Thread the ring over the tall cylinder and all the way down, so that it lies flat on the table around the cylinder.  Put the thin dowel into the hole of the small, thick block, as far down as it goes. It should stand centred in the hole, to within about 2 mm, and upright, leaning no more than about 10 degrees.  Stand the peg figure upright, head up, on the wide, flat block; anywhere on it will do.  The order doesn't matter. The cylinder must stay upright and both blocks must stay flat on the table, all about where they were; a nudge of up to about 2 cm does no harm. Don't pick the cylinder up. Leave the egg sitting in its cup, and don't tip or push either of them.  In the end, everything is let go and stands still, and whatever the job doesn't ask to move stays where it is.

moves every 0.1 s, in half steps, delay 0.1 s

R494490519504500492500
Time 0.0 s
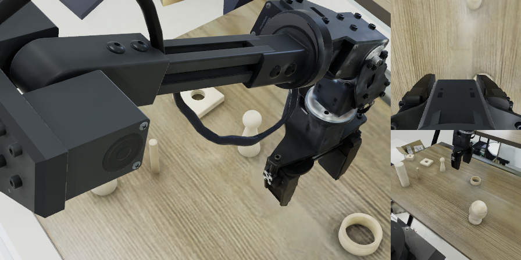C551 R529621331492600496416491447051

R492478543509498484500
R480486564507494489489
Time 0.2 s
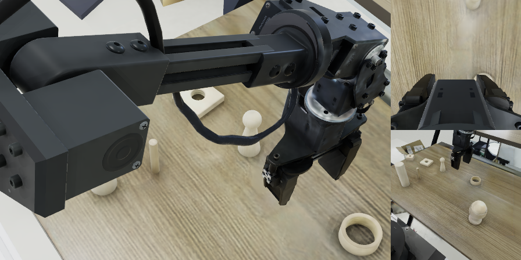C551 R528621333493600497414493449051

R475492579502492493489
R480496562501492497493
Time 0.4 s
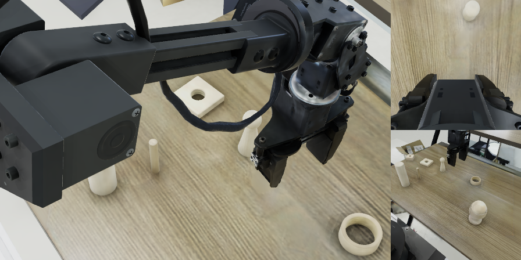C551 R526618339497600499415497448041

R476504559500492500500
R476506559
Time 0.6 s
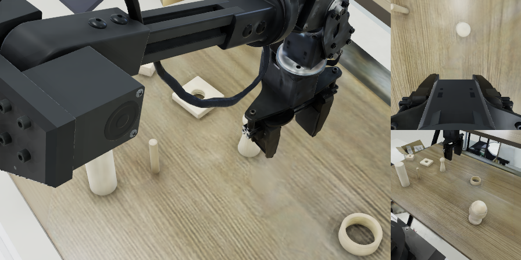C551 R525619344498600499415497447040

R476506559
R482504538
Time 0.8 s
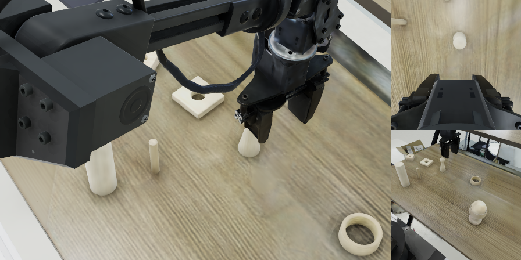C551 R523620349497600499415497447040

R485508531501494497500
R488508532
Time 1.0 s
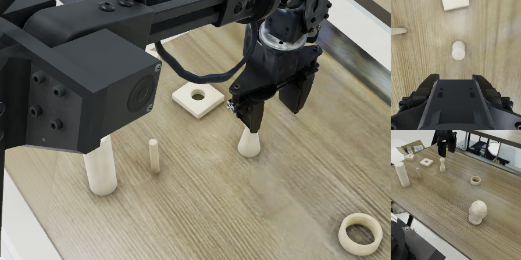C551 R522621351497600498416497446040

R490508533
R492508531
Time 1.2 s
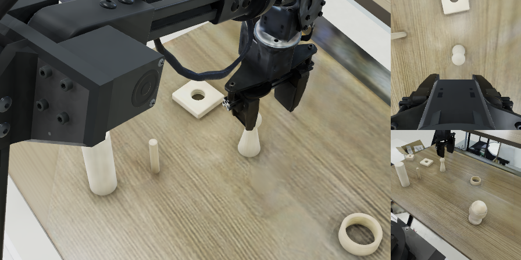C551 R521622353497600498416496446040

R492506526
R494502519
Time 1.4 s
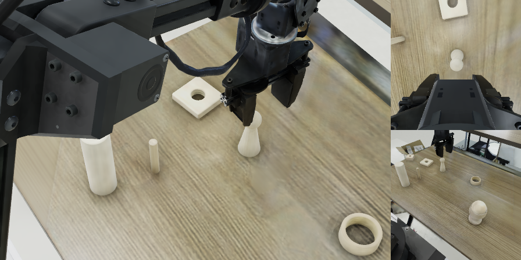C551 R521623355497600498416496446040

R494506513
R495508510
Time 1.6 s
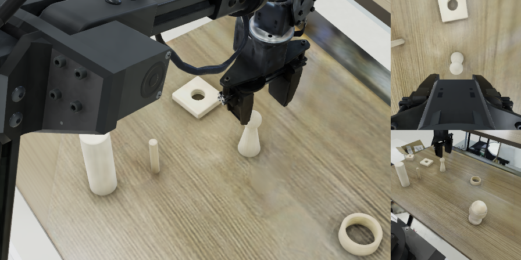C551 R520623355497600497416496445040

R494512508
R493510509
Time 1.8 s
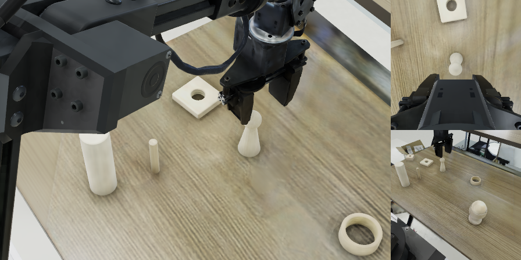C551 R521623356498600499416497445040

R494506508
R497502510
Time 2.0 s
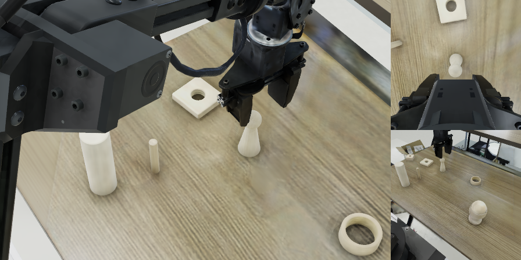C551 R520624356497600498416497445040

R497500510
R497500510
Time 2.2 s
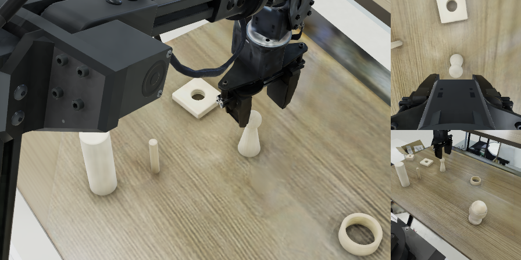C551 R520624356497600498416497445040

R497500510
R496500508
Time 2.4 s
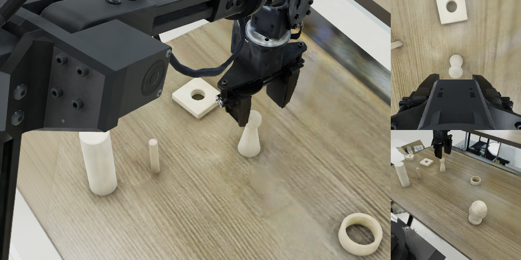C551 R520624356498600499417497445040

R499500504
hold
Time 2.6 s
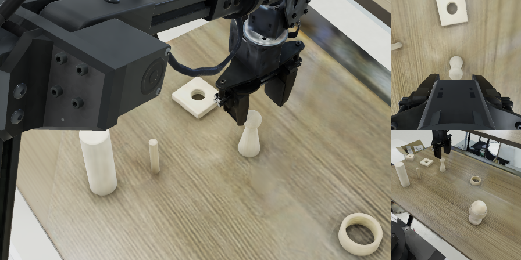C551 R520624356498600499417498445040

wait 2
R498512501498500501500
R497524499
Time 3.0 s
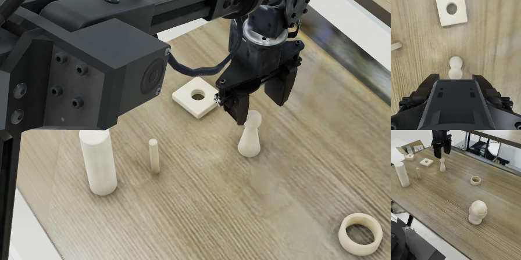C551 R520625357498600499417498445040

R497528499
R497522497
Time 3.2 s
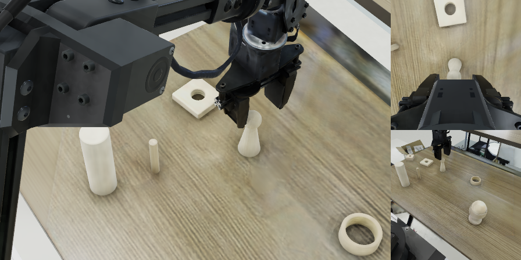C551 R520627357499600499417498445040

R497516497
R497516497
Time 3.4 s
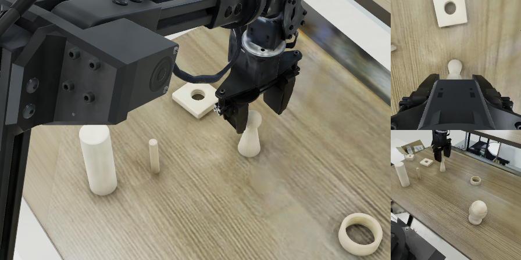C551 R520629357499600499417498445040

R499516496
R499518496
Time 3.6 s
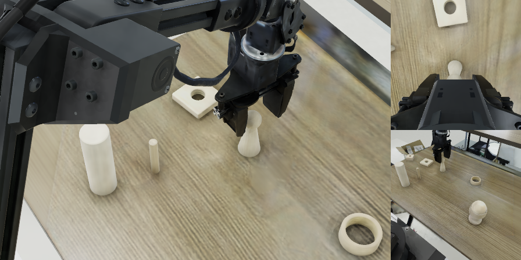C551 R520630357499600499417498445040

R499518496
R497512499
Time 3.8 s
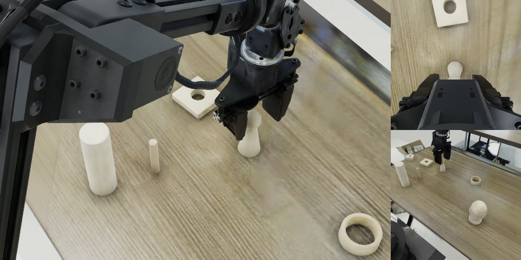C551 R520632357499600499417498445040

R497506499498500501473
R499502496498500501473
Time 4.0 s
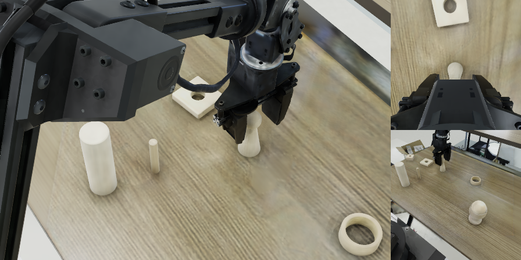C551 R520633357498600498417498445029

R499502498498500501485
R497502499500500500494
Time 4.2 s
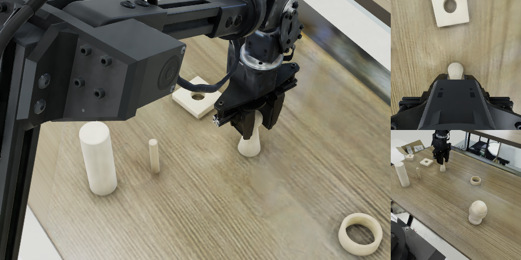C551 R520633357499600498417498445019

R497500499500500500494
R499500498500500500494
R499500498500500500505
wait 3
R490476519
R483450536
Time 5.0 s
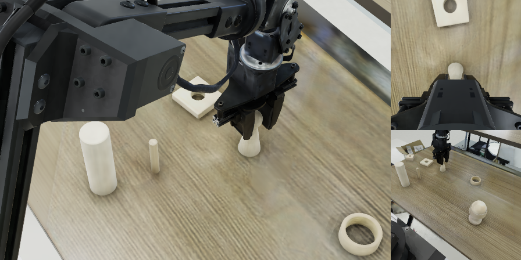C551 R519633357499600498416498446019

R465454551
R459468557
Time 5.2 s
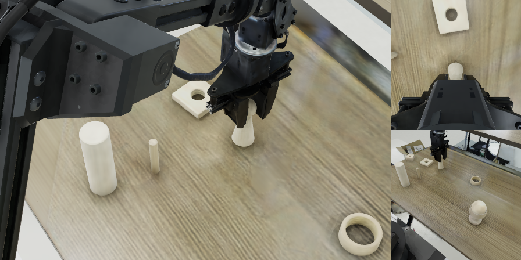C551 R517628362498600498416498446019

R458478549
R469488532
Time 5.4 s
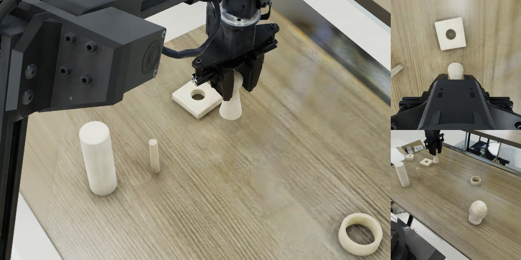C551 R513625367499600499416499445019

R477496525
R481498524
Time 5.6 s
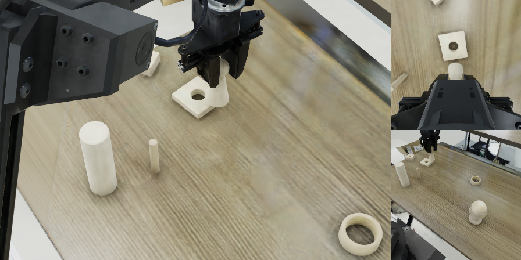C551 R510625369499600499417498445019

R481500524
R481500519
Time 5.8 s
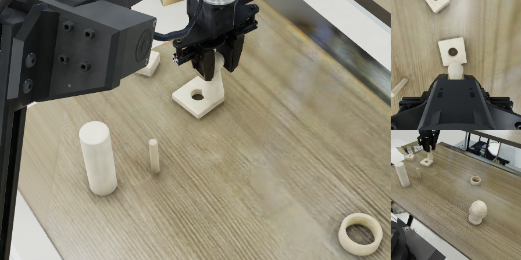C551 R509625372499600499417499445019

R484498516
R489496512
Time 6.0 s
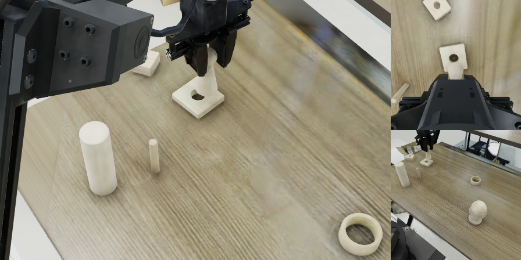C551 R507625373499600499417498445019

R494504506
R496510501
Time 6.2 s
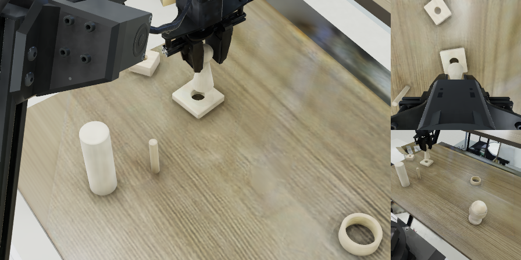C551 R507626374499600499417498444019

R496512499
R497510499
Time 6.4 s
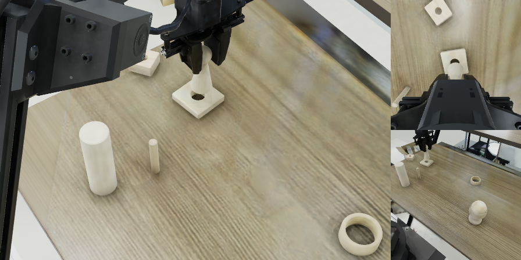C551 R506626374498600498417498445019

R498504501
hold
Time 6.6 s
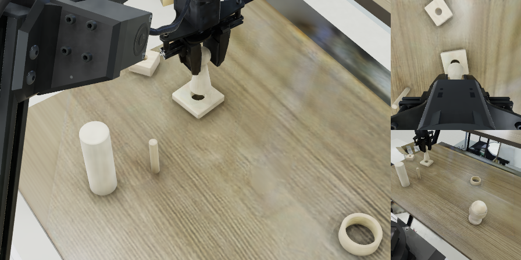C551 R506627374498600498417498445019

hold
hold
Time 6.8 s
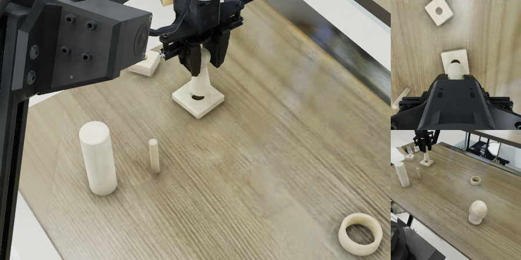C551 R506627374498600498417498445019

R499506503
R499510503
R499514503
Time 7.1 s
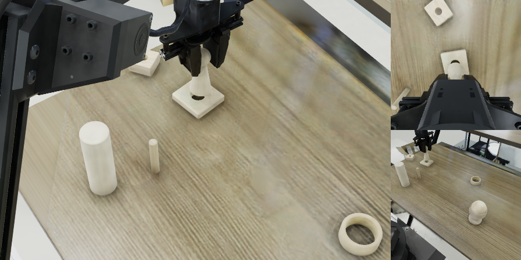C551 R506628374499600498417498445019

R496514501
R496514501
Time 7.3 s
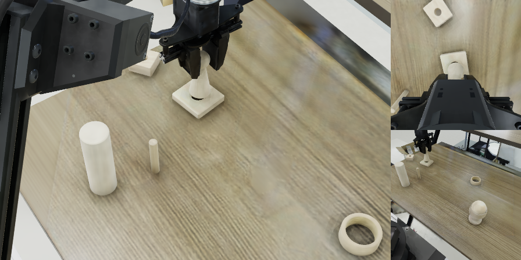C551 R506629374499600498417498445019

R498512501
R500506500500500500517
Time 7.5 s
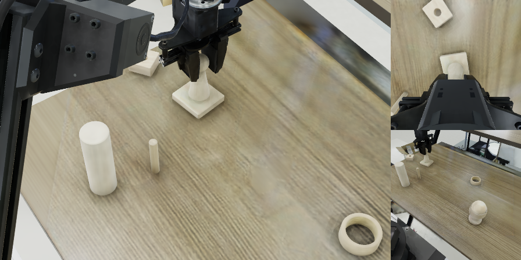C551 R506630374499600498417498444019

R500502500500500500517
R500500500500500500511
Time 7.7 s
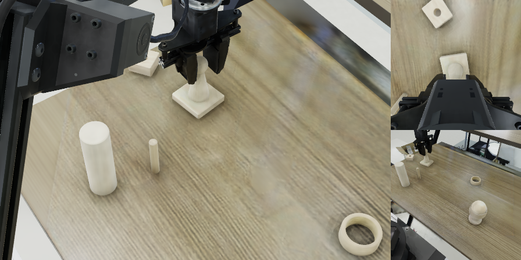C551 R506630374499600498417498444034

hold
hold
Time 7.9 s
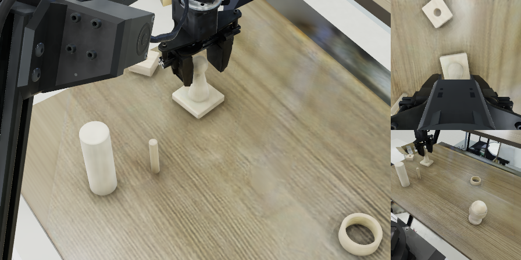C551 R506630374499600498417498444035

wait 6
R499468498500484500493
R498436494502468499493
R487438469502466499495
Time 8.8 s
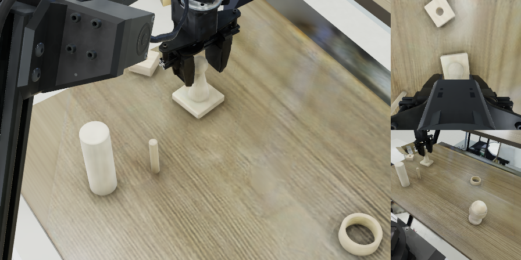C551 R505629373498600496423496436029

R477450447504472499500
R474464439502476499500
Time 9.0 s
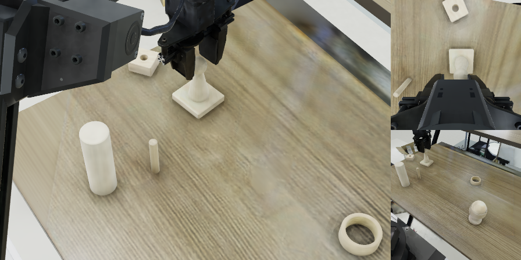C551 R503624368498600496430496429028

R475480441504476499500
R475490441504476499500
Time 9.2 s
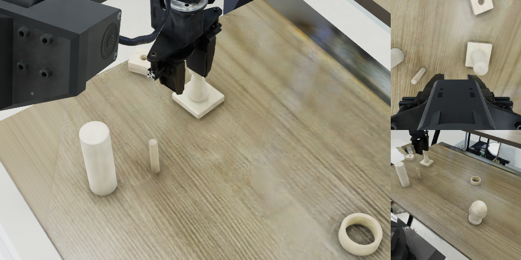C551 R501623362498600496436496423028

R476494443502478499500
R484490465504486499500
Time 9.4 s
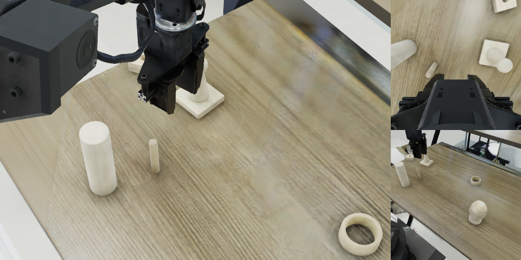C551 R498623356498600495442495419028

R487498475504486499500
R489504474504482499500
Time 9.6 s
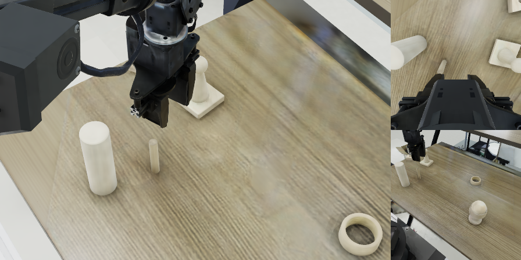C551 R497624354498600496446496416028

R489506474502484499500
R491502482502486499500
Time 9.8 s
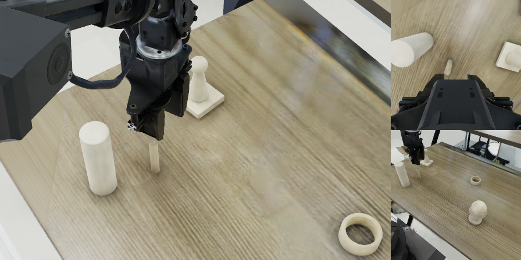C551 R496625351498600496450496413028

R493502487502488499500
R495498491504492499500
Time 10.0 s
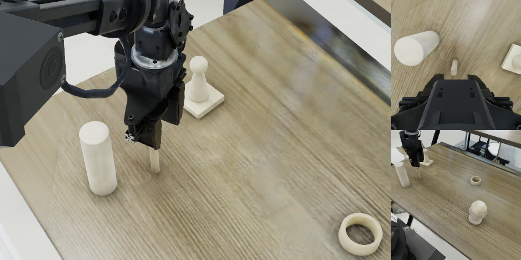C551 R495626349498600496454496411028

R496502495
R497506499500496500500
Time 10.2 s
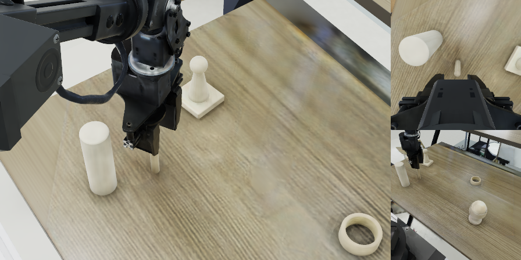C551 R494627348499600496455496411028

R498508501
R498510501
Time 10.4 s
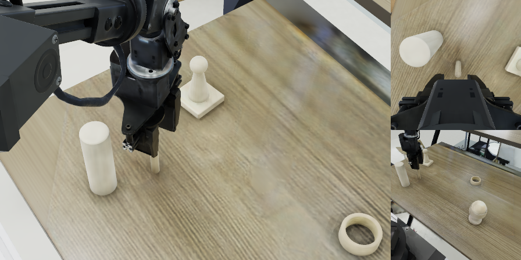C551 R494627348499600497455496411028

hold
hold
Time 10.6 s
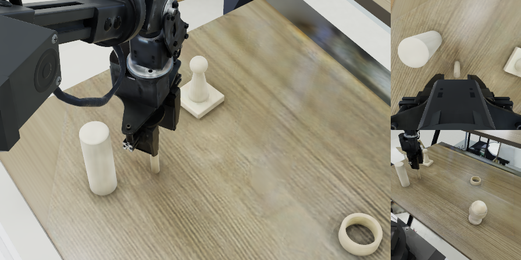C551 R494627349499600498456497410028

hold
hold
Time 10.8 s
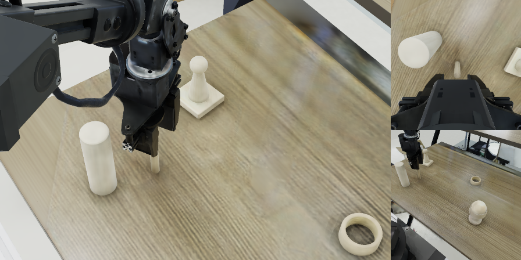C551 R494627349499600498456497410028

R498512501
R498524501
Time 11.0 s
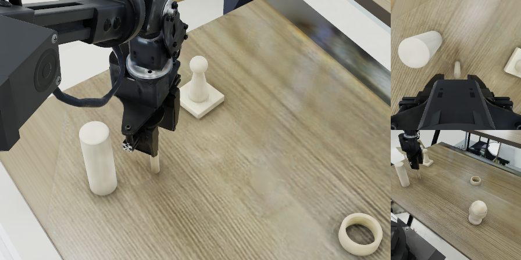C551 R494628349500600498456498410028

R497526499
R497520499
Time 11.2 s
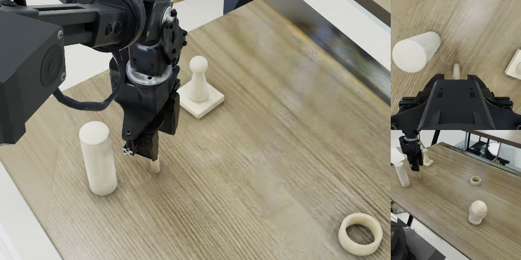C551 R494630349499600498456498410028

R496516499
R496514501
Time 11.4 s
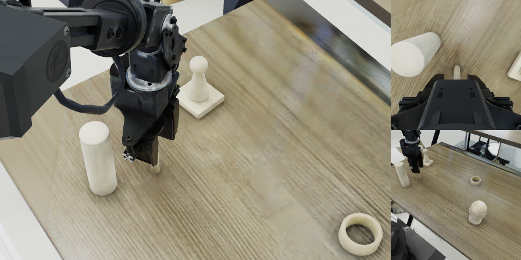C551 R494632349500600498456498410028

R496516499499502503500
R498516501
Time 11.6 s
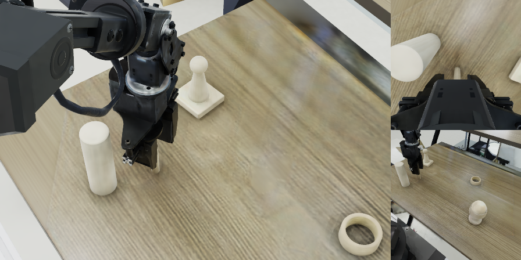C551 R494633349499600498457498410028

R498516501
R498510501
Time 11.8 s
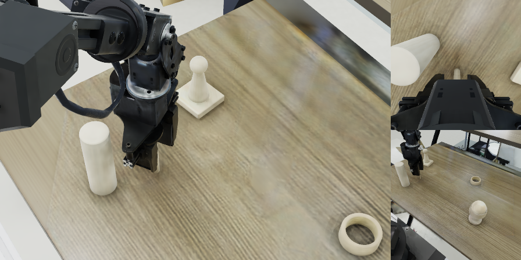C551 R494635349499600497457497410028

R497504499
R497500499501502502478
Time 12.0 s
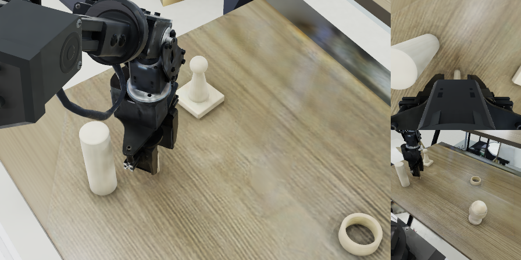C551 R494635349499600497457497410028

R500500500503502501478
R500500500503502501489
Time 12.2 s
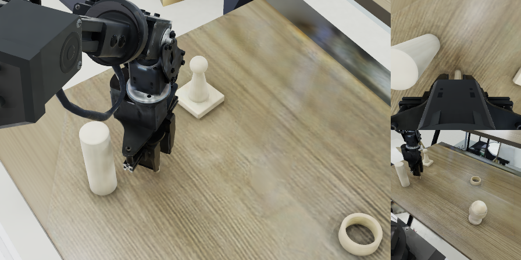C551 R494635349499600497457497410008

hold
hold
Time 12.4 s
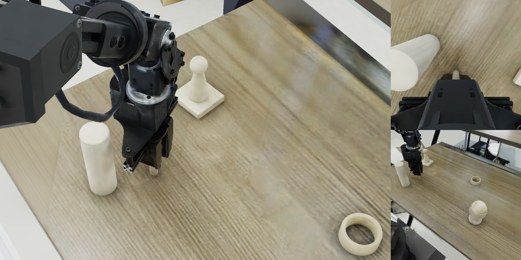C551 R493636349499600497457497410008

hold
hold
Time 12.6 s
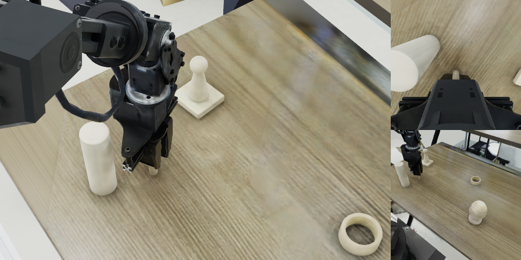C551 R493636349499600498456497410008

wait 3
R503486520503502508500
R505472538508502516500
R500470555509502518500
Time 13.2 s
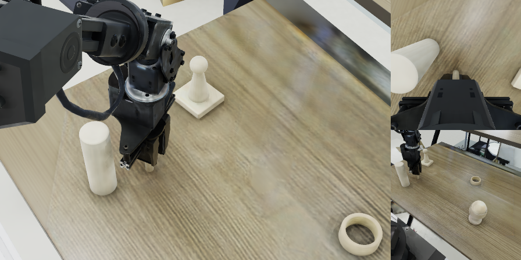C551 R492633353493600502457498410008

R497476563506500517500
R494484555503498514500
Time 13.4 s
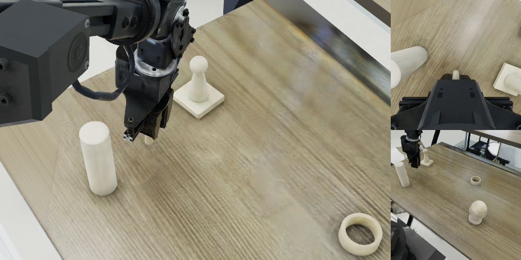C551 R493630359487599505456499410008

R493488558503498514500
R493486564503500516500
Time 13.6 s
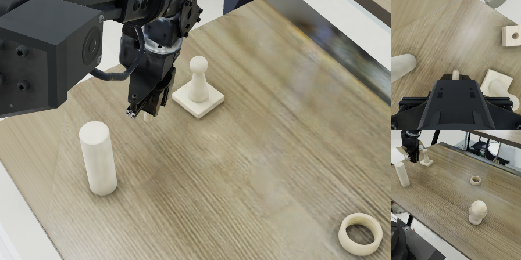C551 R493628364483598507456499410008

R494492555502498512500
R492494556503496514500
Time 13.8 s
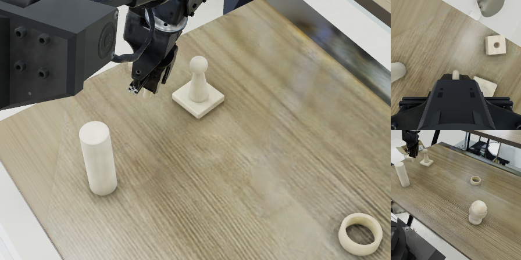C551 R493627371479597510455499411008

R490494556503498514500
R491496552502498512500
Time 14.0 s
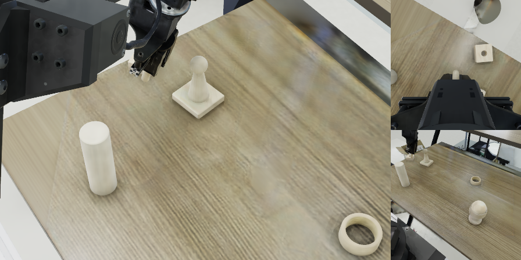C551 R492626377474596512456499410008

R490500531499498509500
R494504525499498509500
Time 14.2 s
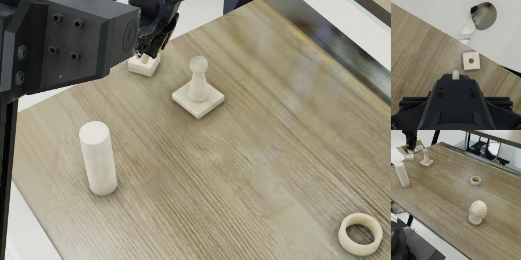C551 R492625381472595513457499410008

R499506526501500510500
R502506525501500510500
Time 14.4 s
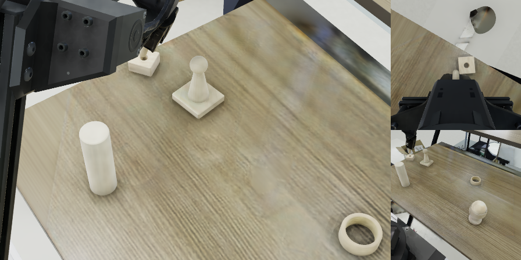C551 R491625384469594515456499410008

R502508516499500509500
R503506514500500506500
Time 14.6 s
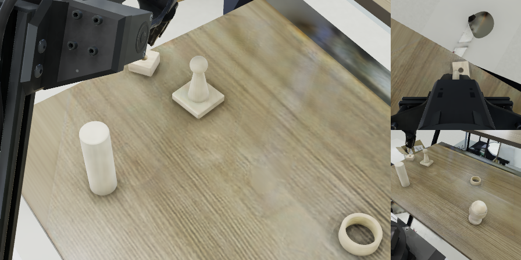C551 R491626386466593515456499410008

R503504508
R504508501
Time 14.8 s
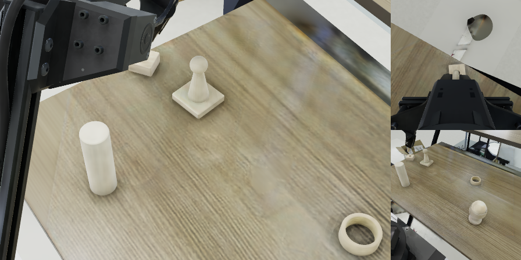C551 R491626387465592516456499410008

R505512496
R504514494
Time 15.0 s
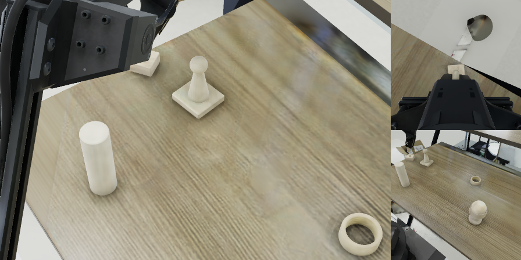C551 R491627387465592516457499410008

R505512496496502501500
R506508498
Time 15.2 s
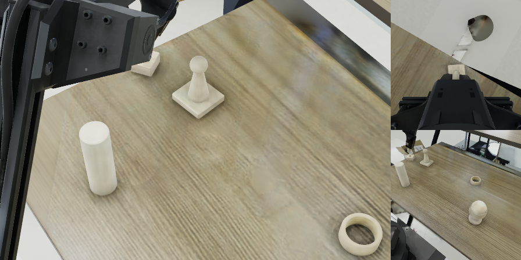C551 R491628387464592515457498410008

R504506499
R503504497
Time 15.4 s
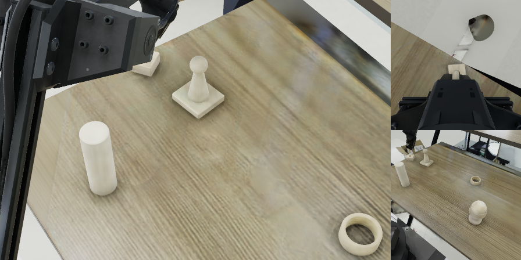C551 R491628387464592515457498410008

R503502497
R504500499
hold
R504502499
hold
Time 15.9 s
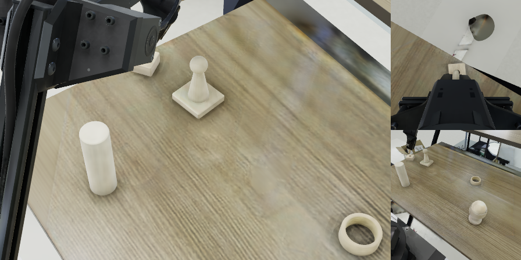C551 R491629387464592515456498410008

hold
hold
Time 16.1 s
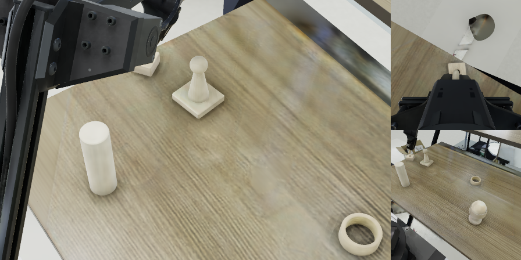C551 R491629387464592515456497410008

hold
R496506501
R492510503
R492512503
R493514505
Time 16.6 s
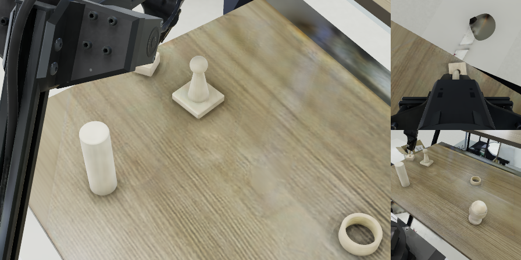C551 R491630386464592514456496410008

R496516506
R495514504
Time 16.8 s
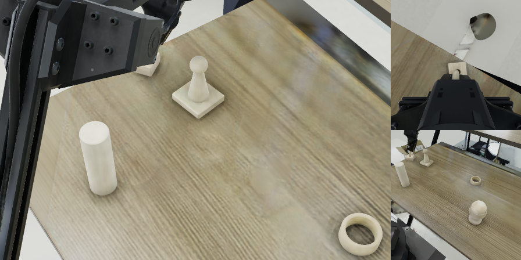C551 R492631387464592514456496410008

R495510504
R496500506499498490500
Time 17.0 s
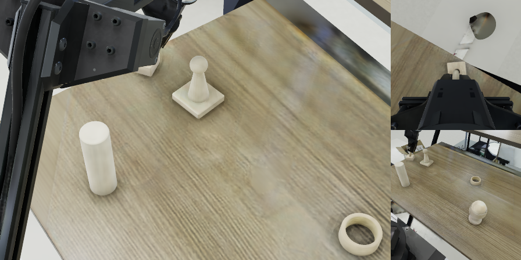C551 R492632387464592514456497410008

R498492507495498479500
R496488506491498475500
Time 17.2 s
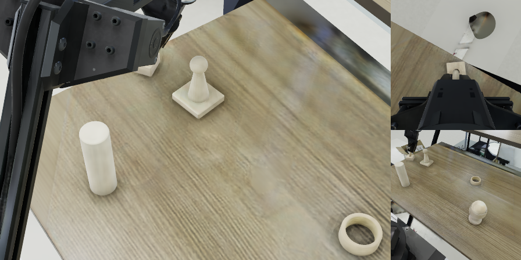C551 R492633386470595511455496411008

R490494508492498477500
R486504507489496476500
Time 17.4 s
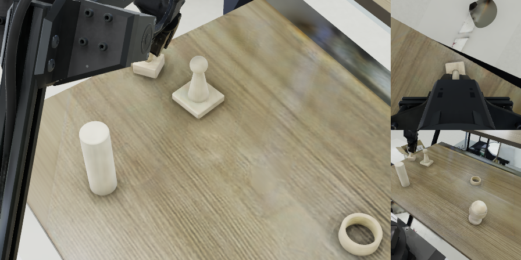C551 R493632387478597509454497411008

R483506506488496479500
R480510505487496475500
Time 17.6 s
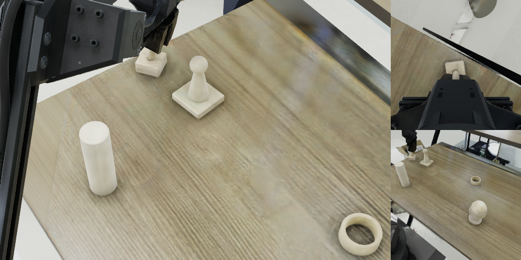C551 R492632387486599505454498411008

R480508505485496469500
R482510502489496481500
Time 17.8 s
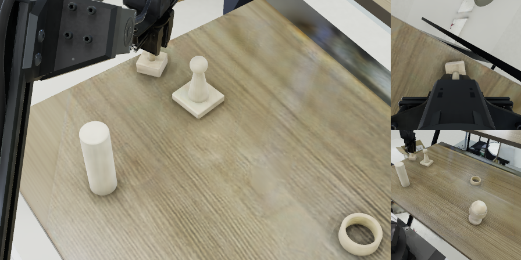C551 R492634387497600499453498412008

R482514502495496493500
R491510499
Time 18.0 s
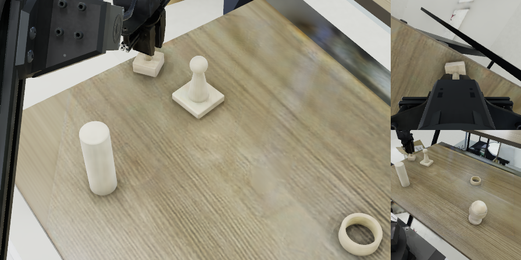C551 R490635388499600498455497411008

R496504499
R496504499
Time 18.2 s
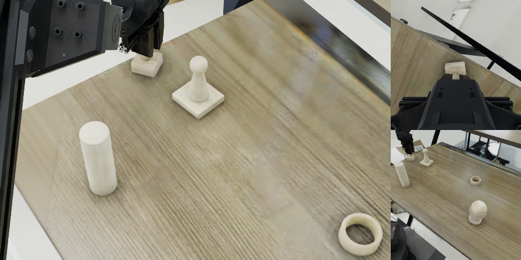C551 R490635388499600498455497411008

R496502501
R496502501
R496502501
R496502501
hold
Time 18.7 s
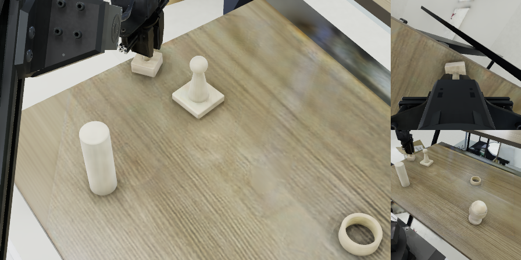C551 R490635388499600497455497411008

R496502501
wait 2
R498502501500498500516
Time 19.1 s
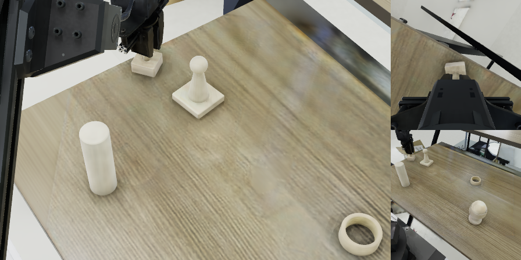C551 R490635388500600497455497411008

R498502501500498500516
R497500499500500500511
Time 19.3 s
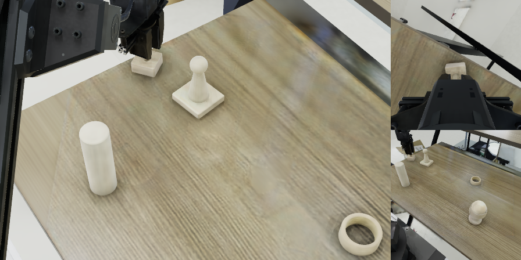C551 R489636388499600497455497411022

R503496501
R505494502
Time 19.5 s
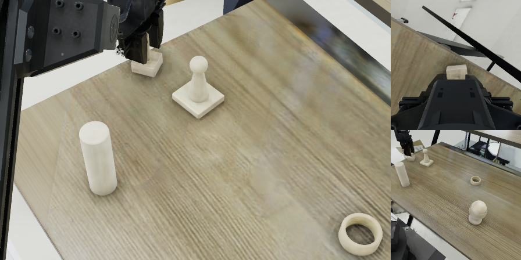C551 R489636388499600496455497411023

R503496501
R502496499
R509462497496510489527
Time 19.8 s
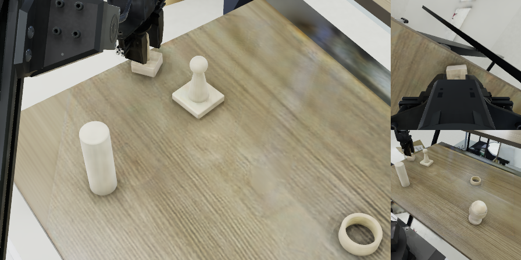C551 R489636388499600496455497411023

R515430495492518477527
R527438474488518479515
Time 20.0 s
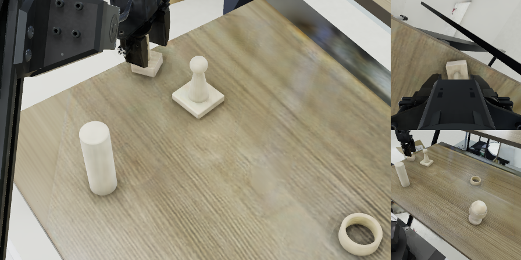C551 R492632386507599491448496414048

R535450460490514482500
R543460449488514485500
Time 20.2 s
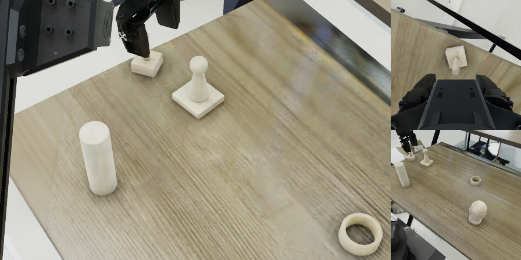C551 R494626384513599490446499416049

R530476464490510491500
R539480461490514491500
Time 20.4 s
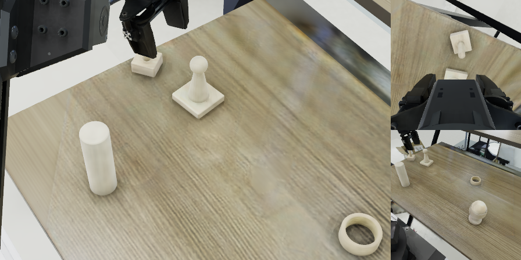C551 R497624381517598486443498418049

R547482447487516488500
R555482440486516486500
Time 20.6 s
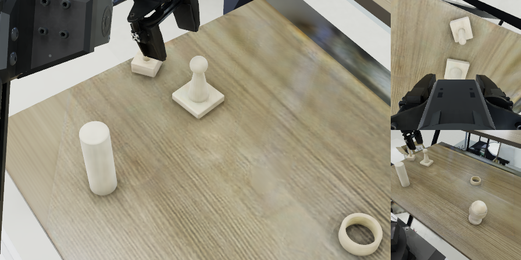C551 R501623377520596482440498420049

R557484440486518486500
R557486438486518486500
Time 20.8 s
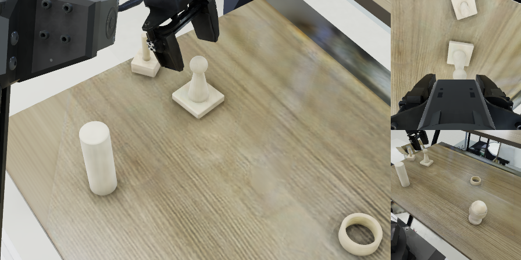C551 R506622372525594477436498424049

R554490436485518486500
R554492436485518486500
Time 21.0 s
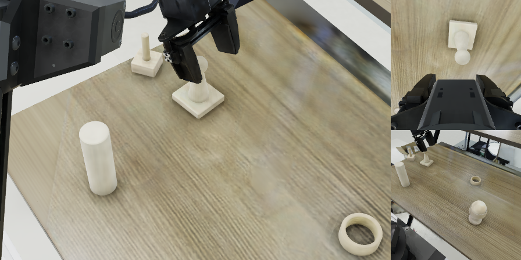C551 R511622366528592471432498427049

R556494436483518487500
R553494439485518486500
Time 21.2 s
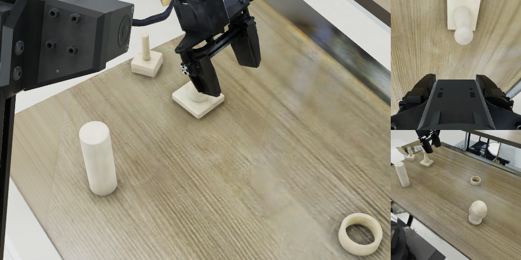C551 R516622361531588465428498430049

R552500437483520487500
R553506435481520488500
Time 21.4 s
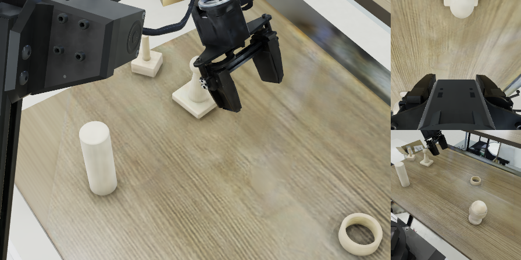C551 R521622356534585460425499434049

R553508435481518490500
R553512435480518490500
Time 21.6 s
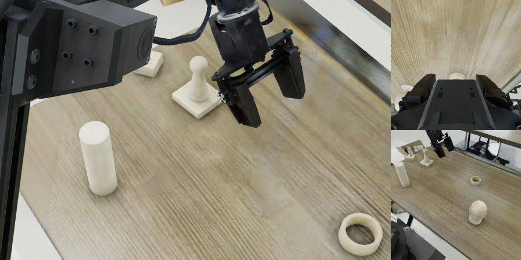C551 R526622350536581454421499438049

R553512433480520490500
R551512435480520490500
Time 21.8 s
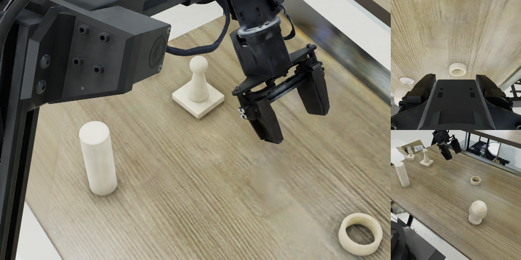C551 R532622345537577449418501442049

R551520435478520491500
R548522438480520490500
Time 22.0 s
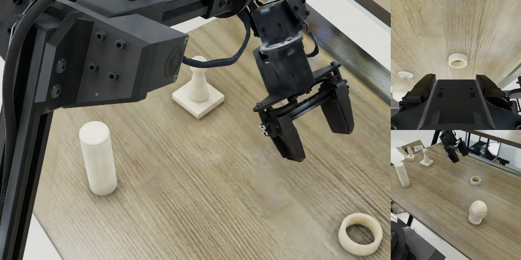C551 R537623340537572442415501447049

R544520444482518491500
R530514460488512496500
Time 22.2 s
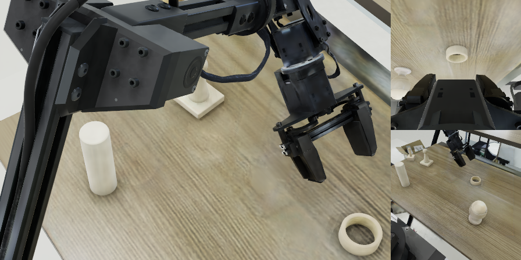C551 R541625335537568436413501451049

R520518467486512496500
R516522473483514495500
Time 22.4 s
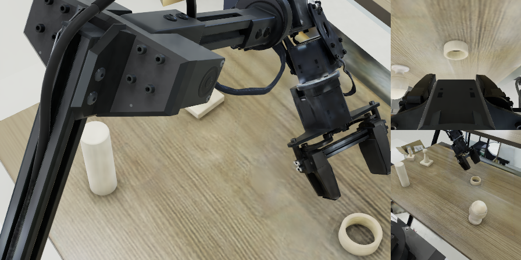C551 R543626332536565433412501453049

R514526474484512497500
R514520478489510498500
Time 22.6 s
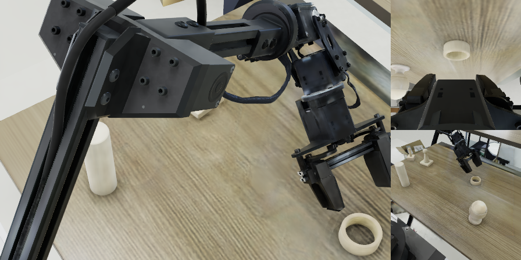C551 R544629330534561429410500456049

R510514481490510497500
R509510482490510497500
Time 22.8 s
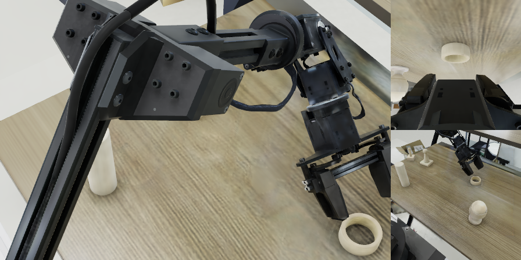C551 R545630329533559427409500458049

R505512485494506500500
R502514489
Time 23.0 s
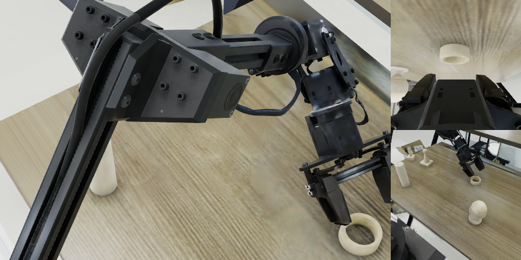C551 R546631328533558425408499460049

R500514489
R500512489
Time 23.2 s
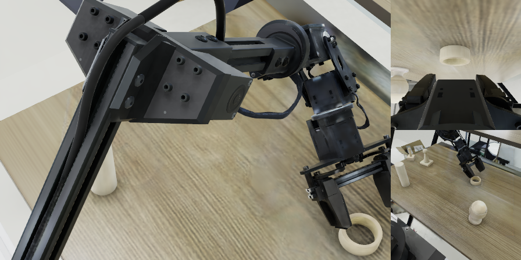C551 R546632328532557425408499460049

R501508491
R502504495
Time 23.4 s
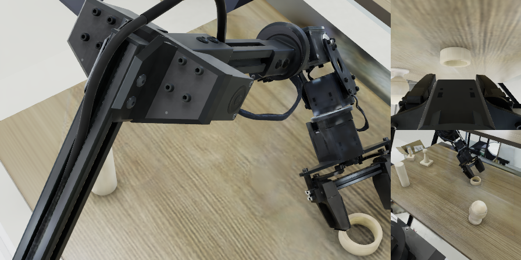C551 R546632328532557425408499461049

R502504495
R502504495
R502502495
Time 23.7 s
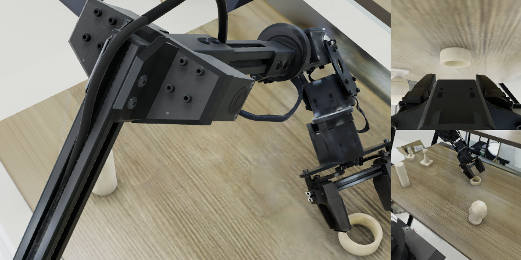C551 R546633328532557424408499461049

hold
hold
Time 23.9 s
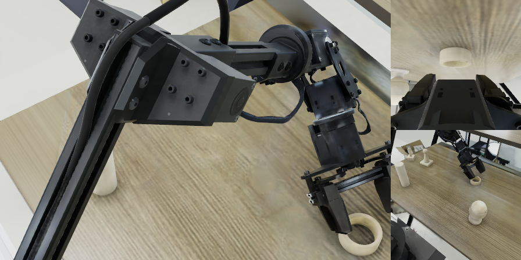C551 R546633327531557424408499461049

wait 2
R500510500
R501516497
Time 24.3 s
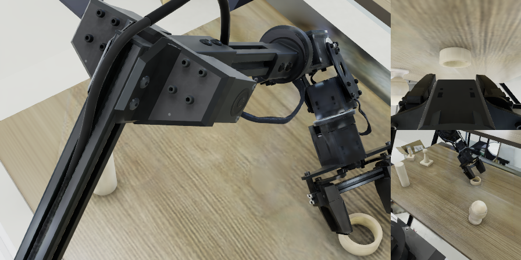C551 R546633327531557424408500461049

R501518496
R501512497
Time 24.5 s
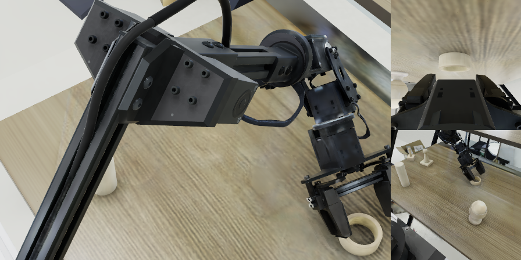C551 R546635327532557424408500461049

R499512498
R500514500499500498500
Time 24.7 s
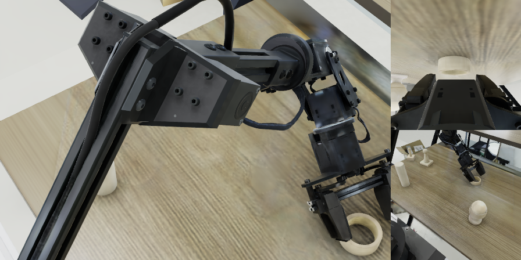C551 R546636327531557424408500461049

R501516504501498497500
R501512502
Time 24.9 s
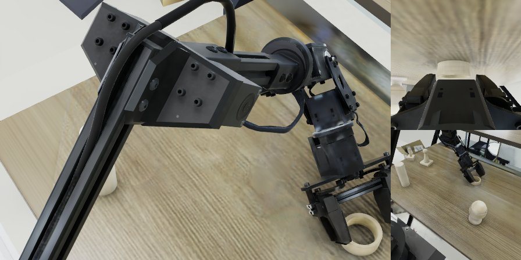C551 R547638327532557424408501461049

hold
hold
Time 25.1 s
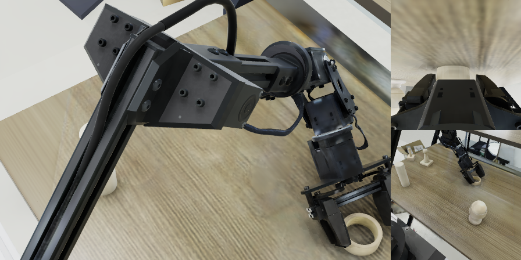C551 R547638327532557425408500461049

R501500502500500500484
R501500502500500500484
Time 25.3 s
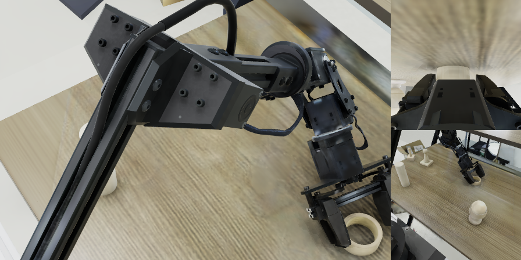C551 R547638327532557425408500461043

R498500501500500500490
R498498501500500500494
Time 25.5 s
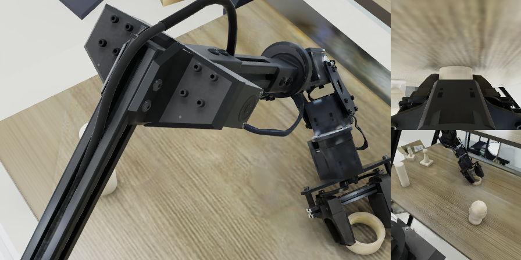C551 R547638327532557424408500461039

R500498500500500500494
R500500500500500500494
R500500500500500500504
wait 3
R479478505503502503500
R455454512506502504500
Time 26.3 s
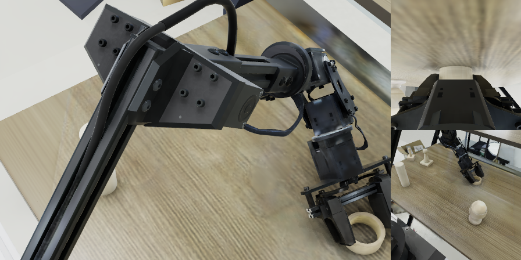C551 R546638327532557424408500461039

R438450511506500504500
R433448519507498502500
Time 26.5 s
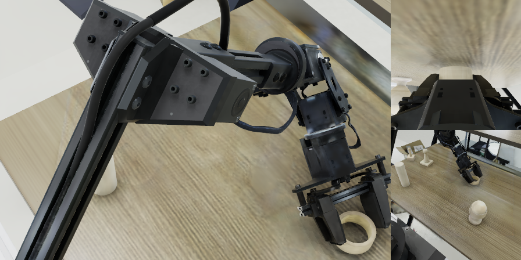C551 R541634327531559426408499461039

R428454517505500502500
R453468512
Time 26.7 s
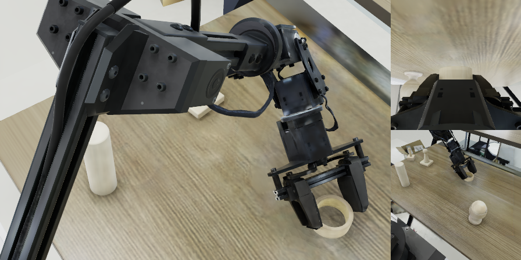C551 R535631329530561427408499461039

R452470513504498501500
R438468511
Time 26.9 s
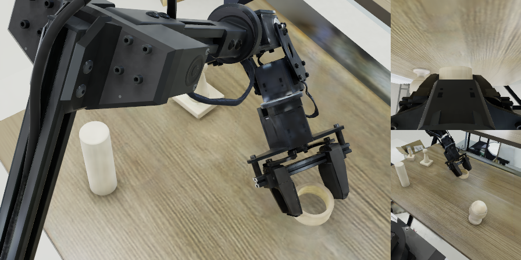C551 R531629330530562428408499461039

R426460513505500502500
R450472514
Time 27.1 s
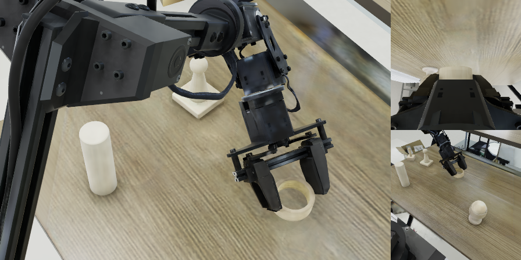C551 R525626331530563428408499461039

R451474511
R438470509503500501500
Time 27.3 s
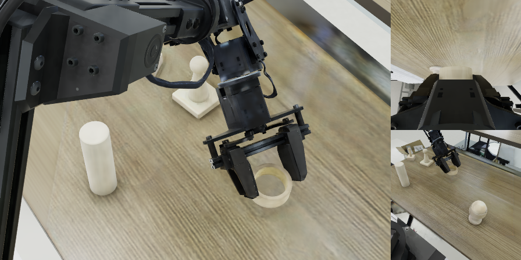C551 R521624332530564429408500461039

R424464512506498504500
R447474512
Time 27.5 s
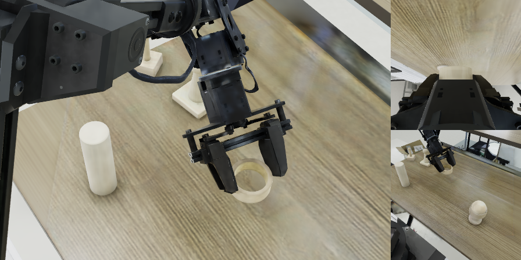C551 R514622333529566430408499461039

R448476510
R436474510503502501500
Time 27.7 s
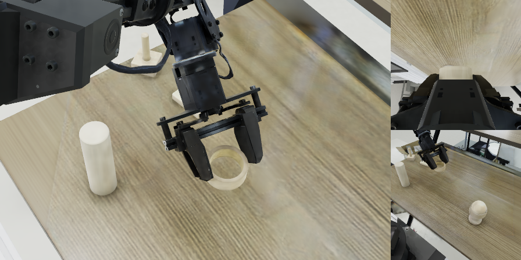C551 R511620334529566431408500461039

R424468512505500502500
R448476510
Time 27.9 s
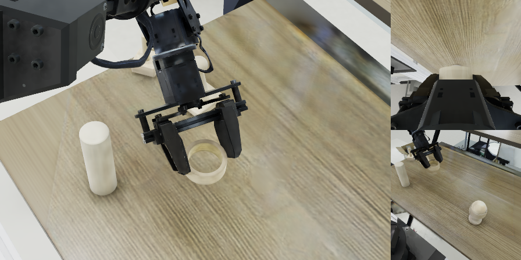C551 R504618335528568432408500462039

R448478510503496503500
R436476510503500503500
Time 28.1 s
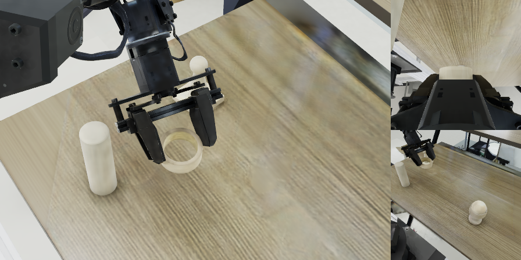C551 R500616336528568433408500461039

R430472512505498502500
R448478510
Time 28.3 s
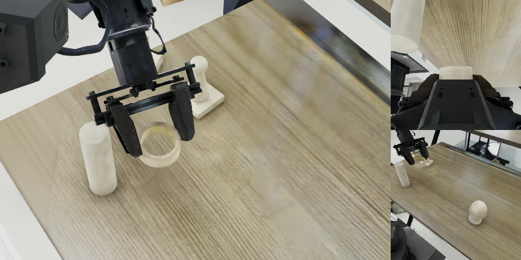C551 R494614337528569433408500461039

R456484507503498503500
R460488506
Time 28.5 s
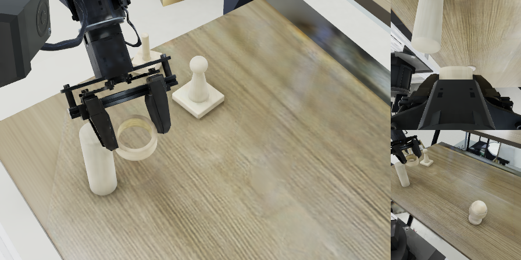C551 R490614338528570434408499461039

R462488507503500503500
R466488506
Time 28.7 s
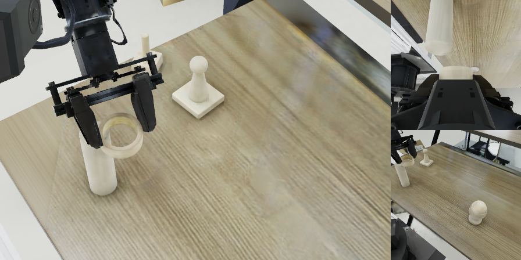C551 R487613339527570434408499461039

R472490504503498501500
R478490504
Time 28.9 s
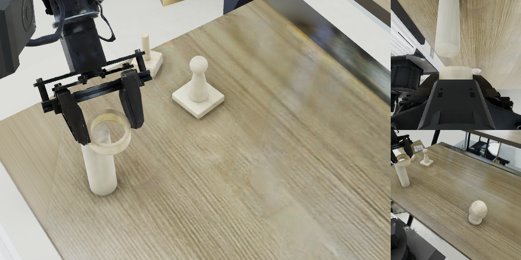C551 R485613339527571435408499461039

R485496505
R489502506
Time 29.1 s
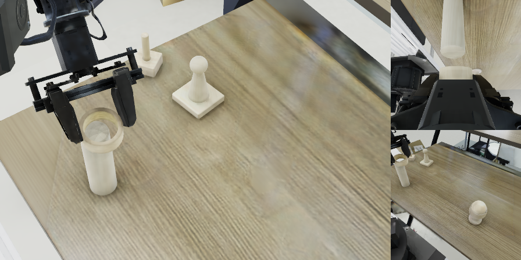C551 R484613339528571436408500460039

R491506505
R491508505
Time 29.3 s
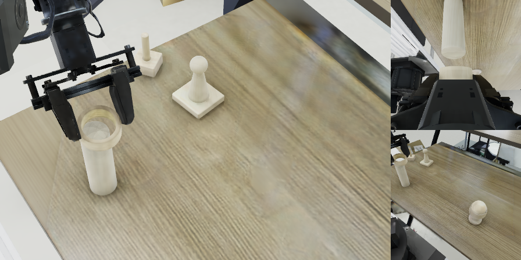C551 R483613340528572436408500461039

R493504505
R494502502
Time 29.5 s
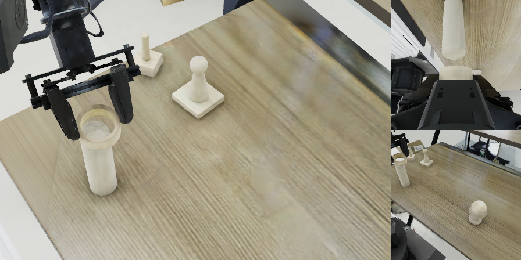C551 R483613340528572436408500461039

R494500502
R494500502
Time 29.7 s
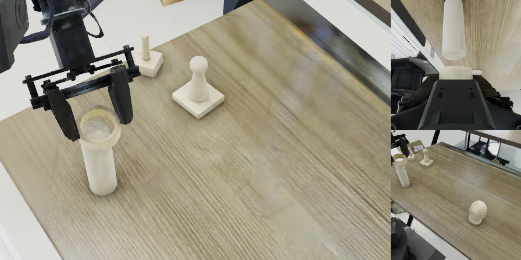C551 R483613340527572436408500461039

R494500502
R494500502
R496500501
hold
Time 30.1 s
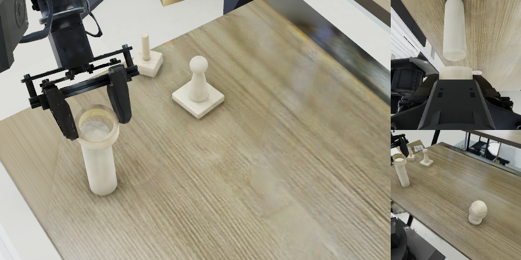C551 R483613340527572436408500461039

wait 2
R499504503
R498510505
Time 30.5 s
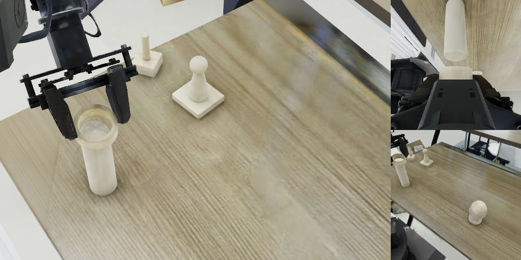C551 R482613340527572436408500461039

R496512508
R494512508
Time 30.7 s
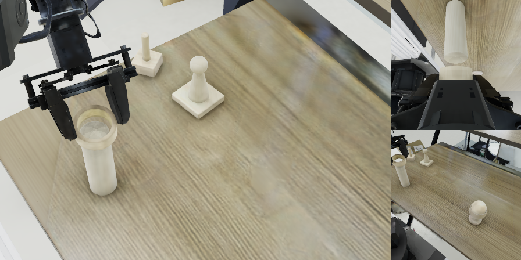C551 R482615341527571435408499461039

R495512510
R494512508
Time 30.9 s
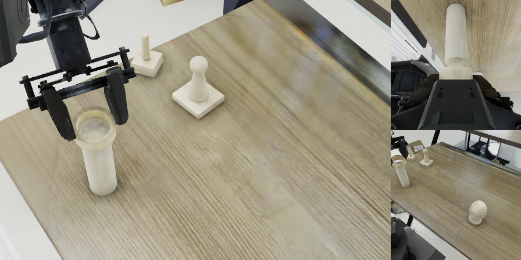C551 R482615342527571435408499461039

R496512508
R496512508
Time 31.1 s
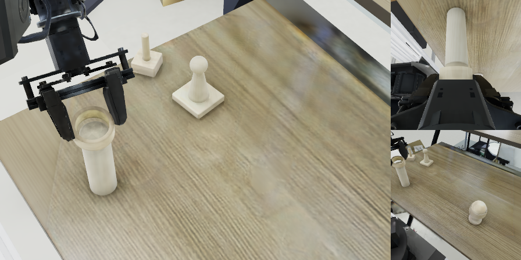C551 R481616342527571435408499461039

R498512505
R499512503497500499500
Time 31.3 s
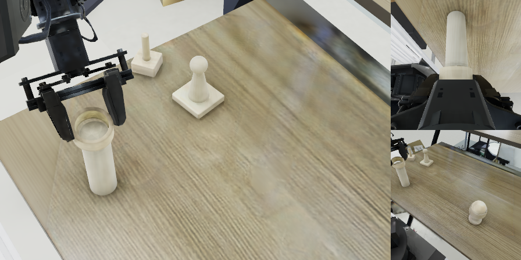C551 R481618343527571435408500461039

R501512502487500492500
R504510499476498487500
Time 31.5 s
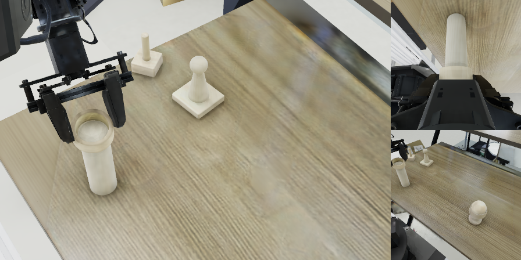C551 R481619344527570434408500461039

R503506497480498492500
R503502497492500496500
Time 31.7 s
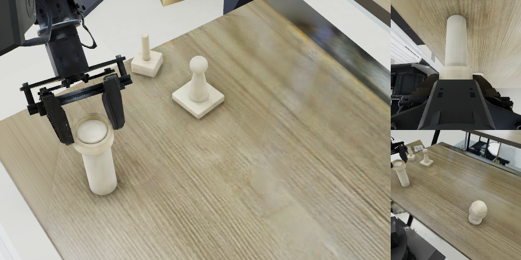C551 R481620343530564429408499461039

R502496499
R502496499
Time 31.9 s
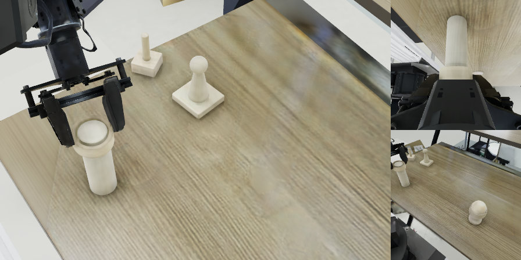C551 R481620343530564429408499461039

R504496499
R503496497
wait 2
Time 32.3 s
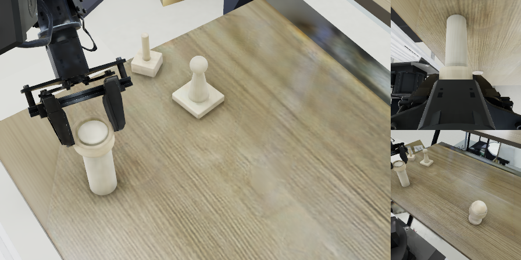C551 R481620343530564429408499461039

R500508500490500495500
R500518500480500490500
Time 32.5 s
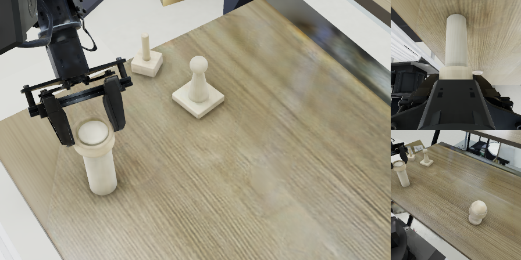C551 R481620343530562427408500461039

R500544500485500495500
R499560498
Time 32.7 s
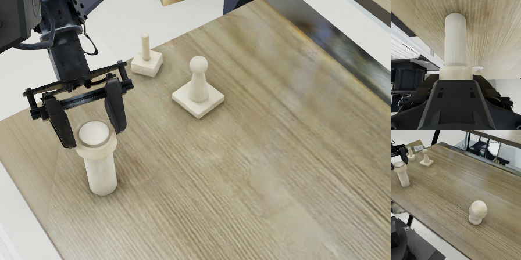C551 R481623343532555423408500462039

R501546497
R501542497
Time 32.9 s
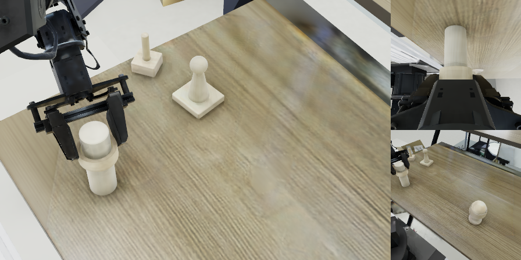C551 R481627343532555423408500461039

R500540500
R499536498
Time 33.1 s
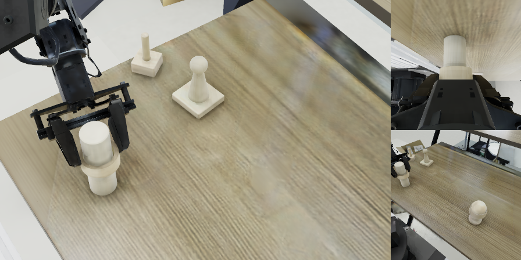C551 R481630343533555423408500461039

R499532498
R501522497
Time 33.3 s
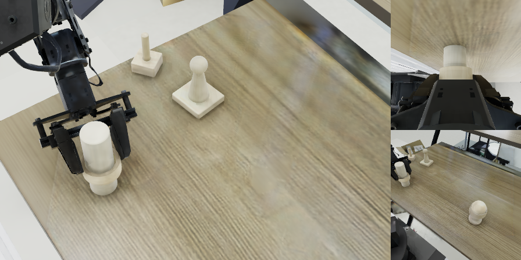C551 R481633343533555423408501461039

R500520500503500503500
R500520500
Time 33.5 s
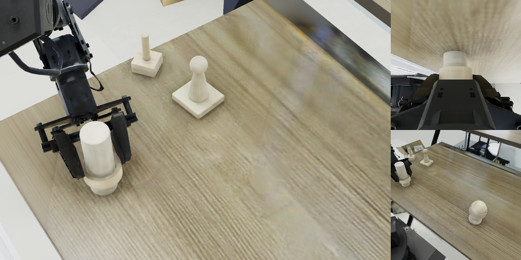C551 R481634343533555424408501461039

R500522500
R500522500
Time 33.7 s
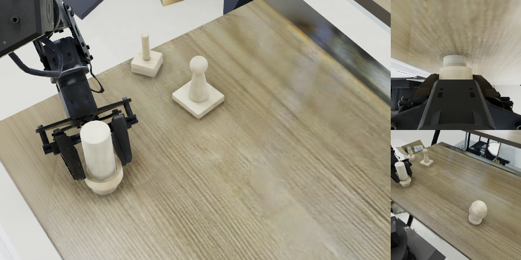C551 R481636343533556424408501460039

R500522500
R500516500503502501514
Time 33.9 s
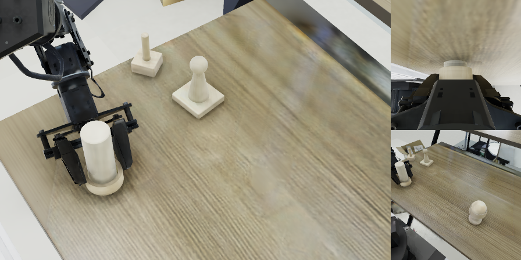C551 R481637343533555423408500460039

R500510500503502501512
R500506500503502501508
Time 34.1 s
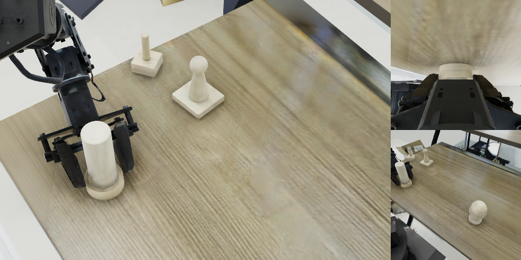C551 R481638343533555423408501460049

R501506502
R500506500
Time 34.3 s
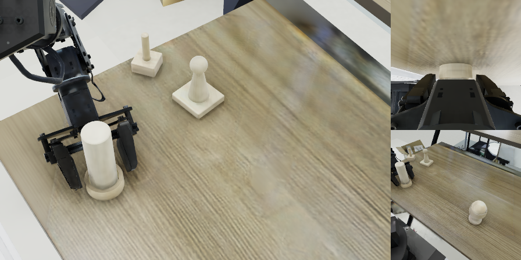C551 R481638343533555423408501461049

R500506500
R498504501
hold
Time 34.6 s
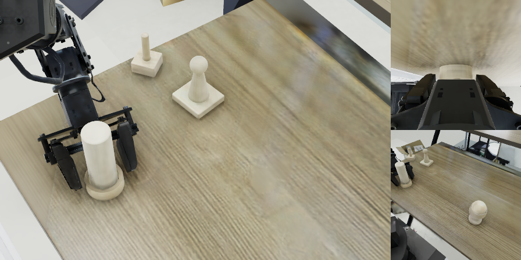C551 R481638343533555424408501461049

hold
hold
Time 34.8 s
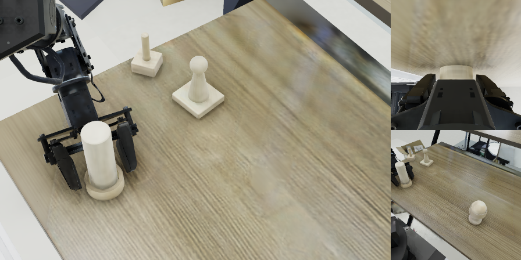C551 R481638343533556424408501461049

R490486519
R478470535497500497500
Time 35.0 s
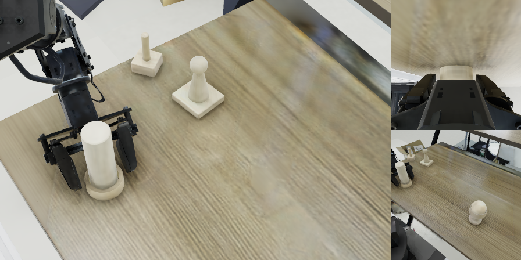C551 R481638344532557424408501461049

R477436542497498499500
R476414540499496504500
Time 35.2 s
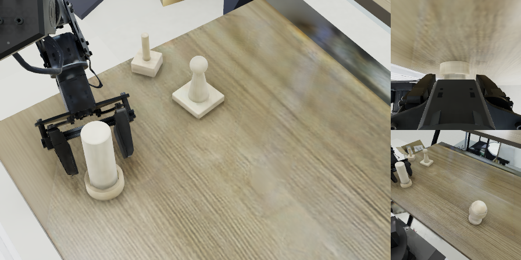C551 R479633348533555423407502462049

R483442525501496504500
R493474511
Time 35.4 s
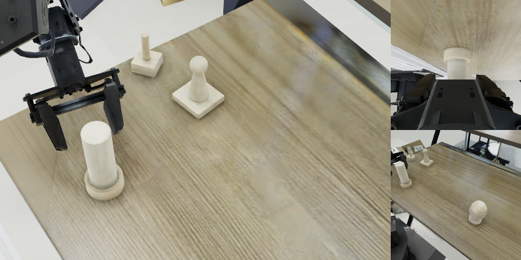C551 R478628351533555423408501461049

R496490501
R498490501
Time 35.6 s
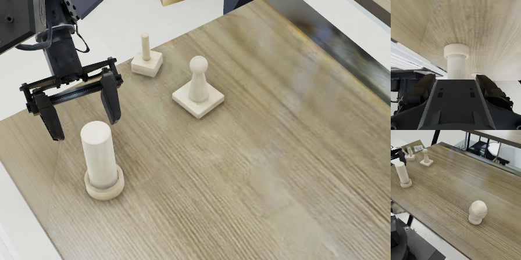C551 R477628351533556424408501461049

R497490499
R497492499
R498492501
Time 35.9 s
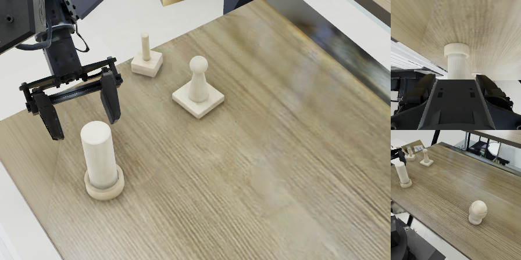C551 R477628351533555423408500461049

R498494501
hold
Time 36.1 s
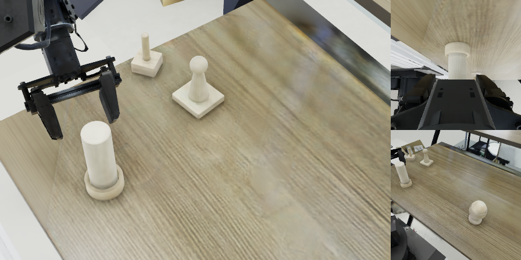C551 R477627351533555423408500461049

hold
hold
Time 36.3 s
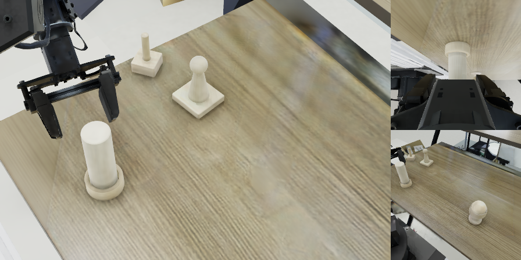C551 R477627351533555423408500461049

hold
hold
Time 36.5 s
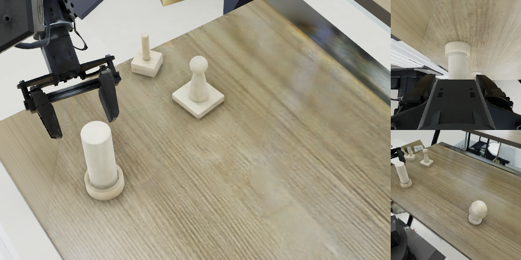C551 R477627351533555423408500461049

hold
hold
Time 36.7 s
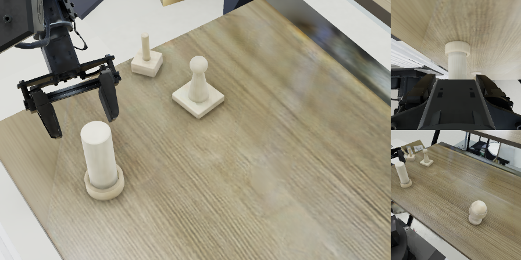C551 R477627351533555423408500461049

hold
hold
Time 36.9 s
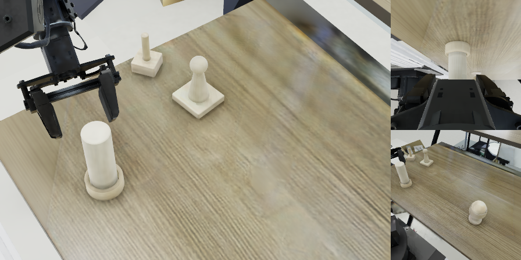C551 R477627351533555423408500461049

hold
hold
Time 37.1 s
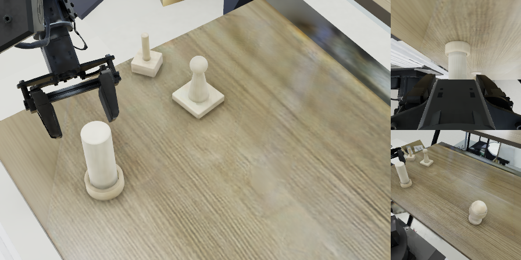C551 R477627351533555423408500461049

hold
hold
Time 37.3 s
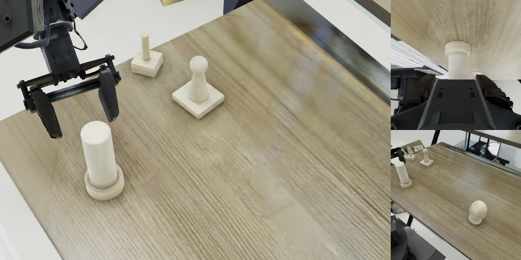C551 R477627351533555423408500461049

done
